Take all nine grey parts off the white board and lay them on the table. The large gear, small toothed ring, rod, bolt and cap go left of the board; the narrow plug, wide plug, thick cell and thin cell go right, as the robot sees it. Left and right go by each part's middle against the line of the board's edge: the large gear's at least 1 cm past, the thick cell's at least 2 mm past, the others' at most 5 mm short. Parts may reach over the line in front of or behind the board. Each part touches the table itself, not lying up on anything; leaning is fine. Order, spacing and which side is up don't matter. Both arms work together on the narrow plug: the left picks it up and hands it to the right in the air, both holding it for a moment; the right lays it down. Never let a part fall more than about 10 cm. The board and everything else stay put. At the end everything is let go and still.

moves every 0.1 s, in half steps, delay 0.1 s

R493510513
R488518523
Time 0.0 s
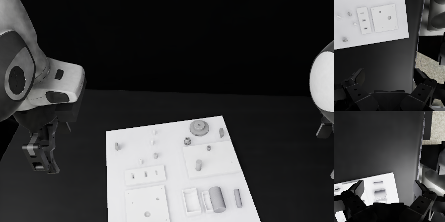C547 R577627334499600498493498400085e572539219 L450625339502600500499500400085e447540221

R469546557500498500489
R452572587498496500489
R433600617496496500472
R423616636494494503482
R418622647492494503469
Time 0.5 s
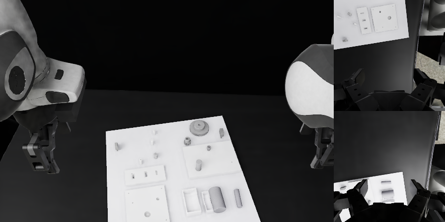C547 R570637348501600502497502400059e572536234 L450625339502600500499500400085e447540221

R418624653492494505483
R418622655494494505487
R420620654494494505500
R420618652496492502500
R422616650498492500500
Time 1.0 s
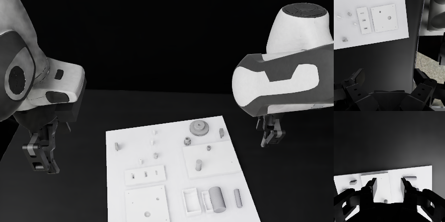C547 R556658373499600500503500400042e570535271 L450625339502600500499500400085e447540221

R428614646498494498500
R433612639498494498500
R443600620
R454588603
R469566575500498498500
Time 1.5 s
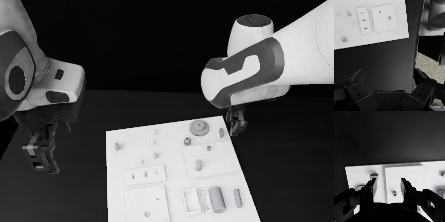C547 R544676396499600499508499400042e567547298 L450625339502600500499500400085e447540221

R481548552
R491528531
R498512516
R499504510
R501502506
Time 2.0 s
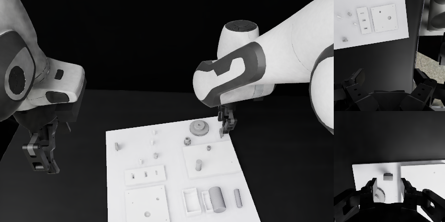C547 R542682402499600499508499400042e566553307 L450625339502600500499500400085e447540221

R500504504
R500506502
R500506502
R500506502
R502504502
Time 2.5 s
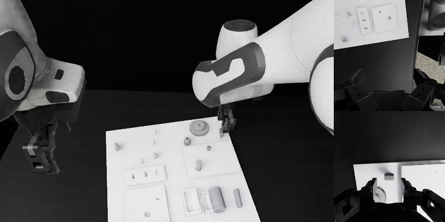C547 R541682402500600499508499400042e565553307 L450625339502600500499500400085e447540221

R502504504
R502502504
hold
hold
hold
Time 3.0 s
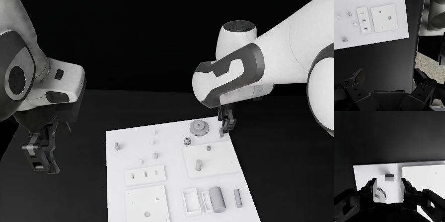C547 R542682402500600499508499400042e565554308 L450625339502600500499500400085e447540221

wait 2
R500512502
R500524504
R500534502
R500542502
R502536498
R502528496
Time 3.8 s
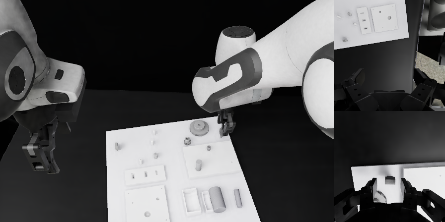C547 R542688402500600500508500400042e565556309 L450625339502600500499500400085e447540221

R502514496
hold
hold
R500496498
R500496498
R500496498
R502496498
R502496498
R502496498
R502496498
R500496498
R500496498
R500496498
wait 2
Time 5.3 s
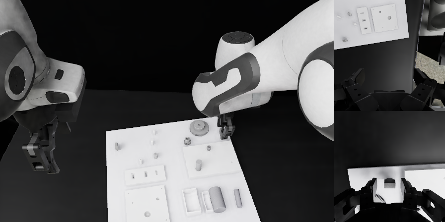C547 R542690402500600500508500400042e565557311 L450625339502600500499500400085e447540221

hold
R502500496
R502500496
R502500496500500500460
R502500496500500500460
R502500496500500500460
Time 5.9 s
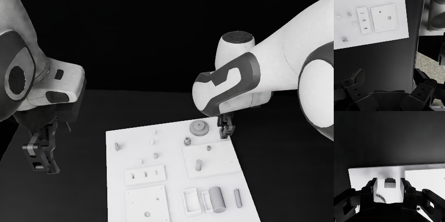C547 R542690402500600500508500400026e565557311 L450625339502600500499500400085e447540221

R500500496500500500474
R500500498500500500481
R500500498502500500481
R502482496502500500481
R501464494
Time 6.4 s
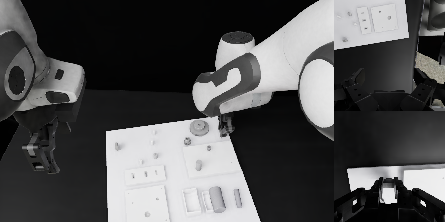C547 R542689402500600500508500400019e565556310 L450625339502600500499500400085e447540221

R522448498
R545438504
R576460513
R598486521
R584524518
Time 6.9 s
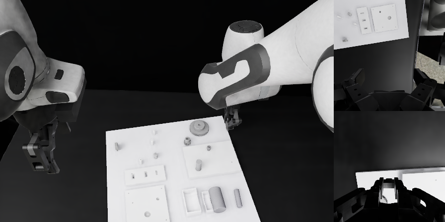C547 R550681403502600502507502400019e567553307 L450625339502600500499500400085e447540221

R559554512496496504490
R525562510496496504490
R501562510498496504490
R491550513498494504490
R491536515498494504490
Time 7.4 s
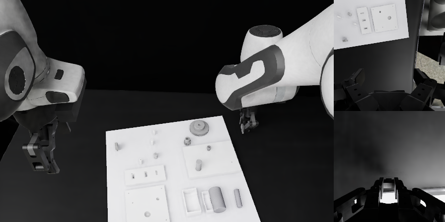C547 R558688403502600500506500400019e570554309 L450625339502600500499500400085e447540221

R492522517500494504490
R492514519500494504490
R492510521500494504490
R492510519500494504490
R494510519500494504490
R494510519500494504490
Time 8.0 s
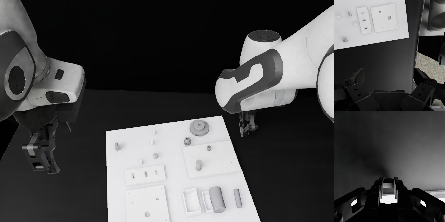C547 R558689403502600500507500400019e570556310 L450625339502600500499500400085e447540221

R494512519
R493512515
R495510511
R498506504
hold
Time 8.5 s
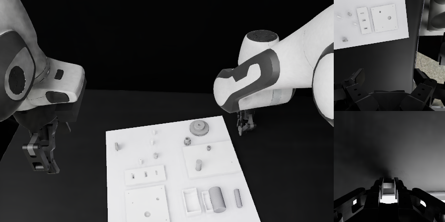C547 R557691405501600500509500400019e570557312 L450625339502600500499500400085e447540221

R502498498
R502498496
R500496496
R500496496
R500498496
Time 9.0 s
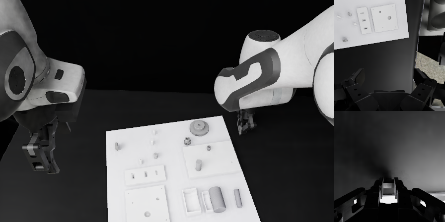C547 R557691405500600500509500400019e570558312 L450625339502600500499500400085e447540221

R500498496
R500498496
R500498496
R500498496
R502496496500502500520
R502496496500502500520
R502496496500500500520
R502494496500500498512
R501478492
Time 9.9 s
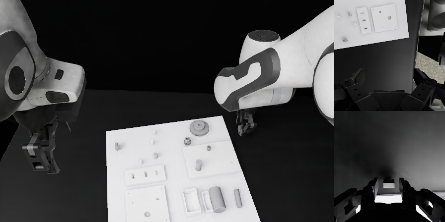C547 R557691405499600500508500400039e570557311 L450625339502600500499500400085e447540221

R503462488
R496438474500500498505
R490422461500500498505
R472424422500498500524
R457432388500498500519
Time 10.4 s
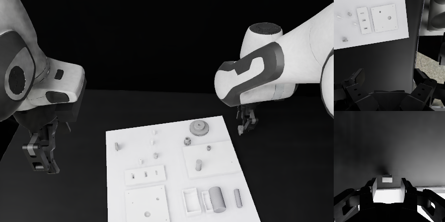C547 R556682403500600501509501400044e570552306 L450625339502600500499500400085e447540221

R441454349498498498540
R433470326500498498528
R426482318502498498522
R426490316504498500513
R431494328
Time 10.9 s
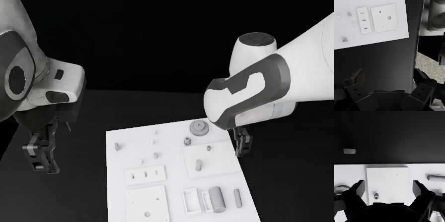C547 R543677374500600498514498401084e567541289 L450625339502600500499500400085e447540221

R437498341506500499500
R450506372
R456514398
R472518436
R481520466
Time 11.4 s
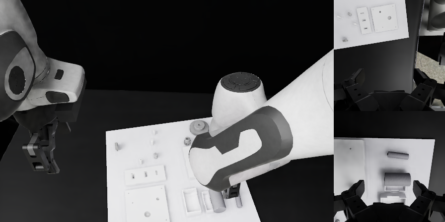C547 R533680349500600499516499401084e565536275 L450625339502600500499500400085e447540221

R489512489
R492506501
R491502507
R491500507
R491500507
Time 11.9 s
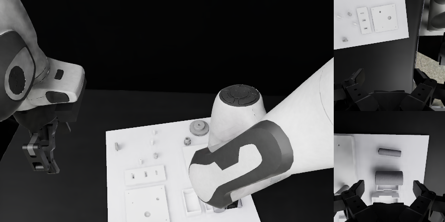C547 R533682347500600499515499401084e565535274 L450625339502600500499500400085e447540221

R491500507
R490502505
R492502503
R496504502
R500504502
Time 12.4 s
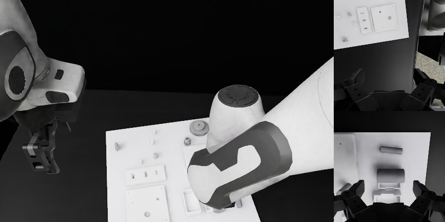C547 R532681348499600501513501401084e564536274 L450625339502600500499500400085e447540221

R502504502
R504504502
R502504502
hold
hold
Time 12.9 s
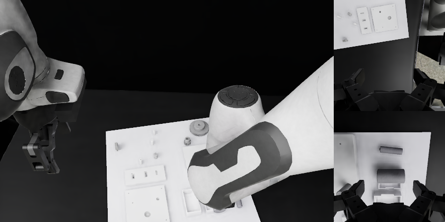C547 R532682348500600501513501401084e564536275 L450625339502600500499500400085e447540221

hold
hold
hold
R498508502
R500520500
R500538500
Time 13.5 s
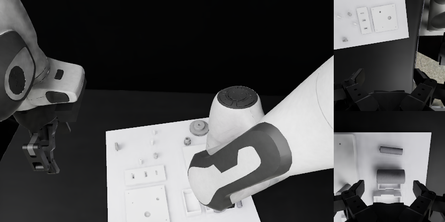C547 R532682348500600501514501401084e564536277 L450625339502600500499500400085e447540221

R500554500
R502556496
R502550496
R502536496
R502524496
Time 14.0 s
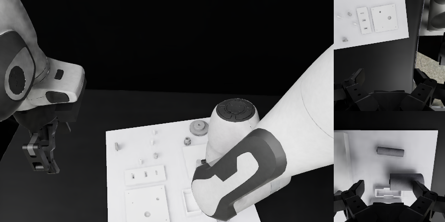C547 R532691347500600501514501401084e563539283 L450625339502600500499500400085e447540221

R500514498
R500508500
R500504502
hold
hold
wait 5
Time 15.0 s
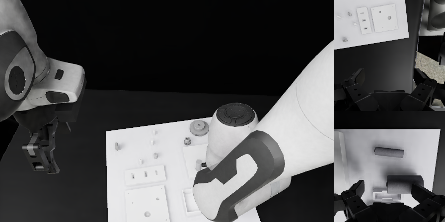C547 R532692347500600501514501401084e563539284 L450625339502600500499500400085e447540221

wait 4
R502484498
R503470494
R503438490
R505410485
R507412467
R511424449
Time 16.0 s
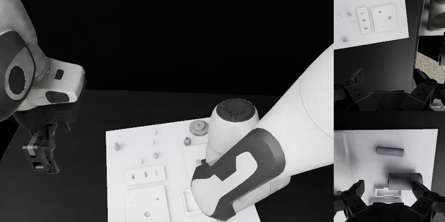C547 R532687347500600501512501401084e563538281 L450625339502600500499500400085e447540221

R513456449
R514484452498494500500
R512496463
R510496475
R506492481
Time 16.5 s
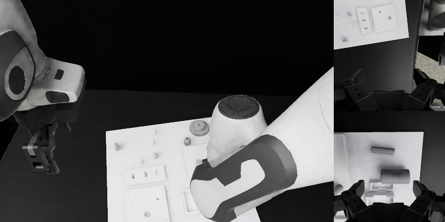C547 R533683343501600501513501401084e564535273 L450625339502600500499500400085e447540221

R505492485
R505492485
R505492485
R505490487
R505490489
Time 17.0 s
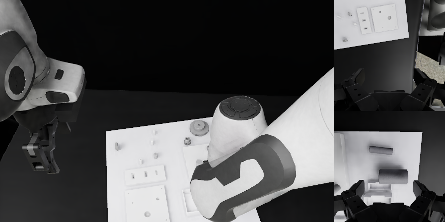C547 R533683342500600500514500401084e564535272 L450625339502600500499500400085e447540221

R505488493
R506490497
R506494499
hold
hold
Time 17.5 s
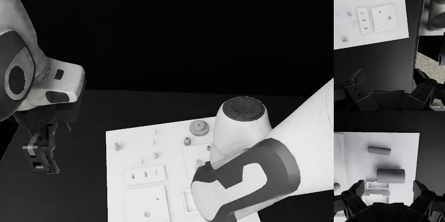C547 R533682341499600501515501401084e565534270 L450625339502600500499500400085e447540221

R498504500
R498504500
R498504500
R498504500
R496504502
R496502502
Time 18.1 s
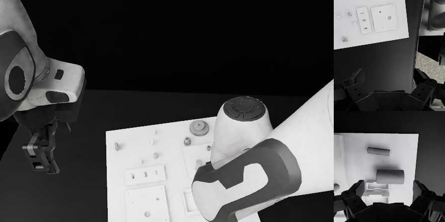C547 R534682341500600501515501401084e565535270 L450625339502600500499500400085e447540221

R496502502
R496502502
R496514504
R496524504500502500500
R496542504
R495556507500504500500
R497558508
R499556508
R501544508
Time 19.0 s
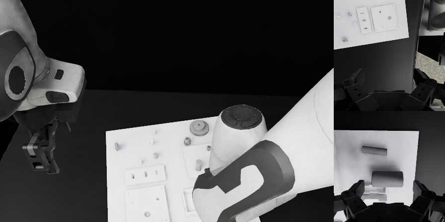C547 R533689339500600499514499401084e564536276 L450625339502600500499500400085e447540221

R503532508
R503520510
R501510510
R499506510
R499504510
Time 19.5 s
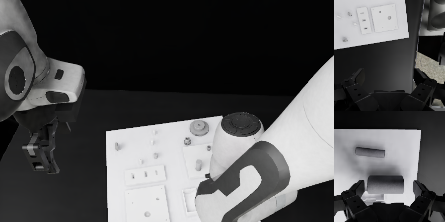C547 R534692339500600498514498401084e563538281 L450625339502600500499500400085e447540221

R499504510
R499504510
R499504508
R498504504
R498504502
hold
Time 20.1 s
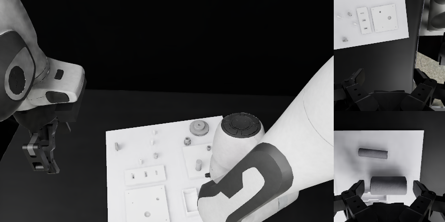C547 R534693340500600500513500401084e563538281 L450625339502600500499500400085e447540221

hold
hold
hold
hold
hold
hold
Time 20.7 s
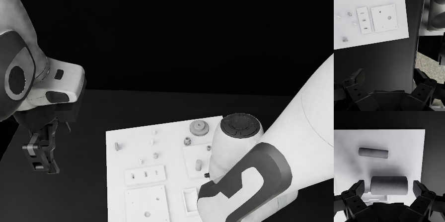C547 R534693340500600500513500401084e563538282 L450625339502600500499500400085e447540221

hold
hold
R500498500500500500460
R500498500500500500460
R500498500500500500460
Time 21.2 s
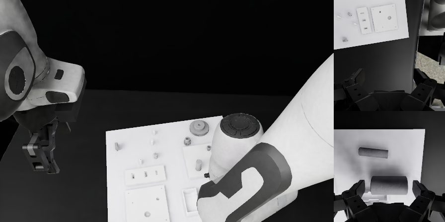C547 R534693340500600500513500401068e563538282 L450625339502600500499500400085e447540221

R500498500500500500460
R502498498500500500460
R502498498500500500460
R503482494500500500460
R505466491
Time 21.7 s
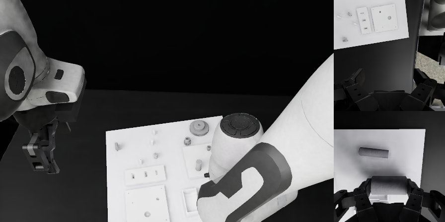C547 R533693340500600500513500401058e563538281 L450625339502600500499500400085e447540221

R523448506
R540430520
R578432555
R611442584
R633466604
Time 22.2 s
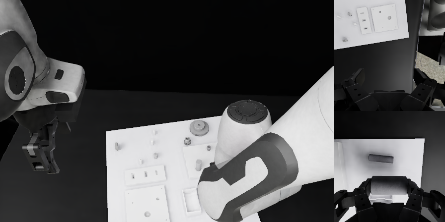C547 R541684347500600501513501401058e566536277 L450625339502600500499500400085e447540221

R639488613
R620518603
R597542593
R561562567494496503490
R534572543494496501490
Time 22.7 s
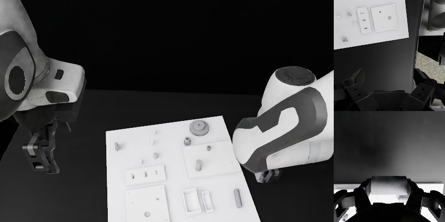C547 R564684365501600502511502401058e571538283 L450625339502600500499500400085e447540221

R512564525496496500490
R504552516
R503534510
R503520510
R505508508
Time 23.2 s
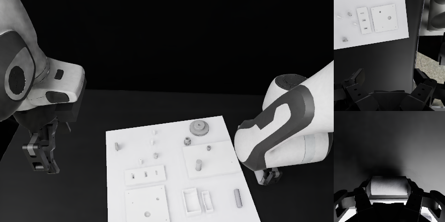C547 R565693367500600500511500401058e572543294 L450625339502600500499500400085e447540221

R505504508
R505502508
R505502506
R505502506
R505502506
R505502506
R502502504
R502504504
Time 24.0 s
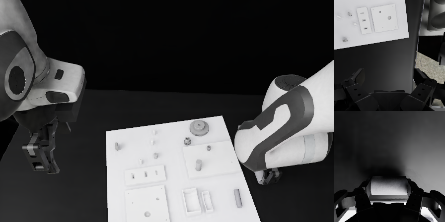C547 R565693368501600500512500401058e572544294 L450625339502600500499500400085e447540221

R502504502
hold
hold
hold
hold
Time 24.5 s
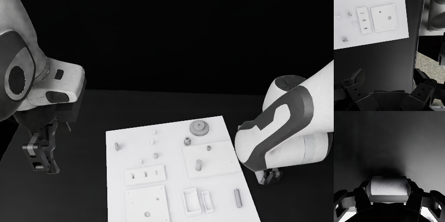C547 R565694368500600500513500401058e572544295 L450625339502600500499500400085e447540221

hold
hold
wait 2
R498498498500500502521
R498496498500500502521
R500496498500500502521
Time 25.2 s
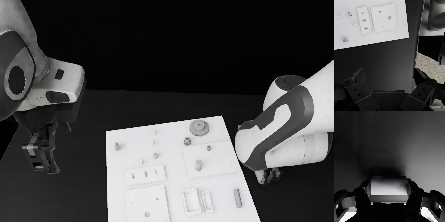C547 R565694368500600500513500401064e572544295 L450625339502600500499500400085e447540221

R500496498500500500515
R499482494
R499470490
R495438486
R492410483500502500500
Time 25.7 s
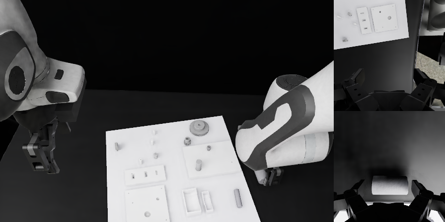C547 R565693369500600501513501401079e572543293 L450625339502600500499500400085e447540221

R481410466498504500495
R469418451498508500495
R444446421498512502492
R426472399498516502500
R415488392498516500500
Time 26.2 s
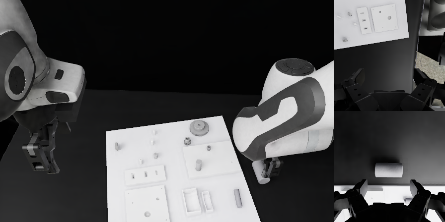C547 R559681364500600501512501401071e571538282 L450625339502600500499500400085e447540221

R415494394498516500500
R432508420500516500500
R450524442502514500500
R472528464502512502500
R488530477500508500500
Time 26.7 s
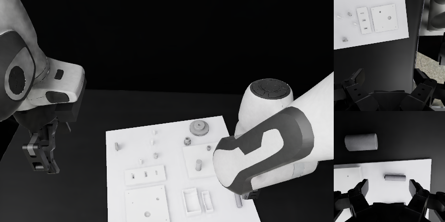C547 R547683351500600501506501400071e568536276 L450625339502600500499500400085e447540221

R495524486500508500500
R495518490500506500500
R497512492
R497508492
R497506492
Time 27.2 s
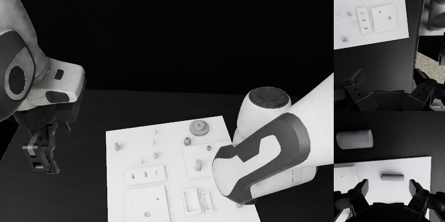C547 R547685350499600501505501400071e567536278 L450625339502600500499500400085e447540221

R497506492
R497506492
R499506494
R500504496
hold
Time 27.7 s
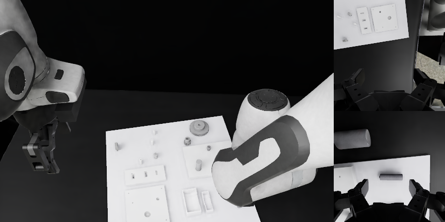C547 R546686349500600501503501400071e567536278 L450625339502600500499500400085e447540221

hold
hold
hold
R500512502
R500524502
R500538500
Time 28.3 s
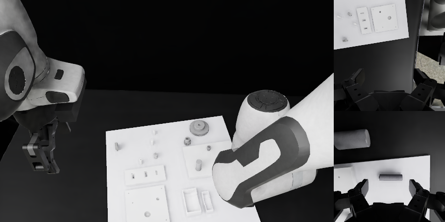C547 R546687350500600501503501400071e567537280 L450625339502600500499500400085e447540221

R500546498
R499542494
R499532494
R500518496
R500506500
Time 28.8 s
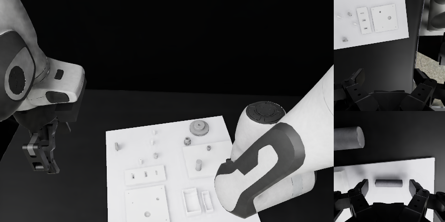C547 R547694348500600501503501400071e567539285 L450625339502600500499500400085e447540221

hold
R498496504
R498496504
R498496504
R500496504
R500496504
R500496504
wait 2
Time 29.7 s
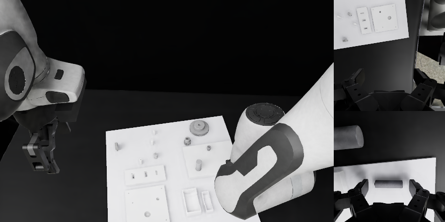C547 R546694349500600501503501400071e567540286 L450625339502600500499500400085e447540221

hold
hold
hold
R502498498498500500460
R502498498498500500460
R502498498498500500460
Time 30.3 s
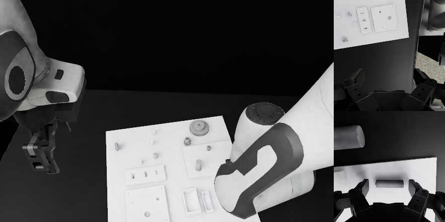C547 R546694349500600501503501400055e567539286 L450625339502600500499500400085e447540221

R502498498498500500460
R500500498498500500460
R500500498498500500460
R502486496500500500460
R501472492
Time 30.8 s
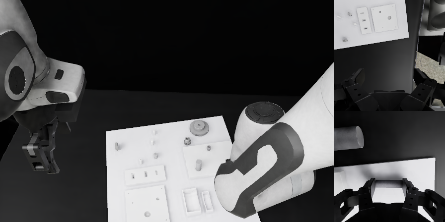C547 R547694349500600500503500400047e567539285 L450625339502600500499500400085e447540221

R515458491
R531446485
R568454477
R601466466
R609494465
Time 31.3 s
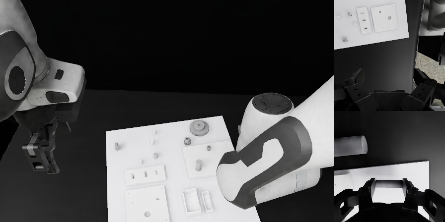C547 R553687348500600500503500400047e568537279 L450625339502600500499500400085e447540221

R602518470
R566534478
R535546487
R513546493
R504546496
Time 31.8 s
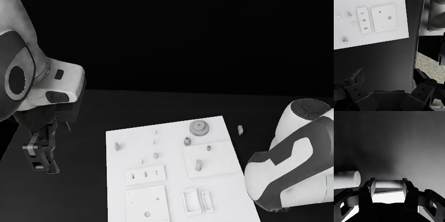C547 R566690344500600500501500400047e572536277 L450625339502600500499500400085e447540221

R504540500
R504532502
R504524504
R505518506
R505514506
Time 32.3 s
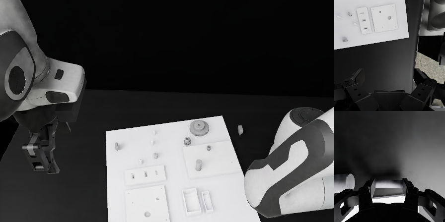C547 R566693343500600499502499400047e572537282 L450625339502600500499500400085e447540221

R505512506
R505512506
R502512504
R502510502
R500506502
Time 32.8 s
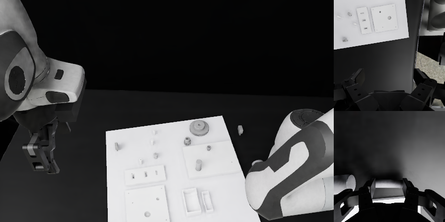C547 R566695344500600501503501400047e572538283 L450625339502600500499500400085e447540221

hold
hold
hold
hold
hold
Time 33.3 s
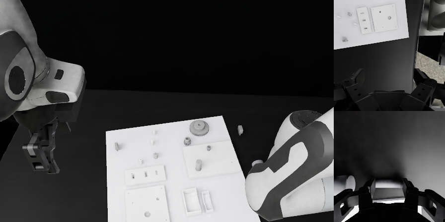C547 R566695344500600501503501400047e572538284 L450625339502600500499500400085e447540221

hold
hold
R500500498498500500521 L511508505
R500498498498500500521 L523516510500498500500
R500498498498500500521 L557538525500482500489
R500496498498500500515 L588558542500464500489
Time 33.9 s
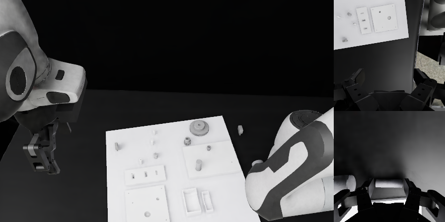C547 R566695344500600501504501400064e572538284 L451626340501600500500500400085e448539224

R501482494 L620582557500440500473
R501466490 L639598565498424498483
R503430490 L641602569496412496465
R503394492 L637602569496404496479
R522378494 L631592572495400494480
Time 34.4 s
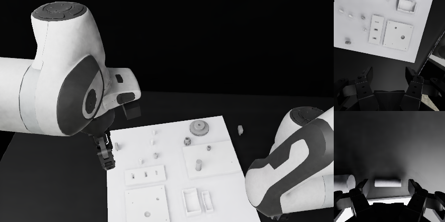C547 R567691344500600498504498400068e572537278 L474641348499600502546502411043e452535238

R537374492 L626586574495398494494
R569394487504504502500 L624582577497396494500
R595420481504504502500 L624584577497396494500
R602452478 L626586578497400494500
R570478477 L590566564498430496500
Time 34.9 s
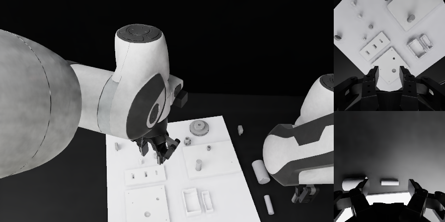C547 R579673345501600500504500400068e573532260 L497656357499600501591502458038e457533261

R562492478 L593568565498432496500
R532498481 L561550554498452498500
R525498488 L574556557500448498500
R523498492 L590566560500444498500
R517498492 L596570555502448498500
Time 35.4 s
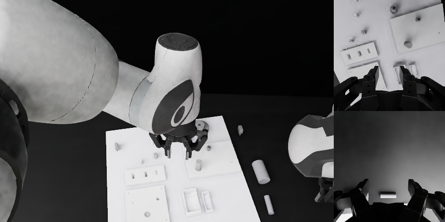C547 R588672344500600500503500400068e574532258 L510666365499600500600501495038e458537282

R513498493 L595574551500458498500
R508498495 L570564543500474498500
R506498495 L546552538500484498500
R504498496 L523534532502490498500
R502498496 L511518527502494500500
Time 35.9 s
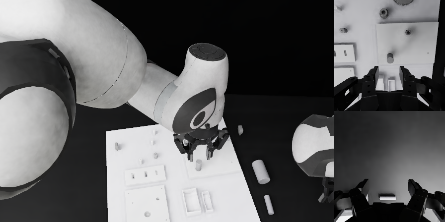C547 R589672344500600500503500400068e575532258 L522676369500600498599500513038e461543295

R500498496 L506508522
R500498496 L508504517
R500498496 L508504515
R500498496 L507506513
R500498496 L505506512
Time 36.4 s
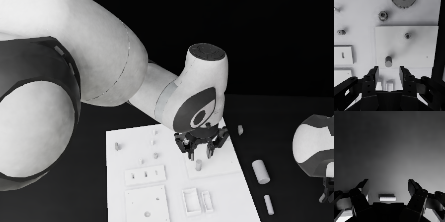C547 R590672344500600500503500400068e575532258 L522676371500600499599500514038e461545298

R498498496 L505506508
R498498496 L503506506
R498498496 L502504504
R498496498
R500498498
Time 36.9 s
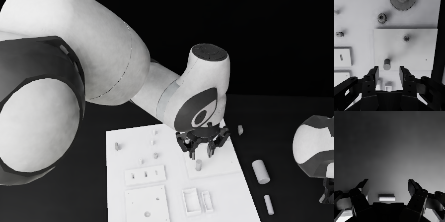C547 R590672344500600500503500400068e575532257 L523677372500600499599500514038e462545299

R500498500
hold
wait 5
L496508498
L492518501
L492538501
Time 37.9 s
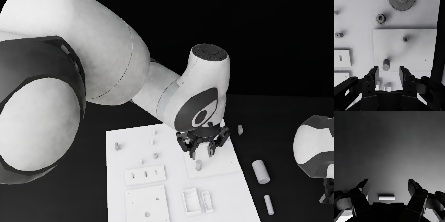C547 R590672343500600501503501400068e574532257 L523677372500600500599500514038e462546300

L494554499
L495560494
L497556490
L497542490
L497528490
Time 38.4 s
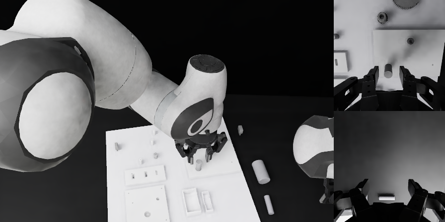C547 R590672343500600501503501400068e574532257 L522685372500600500599500514038e463548303

L497516492
L497508494
L496504496
L496504496
L496504496
L496504496
L498502496
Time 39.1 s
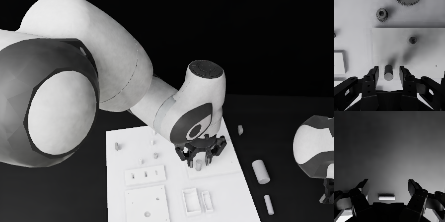C547 R590672343500600501503501400068e574532257 L521687372500600500599500514038e463549304

hold
hold
hold
hold
L500498500500500500463
L500498500500500500463
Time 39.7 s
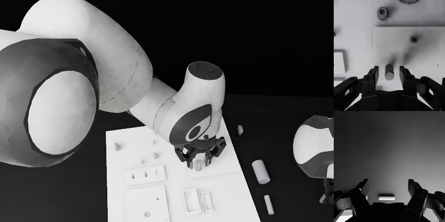C547 R590672343500600501503501400068e574532257 L521688371500600499599500514037e463549304

L500498500500500500463
L500498500500500500478
L500496500500500500485
L500496500500500500485
L498484496500500500485
L495474492
L493454493
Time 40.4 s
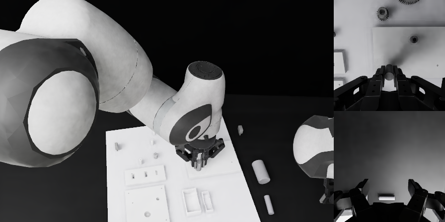C547 R590672343500600501503501400068e574532257 L521687371500600500599500514015e463549303

L491438491
L462442480
L435450468
L384466447
L348478428
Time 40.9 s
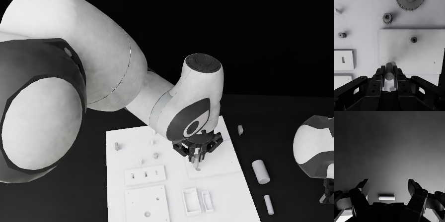C547 R590672343500600500503500400068e574532257 L515680370499600502599501515015e460544296

L325486416
L317488413
L317488411
L321486413
L325488418
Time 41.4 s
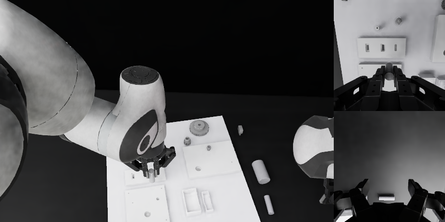C547 R590672343500600500503500400068e574532257 L482680357499600498599501515015e454537281

L330492422
L349502434
L368514444
L408528459
L441540472
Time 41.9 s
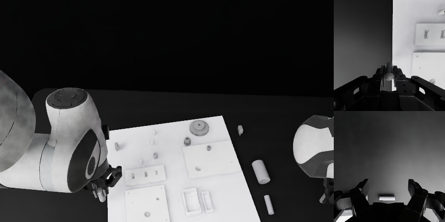C547 R590672344500600500503500400068e574532257 L453682346498600499599502515015e451533270

L472540485
L489542493
L496538500
L496532502
L494524503
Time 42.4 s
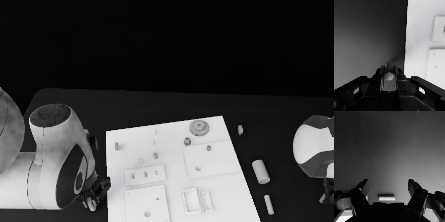C547 R590672344500600500503500400068e574532257 L451687343499600500599501515015e450534273

L494516505
L493512507
L493510507
L493510507
L497508506
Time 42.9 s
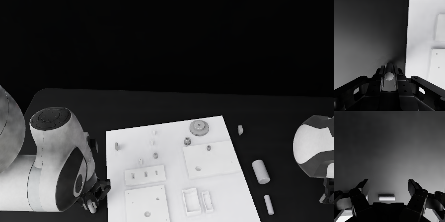C547 R590672344500600500503500400068e574532257 L450688343499600500599501515015e449534276

L501506506
L502502504
hold
hold
hold
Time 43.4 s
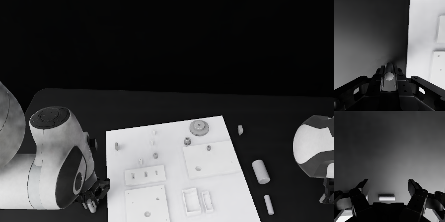C547 R590672344500600500503500400068e574532257 L450689344500600499599500514015e448535278

hold
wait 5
L498496498502498500519
L498496498502498500519
L500496498502498500519
L500494496500500500511
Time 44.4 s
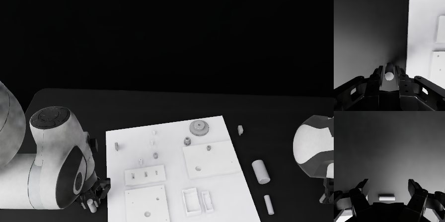C547 R590672344500600500503500400068e574532257 L450689344500600500599500514034e448535277

L499478492
L501462488
L505430491
L512404495
L536412515
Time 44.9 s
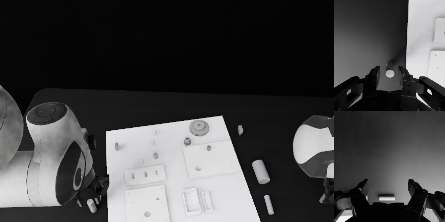C547 R590672344500600500503500400068e574532257 L449683344500600500599500514034e450534272

L558430535
L595460567500500498510
L623486593498496496510
L645502613494494497517
L655516626492496497508
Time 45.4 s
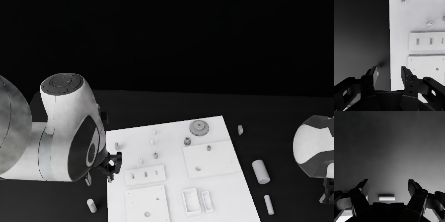C547 R590672344500600500503500400068e574532257 L463671355499600505599501513044e454533267

L654526636490496497510
L652530640490496497500
L646532641490496497500
L646532641490496499500
L644530641490496501500
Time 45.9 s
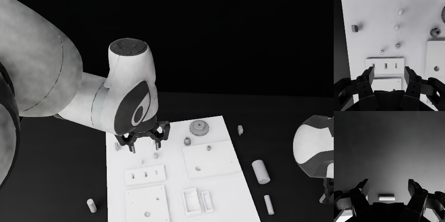C547 R590672344500600500503500400068e574532257 L491671378501600504599498513054e454539288

L642530641492496503500
L634530638492496505500
L625530633494496505500
L606536616495496507500
L588540604495494507500
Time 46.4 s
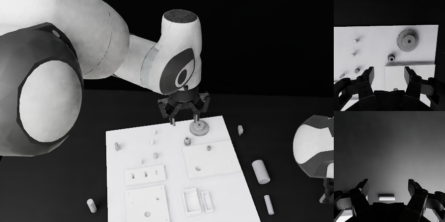C547 R590672344500600500503500400068e574532257 L517671400503600501599496512054e460552308

L560564581497494508500
L540584562497496508500
L520586540497496508500
L508580525497496508500
L504556518499496510500
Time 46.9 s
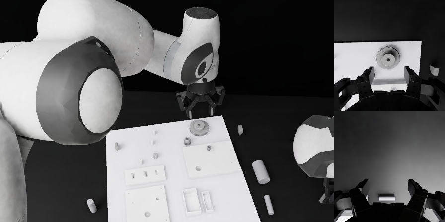C547 R590672344500600500503500400068e574532257 L525680409504600499599496513054e465564318

L502534516501496510500
L501520514503496508500
L501516512503496508500
L501516510503496508500
L501518508501496508500
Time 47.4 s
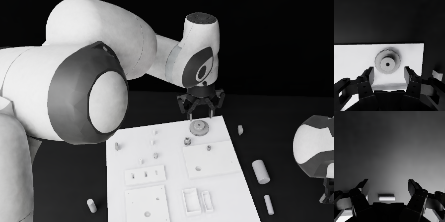C547 R590672344500600500503500400068e574532257 L525682410503600499599497514054e466567320

L503518506501498508500
L502516504
L500510502
L498504502
L496498502
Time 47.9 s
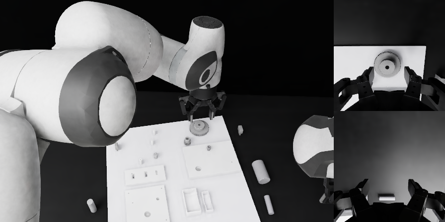C547 R590672344500600500503500400068e574532257 L526685411500600500599500515054e468568321

L496496500
L498496498
L500496496
L500498496
L500498496
L500498496
L500498496
L500498496
L498510498
L498522498
L498534498
L496544498
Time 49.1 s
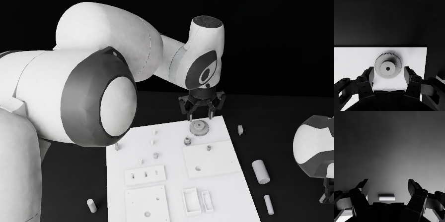C547 R590672344500600500503500400068e574532257 L525686411499600499599501515054e468569322

L496542498
L498536500
L500524504
L502516504
L503510506
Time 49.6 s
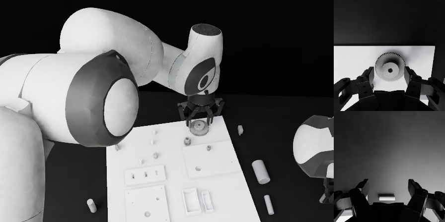C547 R590672344500600500503500400068e574532257 L524690410499600498599502515054e468571323

L503508506
L503508506
L503508506
L500508504
L500506502
hold
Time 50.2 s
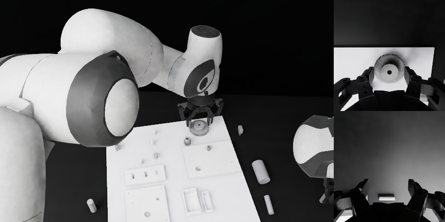C547 R590672344500600500503500400068e574532257 L524691410499600500599501514054e468571323

hold
hold
hold
L500500500500500500460
L500500500500500500460
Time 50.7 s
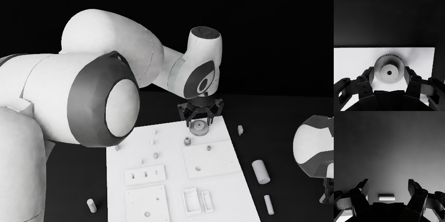C547 R590672344500600500503500400068e574532257 L525691410500600500599501514053e469571323

L500498500500500500460
L500498500500500500462
L500498500500500500470
L500498500500500500470
L498484496500500500470
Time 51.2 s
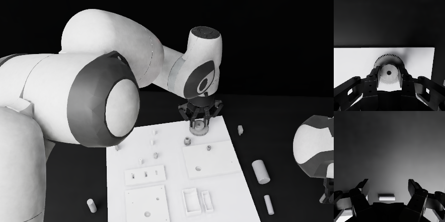C547 R590672344500600500503500400068e574532257 L525691410500600500599500514031e468570322

L495468492
L479446488
L462426484
L417424470
L377428456
L340448441
L325464430494502497490
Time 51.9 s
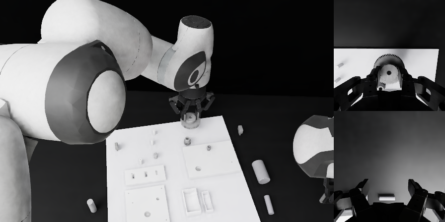C547 R590672344500600500503500400068e574532257 L511681410497600502599502515031e463562317

L322478425495500494490
L326486424495500494490
L332486424497500494490
L336486427497502494490
L338484429497502492490
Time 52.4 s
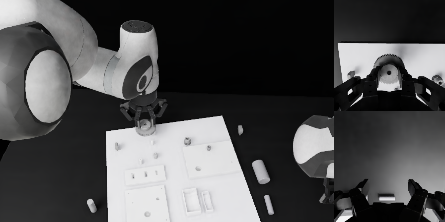C547 R590672344500600500503500400068e574532257 L477681401497600501599503515031e451551308

L341484431497502492490
L345492438499500494490
L350500446499500494490
L379520453499500494490
L404534459499500492490
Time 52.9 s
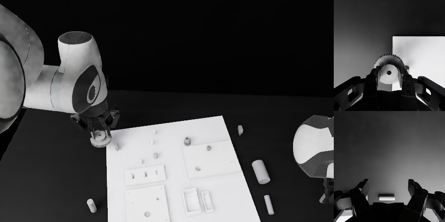C547 R590672344500600500503500400068e574532257 L445682392496600500599504515031e443546302

L445544469499500492490
L476550480499502492490
L499546490499502492490
L508542497499502492490
L506532501499502494490
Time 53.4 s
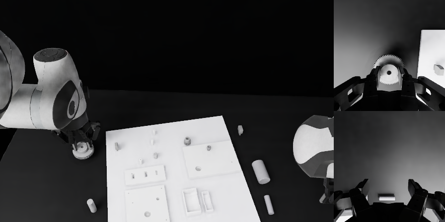C547 R590672344500600500503500400068e574532257 L437689388497600500599503515031e440547303

L504522502
L502512504
L500506504
L500502504
L500502504
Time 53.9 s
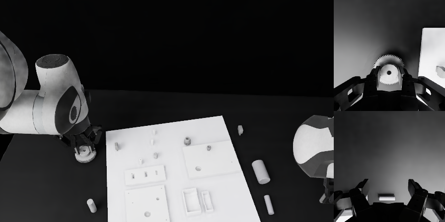C547 R590672344500600500503500400068e574532257 L437692388498600500599502515031e439549305

L500502504
L500502504
L502502504
L502502504
L502502504
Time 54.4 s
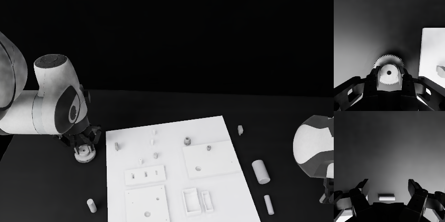C547 R590672344500600500503500400068e574532257 L437692388499600500599501514031e439549305

L502502502
hold
hold
hold
L502498500500498500520
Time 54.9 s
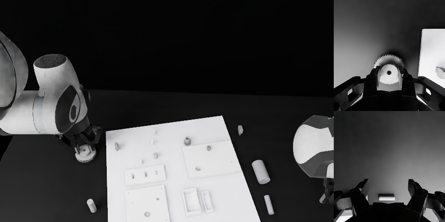C547 R590672344500600500503500400068e574532257 L437692389500600500599501514031e439549305

L500498500500498500520
L500496500500500500520
L500496498500500500515
L499482494
L501468490
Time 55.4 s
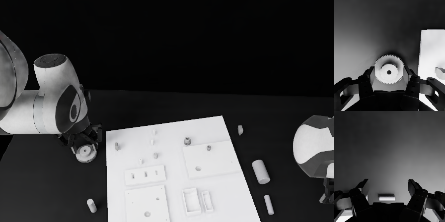C547 R590672344500600500503500400068e574532257 L438692389500600500599500514051e440549305

L517448490
L533432491
L582432494498500500495
L622440496498500500495
L659458499498498500488
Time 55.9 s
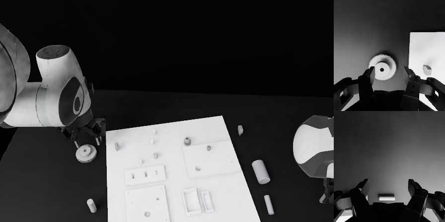C547 R590672344500600500503500400068e574532257 L446684391500600501599499513046e443547302

L675474501496496502493
L677484505496496502492
L670492510496496502500
L664498516496496502500
L661504521496496504500
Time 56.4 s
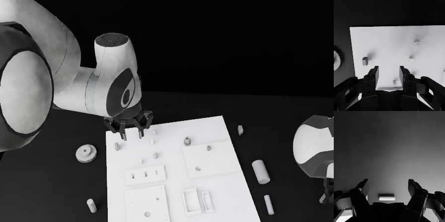C547 R590672344500600500503500400068e574532257 L481680392502600502599498513037e454547302

L651510524496496504500
L643512526496496504500
L619516527497496506500
L595518529499496506500
L559518527499496508500
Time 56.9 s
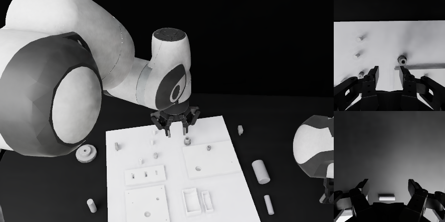C547 R590672344500600500503500400068e574532257 L511681395503600500599497513037e463552308

L532518523501496508500
L506512518501496510500
L491506513501498510500
L485502509501498510500
L483498508501498510500
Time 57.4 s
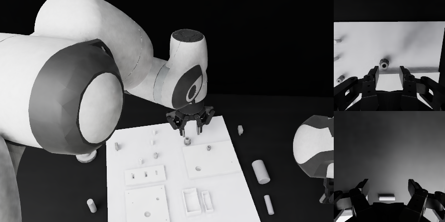C547 R590672344500600500503500400068e574532257 L517684397504600499599496514037e466556311

L483496508501498510500
L484498506501498510500
L488498505501498508500
L492500505
L496500502
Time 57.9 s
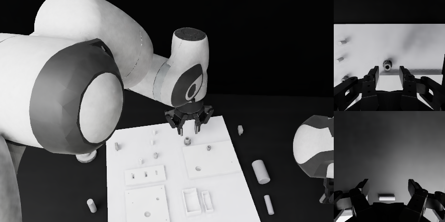C547 R590672344500600500503500400068e574532257 L515683397500600499599500515037e466556311

hold
hold
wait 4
L500512500
L500524500
L500536500
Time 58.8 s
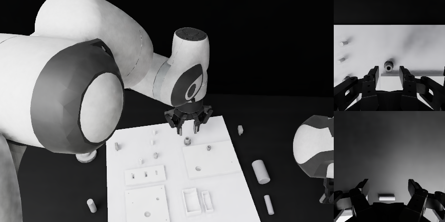C547 R590672344500600500503500400068e574532257 L515684397499600499599501515037e466557312

L502544500
L502538502
L500530502
L500518504
L501508506506500497500
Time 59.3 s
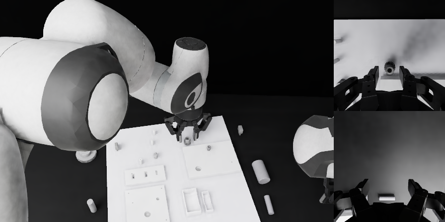C547 R590672344500600500503500400068e574532257 L515691396499600497599502515037e467559314

L501502506506500497500
L501500506506500497500
L498500504
L498500504
hold
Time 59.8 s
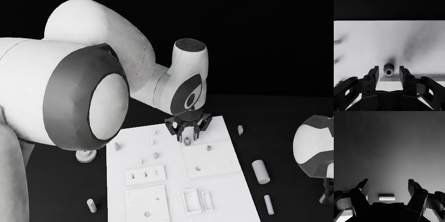C547 R590672344500600500503500400068e574532257 L515691397500600499599500515037e467560315

hold
L497502494
L499500494
L500496496
L500494498
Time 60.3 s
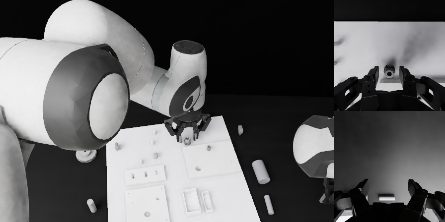C547 R590672344500600500503500400068e574532257 L515692397500600500599500515037e467560315

L500494500
L500494500
L500494500500500502463
L500494500500500502463
L500494498500500502464
L500496498500500500478
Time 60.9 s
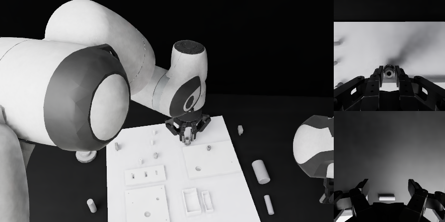C547 R590672344500600500503500400068e574532257 L515691397500600500599500514015e467560314

L498498498498500500485
L498498496498500500485
L495486492498500500485
L493472489
L476452482
L462438478
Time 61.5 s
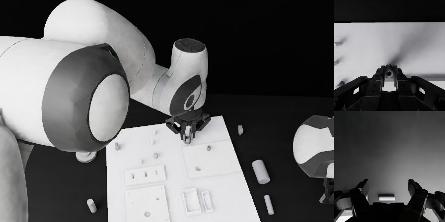C547 R590672344500600500503500400068e574532257 L514689397499600501599500514015e466557312

L420440463
L387448449
L355466436
L342480427495500494490
L342490425497500492490
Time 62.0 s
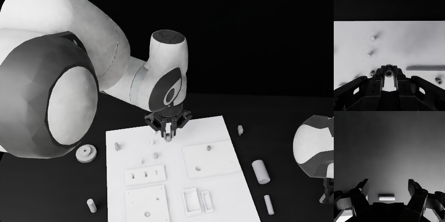C547 R590672344500600500503500400068e574532257 L494680390496600500599504515015e459548303

L346496426499502492490
L350498428501502492490
L355498432501502492490
L362504439503500492490
L368510448503500492490
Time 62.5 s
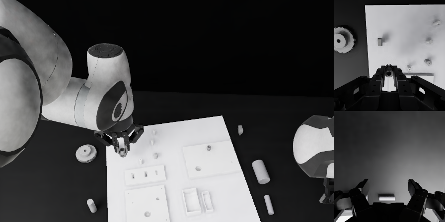C547 R590672344500600500503500400068e574532257 L462681378496600499599504515015e451541293

L393526458503502492490
L415540468503502492490
L452548481503502494490
L479552494501502494490
L498550504501502494490
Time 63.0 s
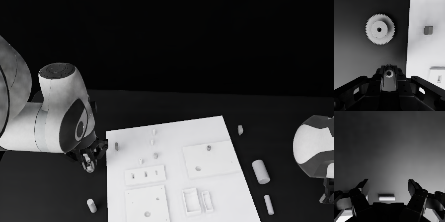C547 R590672344500600500503500400068e574532257 L445686370497600499599503515015e446540291

L505548512501502494490
L504540516501502494490
L504532516
L502524518
L502518520
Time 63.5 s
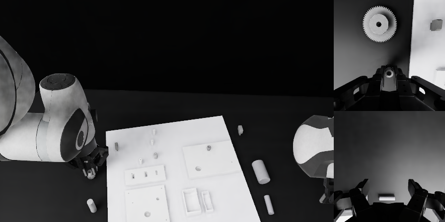C547 R590672344500600500503500400068e574532257 L445691369498600499599502515015e446541294

L502514520
L502514520
L502514520
L502514518
L499512514
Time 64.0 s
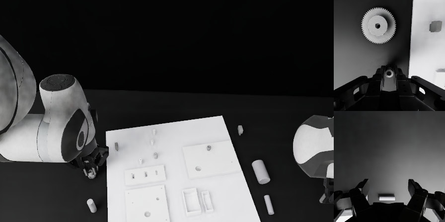C547 R590672344500600500503500400068e574532257 L445691370499600500599501514015e446542295

L499508508
L500502504
hold
L504498498
L504498498
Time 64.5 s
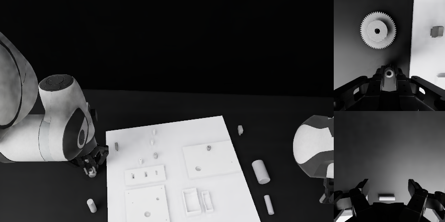C547 R590672344500600500503500400068e574532257 L445693371500600500599500514015e445543297

L502498498
hold
hold
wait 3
L502498498500500500519
L502498498500500500519
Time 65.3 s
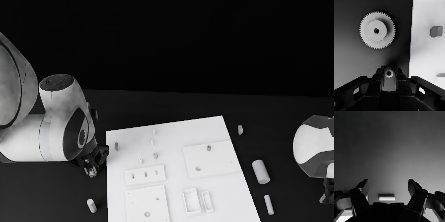C547 R590672344500600500503500400068e574532257 L445693372500600500599500514015e445543297

L500496498500500500519
L500496496500500500512
L499480492
L501466488
L513444491
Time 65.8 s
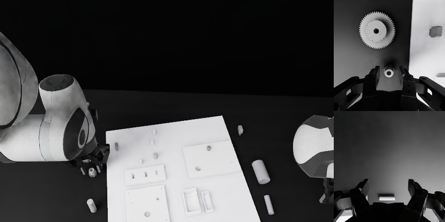C547 R590672344500600500503500400068e574532257 L445692372500600500599500515034e446542296

L527424491
L568424499
L603430506
L642450514
L665470522
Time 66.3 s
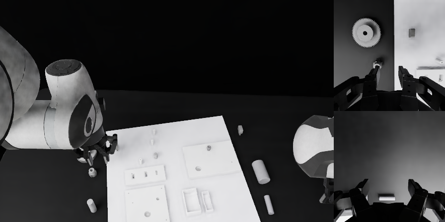C547 R590672344500600500503500400068e574532257 L457681373501600501599499513034e449540290

L674484530
L670496534496496502500
L665504540496496504500
L661512545496496504500
L659516549497496506500
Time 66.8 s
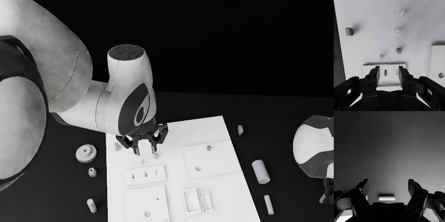C547 R590672344500600500503500400068e574532257 L492677377503600501599497513034e457541292

L658518551497496508500
L650518552499496508500
L642518553499498508500
L617520549499498510500
L597522545501498510500
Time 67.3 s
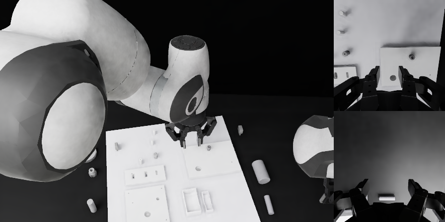C547 R590672344500600500503500400068e574532257 L522678383504600499599496513034e466548301

L562524540501496510500
L537526535503496510500
L513520527503496512500
L498514522503498512500
L494506517503498512500
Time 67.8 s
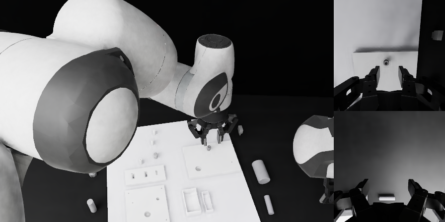C547 R590672344500600500503500400068e574532257 L532682387505600498599495514034e471554307

L491502515503498512500
L491502513503498512500
L489502513503498512500
L493504511503498510500
L497504508503498506500
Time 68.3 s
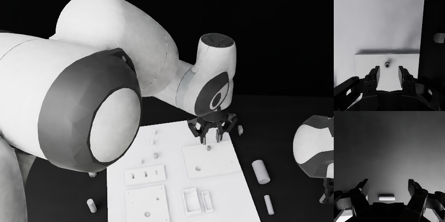C547 R590672344500600500503500400068e574532257 L531682388501600499599499514034e472555307

L500504504
hold
hold
hold
hold
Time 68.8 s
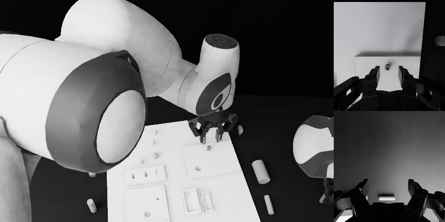C547 R590672344500600500503500400068e574532257 L531682389500600500599500515034e473556308

hold
L498510498
L498522500
L498534498
L500544498
L502540498
L502532498
L504520500
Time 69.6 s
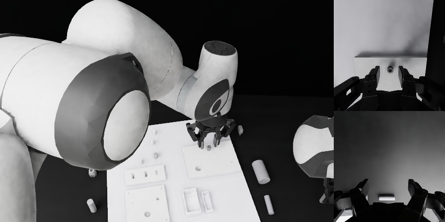C547 R590672344500600500503500400068e574532257 L530688387499600498599501515034e474558310

L504510502
L502504504
L502500504
L502500504
hold
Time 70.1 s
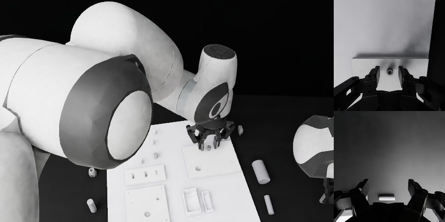C547 R590672344500600500503500400068e574532257 L530689388500600499599501515034e474558310

L500502498
L500504496
L497502494
L498500496
hold
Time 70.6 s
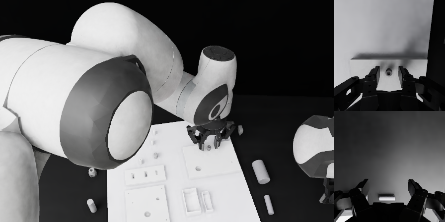C547 R590672344500600500503500400068e574532257 L530690388500600500599500515034e474558310

hold
hold
L500496500500500502466
L500496500500500502466
L500496500500500502467
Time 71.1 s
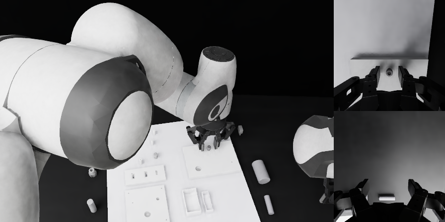C547 R590672344500600500503500400068e574532257 L530690388500600500599500515019e474558310

L500496500500500500482
L500494500500500500489
L498494500500500500489
L498484496500500500489
L495474492
L493454493
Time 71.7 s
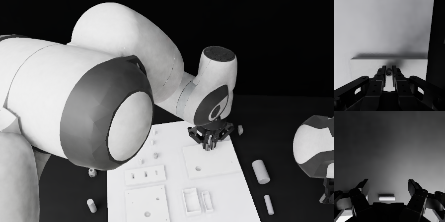C547 R590672344500600500503500400068e574532257 L530689388500600500599500515012e474557309

L493438493
L468438483
L441444472
L393464448
L353478432494502499490
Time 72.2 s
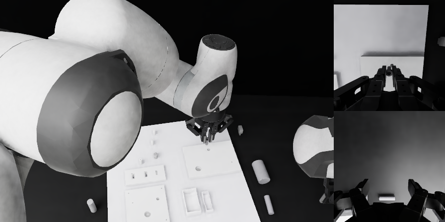C547 R590672344500600500503500400068e574532257 L525680387498600502599501516012e470551303

L328488420494504497490
L319492417495502494490
L323494413497502492490
L329494412499502492490
L333494414499502492490
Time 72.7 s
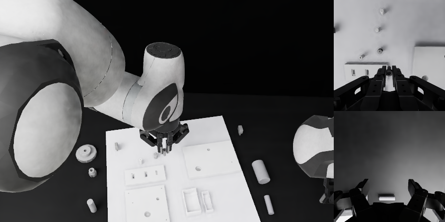C547 R590672344500600500503500400068e574532257 L491679375496600500599504515012e459542292

L335492417499502492490
L338498423499502492490
L340502429501502494490
L364520441501502494490
L385534449501502494490
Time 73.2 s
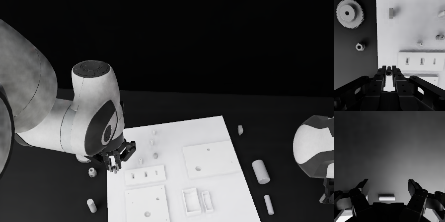C547 R590672344500600500503500400068e574532257 L458680362497600499599503515012e451536282

L426548465501502494490
L458556478501502494490
L485554491501502494490
L498552500499502494490
L500544504
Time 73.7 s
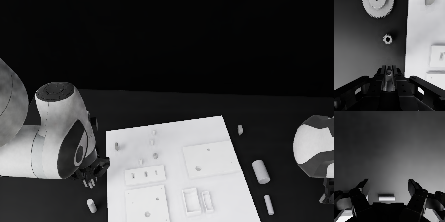C547 R590672344500600500503500400068e574532257 L448686357497600500599502515012e448536282

L501536506
L501526508
L501520510
L501514510
L501514512
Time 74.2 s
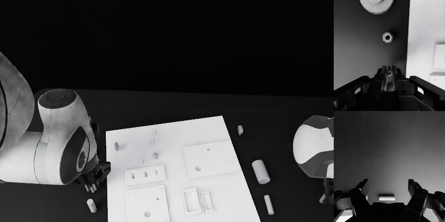C547 R590672344500600500503500400068e574532257 L448689356498600500599502515012e448538286

L501514512
L501514512
L501514510
L499512508
L499508506
hold
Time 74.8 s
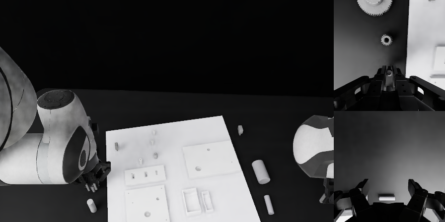C547 R590672344500600500503500400068e574532257 L448691358500600500599500515012e448538288

hold
L500496498
L502494498
L502494496
L500494496
L500494496
L500494496
L500494496
L500494496
L500494496500500500523
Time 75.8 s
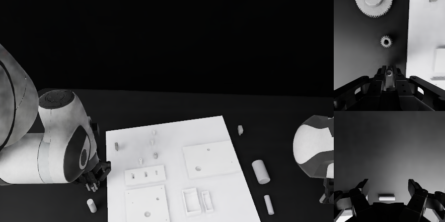C547 R590672344500600500503500400068e574532257 L448691358500600500599500515012e448539289

L500494496500500500523
L500494496500500500523
L499496494500500500514
L499482490
L501470486
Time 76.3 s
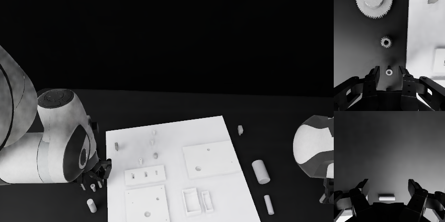C547 R590672344500600500503500400068e574532257 L448690358500600500599500515034e448538287

L512460497
L525452508
L566458536498494500500
L604468560498488500500
L639482585498482500500
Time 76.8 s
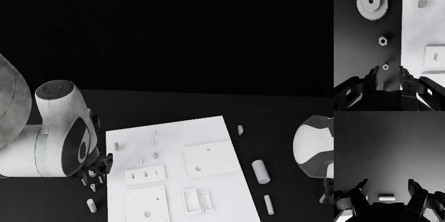C547 R590672344500600500503500400068e574532257 L454683360500600501599500516034e450537283

L658496601496478500500
L655514608496476500500
L645530609494476503500
L620542599492480503500
L597546589492484505500
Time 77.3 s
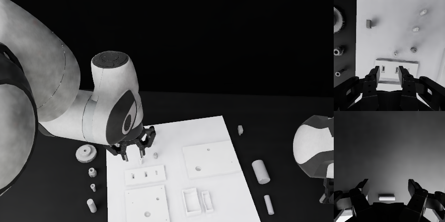C547 R590672344500600500503500400068e574532257 L482678375502600502596498527034e456539289

L565548572494490505500
L542544556496492504500
L520536538497494506500
L508528523497496506500
L504522516497496506500
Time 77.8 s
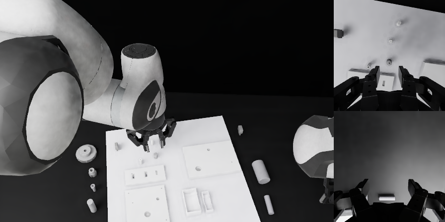C547 R590672344500600500503500400068e574532257 L491682383503600501595497530034e460545298

L503518514499496506500
L503518514499496506500
L503518514499496506500
L501518512499498506500
L499516510
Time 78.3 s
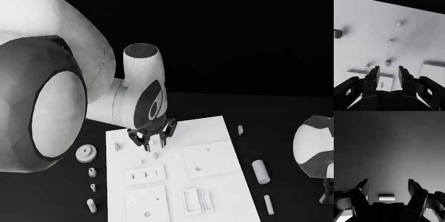C547 R590672344500600500503500400068e574532257 L491683384502600500595498531034e460546300

L497510508
L496504504
L496498500
L498494498
L500494496
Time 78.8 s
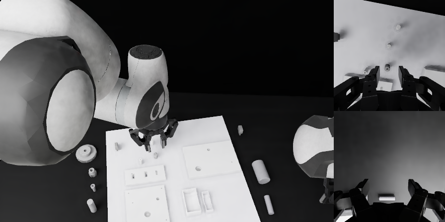C547 R590672344500600500503500400068e574532257 L491685385500600500595500531034e461547302

L500494496
L500494496
L500494496
L498494496
L498494496
L498494496
L498496496
L498498496
L498500496
L497502494
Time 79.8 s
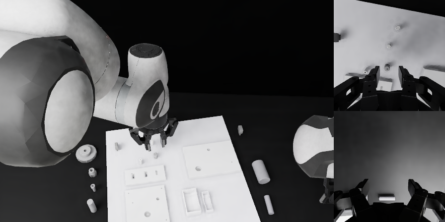C547 R590672344500600500503500400068e574532257 L491685385500600500595500531034e461547301

L500502496
hold
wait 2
L500510500500520500500
L498524500500542500500
L500536500500558500500
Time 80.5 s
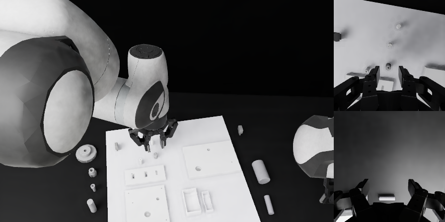C547 R590672344500600500503500400068e574532257 L491685385499600500597501525034e461547301

L500548502500564498500
L502550504502546496500
L503548506502528496500
L503538508502516496500
L505528510502510496500
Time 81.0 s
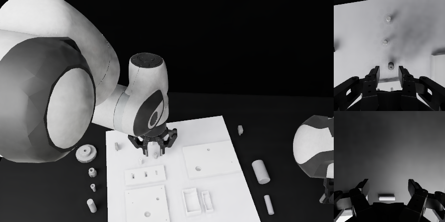C547 R590672344500600500503500400068e574532257 L490690382498600499600502501034e461548303

L505520514502508496500
L505516514502506496500
L505516514502506496500
L505516514502506496500
L503516512502506496500
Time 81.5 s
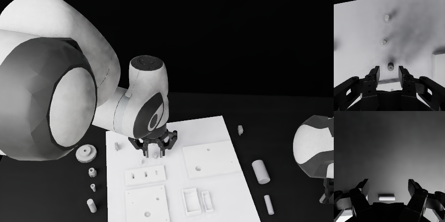C547 R590672344500600500503500400068e574532257 L490691383499600500600501499034e461549304

L503514510
L503508508
L503502508
L505498506
L502496504
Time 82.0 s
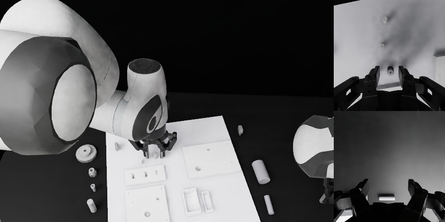C547 R590672344500600500503500400068e574532257 L490693384500600500600500497034e460550306

hold
hold
hold
hold
hold
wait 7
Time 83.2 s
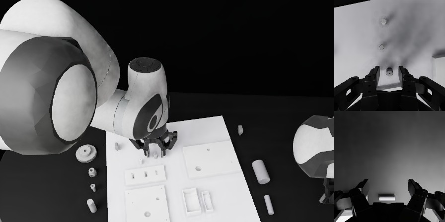C547 R590672344500600500503500400068e574532257 L490693384500600500600500497034e460550306

hold
L500498500500498500466
L500498500500498500466
L500498500500498500466
L500496500500498500481
L502496500500498500489
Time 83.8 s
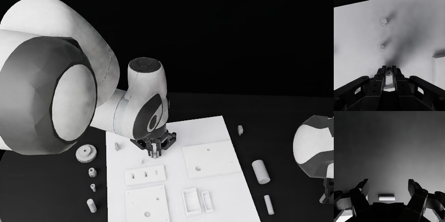C547 R590672344500600500503500400068e574532257 L490693384500600500600500497012e460550305

L502496500500498500489
L500480496500498500489
L499464492
L480442500
L463424510
L420428530
L384438547
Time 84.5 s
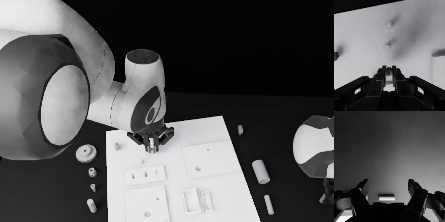C547 R590672344500600500503500400068e574532257 L486685386499600500600501498012e458547303

L351462564
L338482574
L341504582
L350518587
L377544582
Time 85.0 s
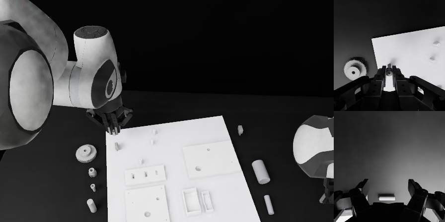C547 R590672344500600500503500400068e574532257 L454678398498600501600502498012e450547303

L401564576
L439578558
L470582543
L493570531
L504556526
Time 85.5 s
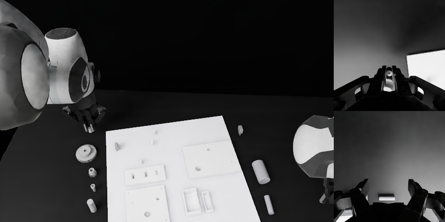C547 R590672344500600500503500400068e574532257 L440688405498600498600502498012e445554312

L506538522
L506526520504502496490
L506516520504502498490
L506510518506502497490
L506510518506502497490
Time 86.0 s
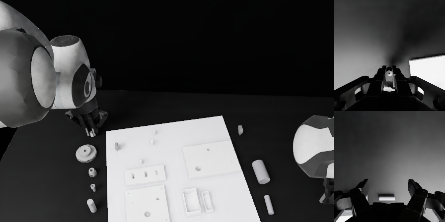C547 R590672344500600500503500400068e574532257 L440692406498600498600502498012e445557315

L506510516504502498490
L506510516504502498490
L505510514
L505510510
L503508506
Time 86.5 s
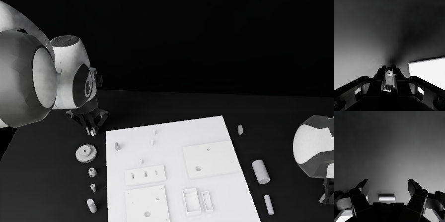C547 R590672344500600500503500400068e574532257 L440693408499600499600501498012e445558316

L502504502
hold
L500496500
L500496500
L500496498
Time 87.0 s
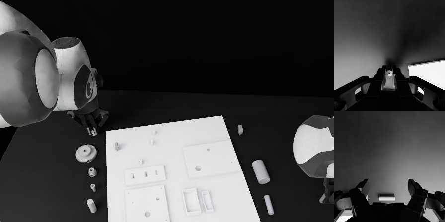C547 R590672344500600500503500400068e574532257 L440694408499600500600501497012e445559316

L500498498
L500498496
L502498496
L500498496
L502498496
L500496496500500498519
L500496496500500498519
L500496496500500500519
L500494496500500500511
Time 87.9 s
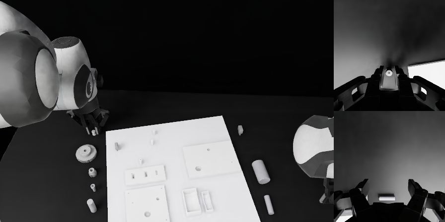C547 R590672344500600500503500400068e574532257 L441694408500600500600500497030e445558316

L499482492
L501470488
L506442483
L512420477498496500500
L536418456498488500500
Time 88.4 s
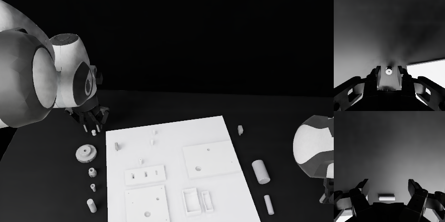C547 R590672344500600500503500400068e574532257 L441689409500600501600500497030e446556313

L557426440498480500500
L581452422498474500500
L594476411496470500500
L587496417496472500500
L572506431498476502500
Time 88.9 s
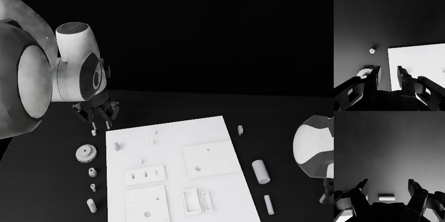C547 R590672344500600500503500400068e574532257 L455680398500600499600500509030e449548305

L544512456502482502500
L524514476502486502500
L505510489502490502500
L498504496502492502500
L496502500504492502500
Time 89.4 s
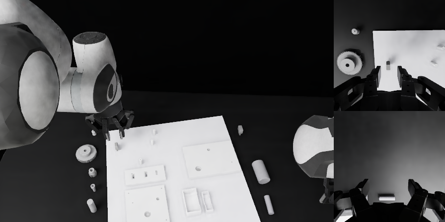C547 R590672344500600500503500400068e574532257 L461682393500600498599500514030e452546302

L496502500504492502500
L496502498502492502500
L498502498502494502500
hold
hold
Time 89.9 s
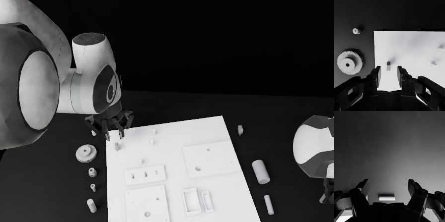C547 R590672344500600500503500400068e574532257 L461682393500600499599500516030e452546302

hold
hold
hold
hold
L496498500
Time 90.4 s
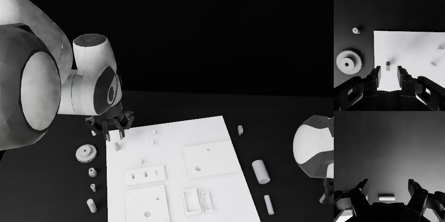C547 R590672344500600500503500400068e574532257 L461682393500600500599500517030e453546302

L496510500
L498524500
L498536498
L498548500
L498548500
L498544500
L500534504
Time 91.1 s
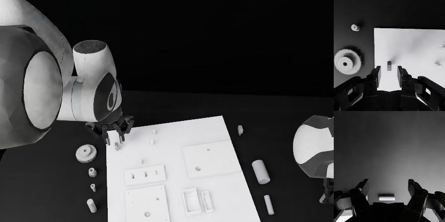C547 R590672344500600500503500400068e574532257 L461686391500600500599500517030e453547303

L501524506
L501518510
L499514510
L499514510
L499514510
L499514510
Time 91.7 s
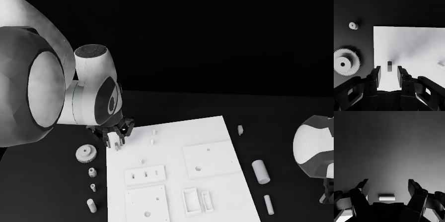C547 R590672344500600500503500400068e574532257 L461688391500600500599500517030e453548304

L499512510
L499508510
L499504508
L499500506
hold
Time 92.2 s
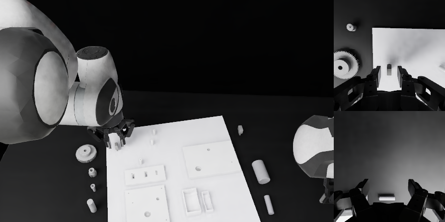C547 R590672344500600500503500400068e574532257 L461690392500600500599500517030e453549306

hold
L500496496
L500498496
L500498496
L500498496
L500498496
L500498496
L500498496
L500498496500500500470
L500496496500500500470
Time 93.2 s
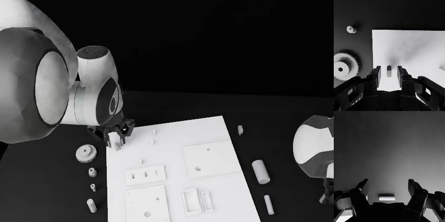C547 R590672344500600500503500400068e574532257 L461690392500600500599500516030e453549306

R487500509500500502500 L500496496500500500470
R473500517500500504500 L500496496500500500485
R436500542499500514491 L500496496500500500492
R404498565500500522491 L500496496500500500492
R374500590499498534479 L500480496500500500492
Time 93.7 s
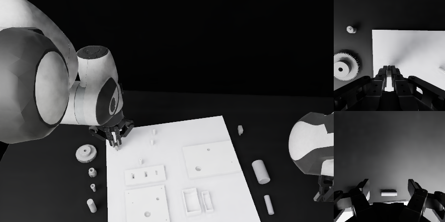C547 R583670347495600502500502400059e574532259 L461690392500600500599500516008e453549305

R361506604496498543487 L500464496
R356514612495496551482 L506438495500500496492
R359522618495496553494 L512418495499500494492
R361526622495496555494 L552422493501506472492
R361526622495496555500 L590434491503510451492
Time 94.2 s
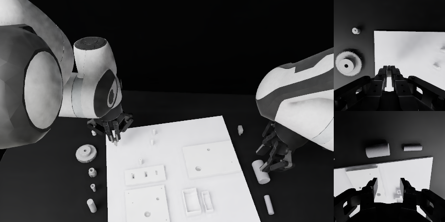C547 R554667363462593503497503400040e572535271 L462680393502600500599498516008e452546302

R359526622497496555500 L628462490505516425492
R357526622497498553500 L642486488506520411492
R364532611498498544500 L642502492507522407492
R373538603499498536500 L639510499507520409492
R395546582500496526500 L622514510507514427492
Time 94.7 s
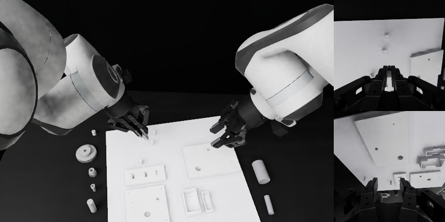C547 R526668382435576503495500400040e569542290 L488675388551586499586450503008e448545300

R414550565500496518500 L611514522506510441492
R442550544501496510500 L587510530504504461492
R461546532501496506500 L567504532504500476492
R480536522 L543498530504496483492
R494528519 L527494528505496485492
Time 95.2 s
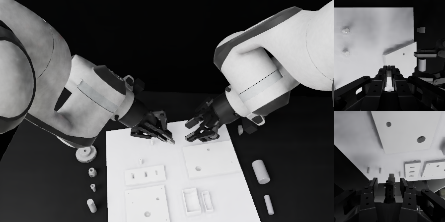C547 R514673388430571501497498400040e567548301 L501677388567574496574433498008e445549306

R500522516 L519494526505496487492
R501520514 L514496525505496489492
R501520514 L514498523505496489492
R501520512 L514498521503496490492
R503518510 L512500519503496490492
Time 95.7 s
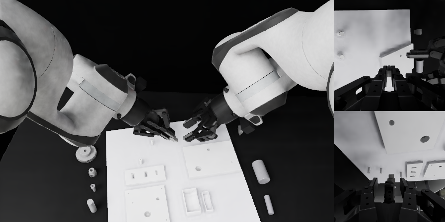C547 R513674389429571501497499400040e567549302 L503676389568573497573432498008e445550307

R503512508 L507502513501498492492
R505506506 L503504510
R502498502 L500502504
R502494500
R500494498 L502496498
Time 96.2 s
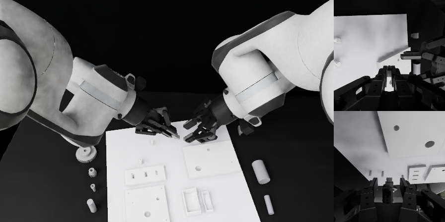C547 R514676390429571501498499400040e567551304 L503677391571571498570429498008e444551309

R500494496 L502496496
R500496496 L500496496
R500496496 L498496496
R500496496 L498498496
R500496496 L498498496
R500496496 L498498496
R500496496 L498498496
R502496496 L498498496
R501498494 L498498496
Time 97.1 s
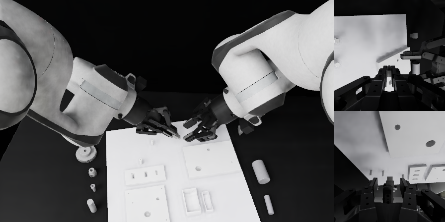C547 R514676391429571502498500400040e567551304 L504677391571570498570429498008e444551309

R501500494 L498498496
R501500494 L498498496
R499500494 L498498496
L498498496
L498498496
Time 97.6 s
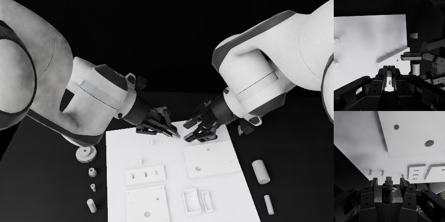C547 R514675390429571501498500400040e567550304 L504677391571570498570429498008e444551309

hold
hold
hold
hold
hold
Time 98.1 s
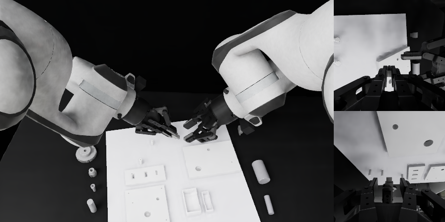C547 R514675390429571501498500400040e567550304 L503676391571571498571429498008e444551308

R492510501
R484518502
R476528502
R472536503
R474538504
R478536506
R487528509
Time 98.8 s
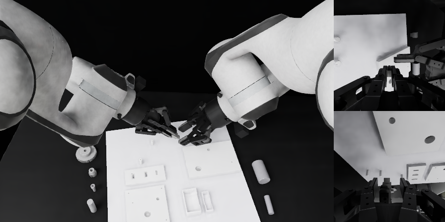C547 R509678388430571502497499400040e565551304 L503676391571571498571429498008e444551308

R493520513
R498516516
R498514516
R498512516
R497510514
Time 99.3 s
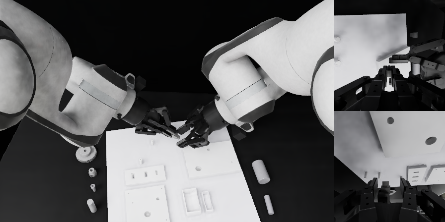C547 R509680389430571501497499400040e565552306 L503676391571571498571429498008e444551308

R499508510
R501502506
hold
R502496498
R502494496
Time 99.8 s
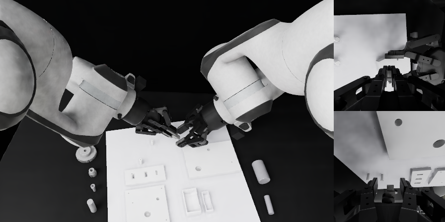C547 R508682390430571501498500400040e565554308 L504676391571571498571429498008e444551308

R502494496
R502494496
R502494496
R502494496
R499494494
R499494494
R499494494
R499496494
R501496494500500500460
R501498494500500500460
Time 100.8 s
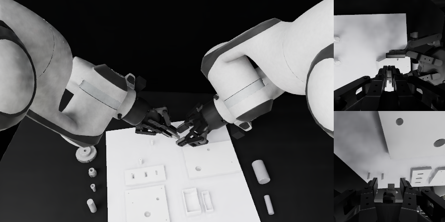C547 R508681391429571502497500400038e565554307 L504676391571571498571429498008e444551308

R501500494500500500462
R502500496500500500476
R502502500500500500485
R502502500502500500485
R500502500502500500485
hold
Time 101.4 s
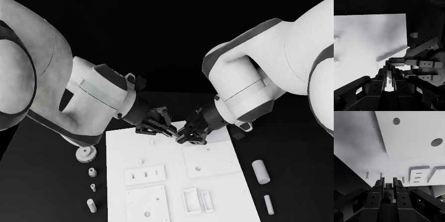C547 R508681390429570502497500400015e565553307 L504676391571571498571429498008e444551308

hold
hold
hold
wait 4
L500502500500498502520
L500502500500498500520
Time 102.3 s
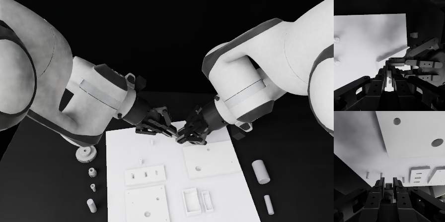C547 R508681390429571502498500400015e565553307 L504676391571571498571429498008e444551308

L498500500500498500520
L498500500500500500511
L486488501
R500498504 L474476500
R500498504 L444446501
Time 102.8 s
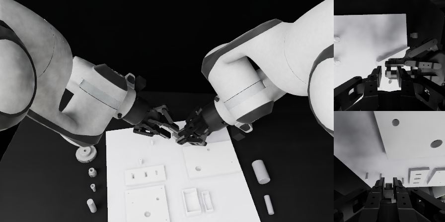C547 R509681389429571502498501400015e565553307 L503676391571571498571429499028e444550307

R500498504 L418416500
R515498505 L407404495
R528498503 L407404489
R571496503500498484490 L426428481498504504500
R606496498501494470490 L450452477497506506500
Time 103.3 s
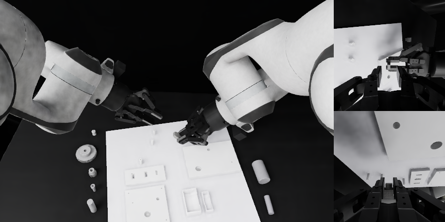C547 R511681390430572503497501400015e566552306 L489661395572569502569428499028e442546301

R644494492501488446490 L471478473497506506500
R664490488501486428490 L485494471496508504500
R669488486502486415490 L489502471496508504500
R663488484503486409490 L489504473496508504500
R647500484504486419490 L490502475496508504500
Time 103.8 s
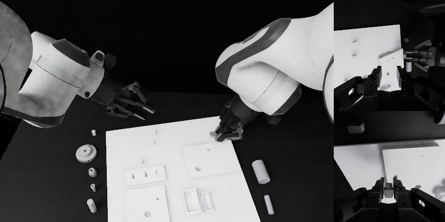C547 R544681391467594499508502400015e566549301 L487658394572569502569428500028e442543297

R635514485503488431490 L490500477496508504500
R605540488503492451490 L490498481496506504500
R582560492501496468490 L491496487
R550568497500498480490 L493496493
R526572501501500486490 L498498496
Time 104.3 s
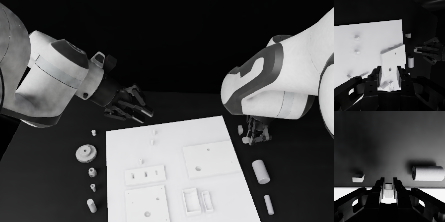C547 R563685388495600500514501401015e564547299 L486659391570571498571430498028e442543297

R513562507501500490490
R507550507499498492490
R501536508499498494490
R499524512
R499516514
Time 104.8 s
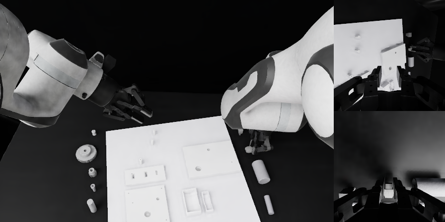C547 R564693387498600500514500401015e562551303 L486658391570571498571430499028e442543296

R501512514
R501512514
R501512514
R501512514
R501510512
R503506508
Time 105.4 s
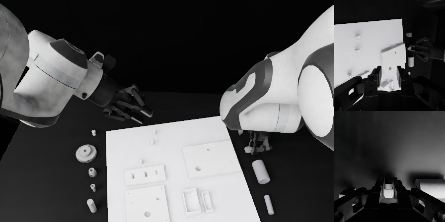C547 R564695388499600500515500401015e562552304 L486658391570571498571430499028e442543296

R500502504
hold
R500496498
R500496496
R500496496
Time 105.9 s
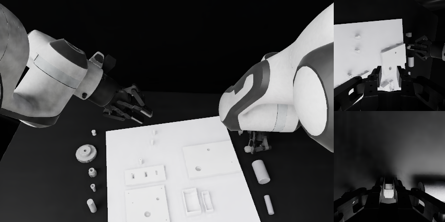C547 R564695389500600500514500401015e562553306 L486658391570571498571430499028e442543296

R500496496
R500496496
R500496496
R500496496
R500496496
R500496496500500500518
R500496496500500500518
R500494496500500500518
R500494496500500500510
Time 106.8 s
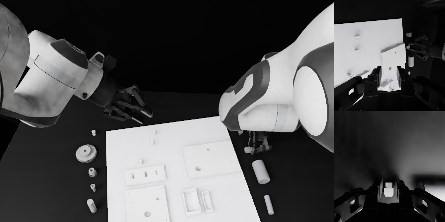C547 R564695389500600500514500401033e562552305 L486659391570571498571430499028e442543296

R499480492
R501470486
R501438486
R503410486
R503400488
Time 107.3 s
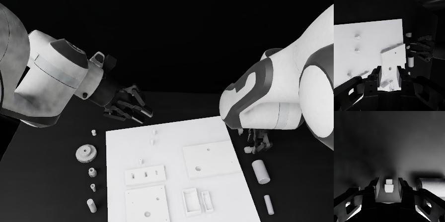C547 R564689389500600501514501401033e563549301 L486659391570571498571430499028e442543296

R503400488
R501424490
R501450494
R502478496
R504498496
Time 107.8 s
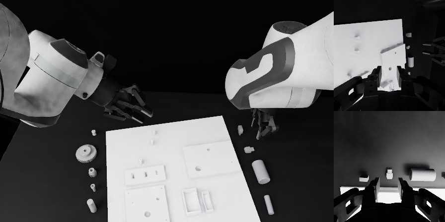C547 R564674389499600502514502401033e565543293 L486659391570571498571430499028e442543296

R504506496
R504508496
R504506498
R504506498
R502506500
R502504502
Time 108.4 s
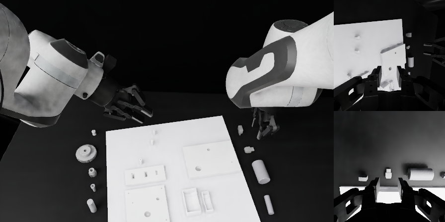C547 R564674388499600501514501401033e565543292 L486659391570571498571430499028e442543296

R500504502
R500504504
R500504504
R500504504
R501502506
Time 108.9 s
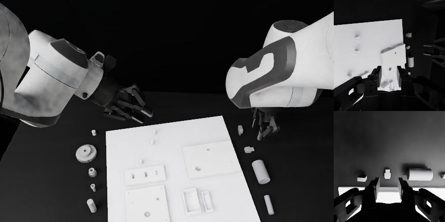C547 R564674388500600500514500401033e565543293 L486659391570571498571430499028e442543296

R501500506
R501498506
R501498506
hold
hold
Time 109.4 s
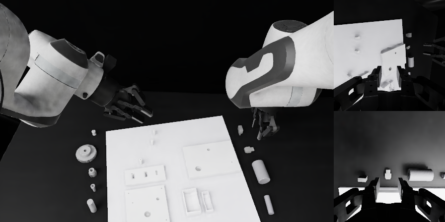C547 R564674389500600500514500401033e565543293 L486659391570571498571430498028e442543296

hold
hold
hold
hold
hold
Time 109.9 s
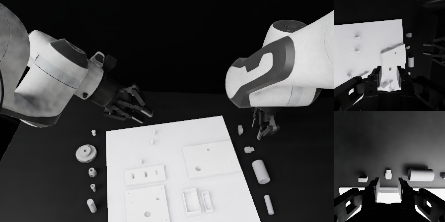C547 R564674389500600500514500401033e565543293 L486659391570571498571430498028e442543296

hold
hold
hold
hold
hold
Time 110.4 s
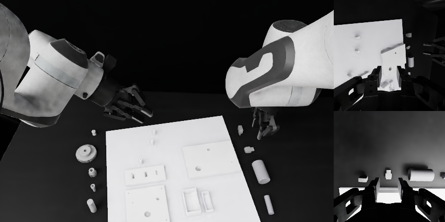C547 R564674389500600500514500401033e565543293 L486659391570571498571430498028e442543296

hold
hold
hold
hold
hold
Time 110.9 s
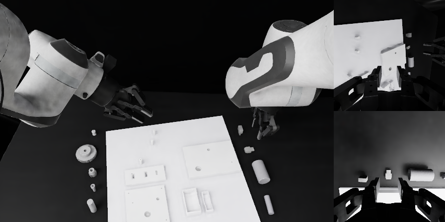C547 R564674389500600500514500401033e565543293 L486659391570571498571430498028e442543296

done
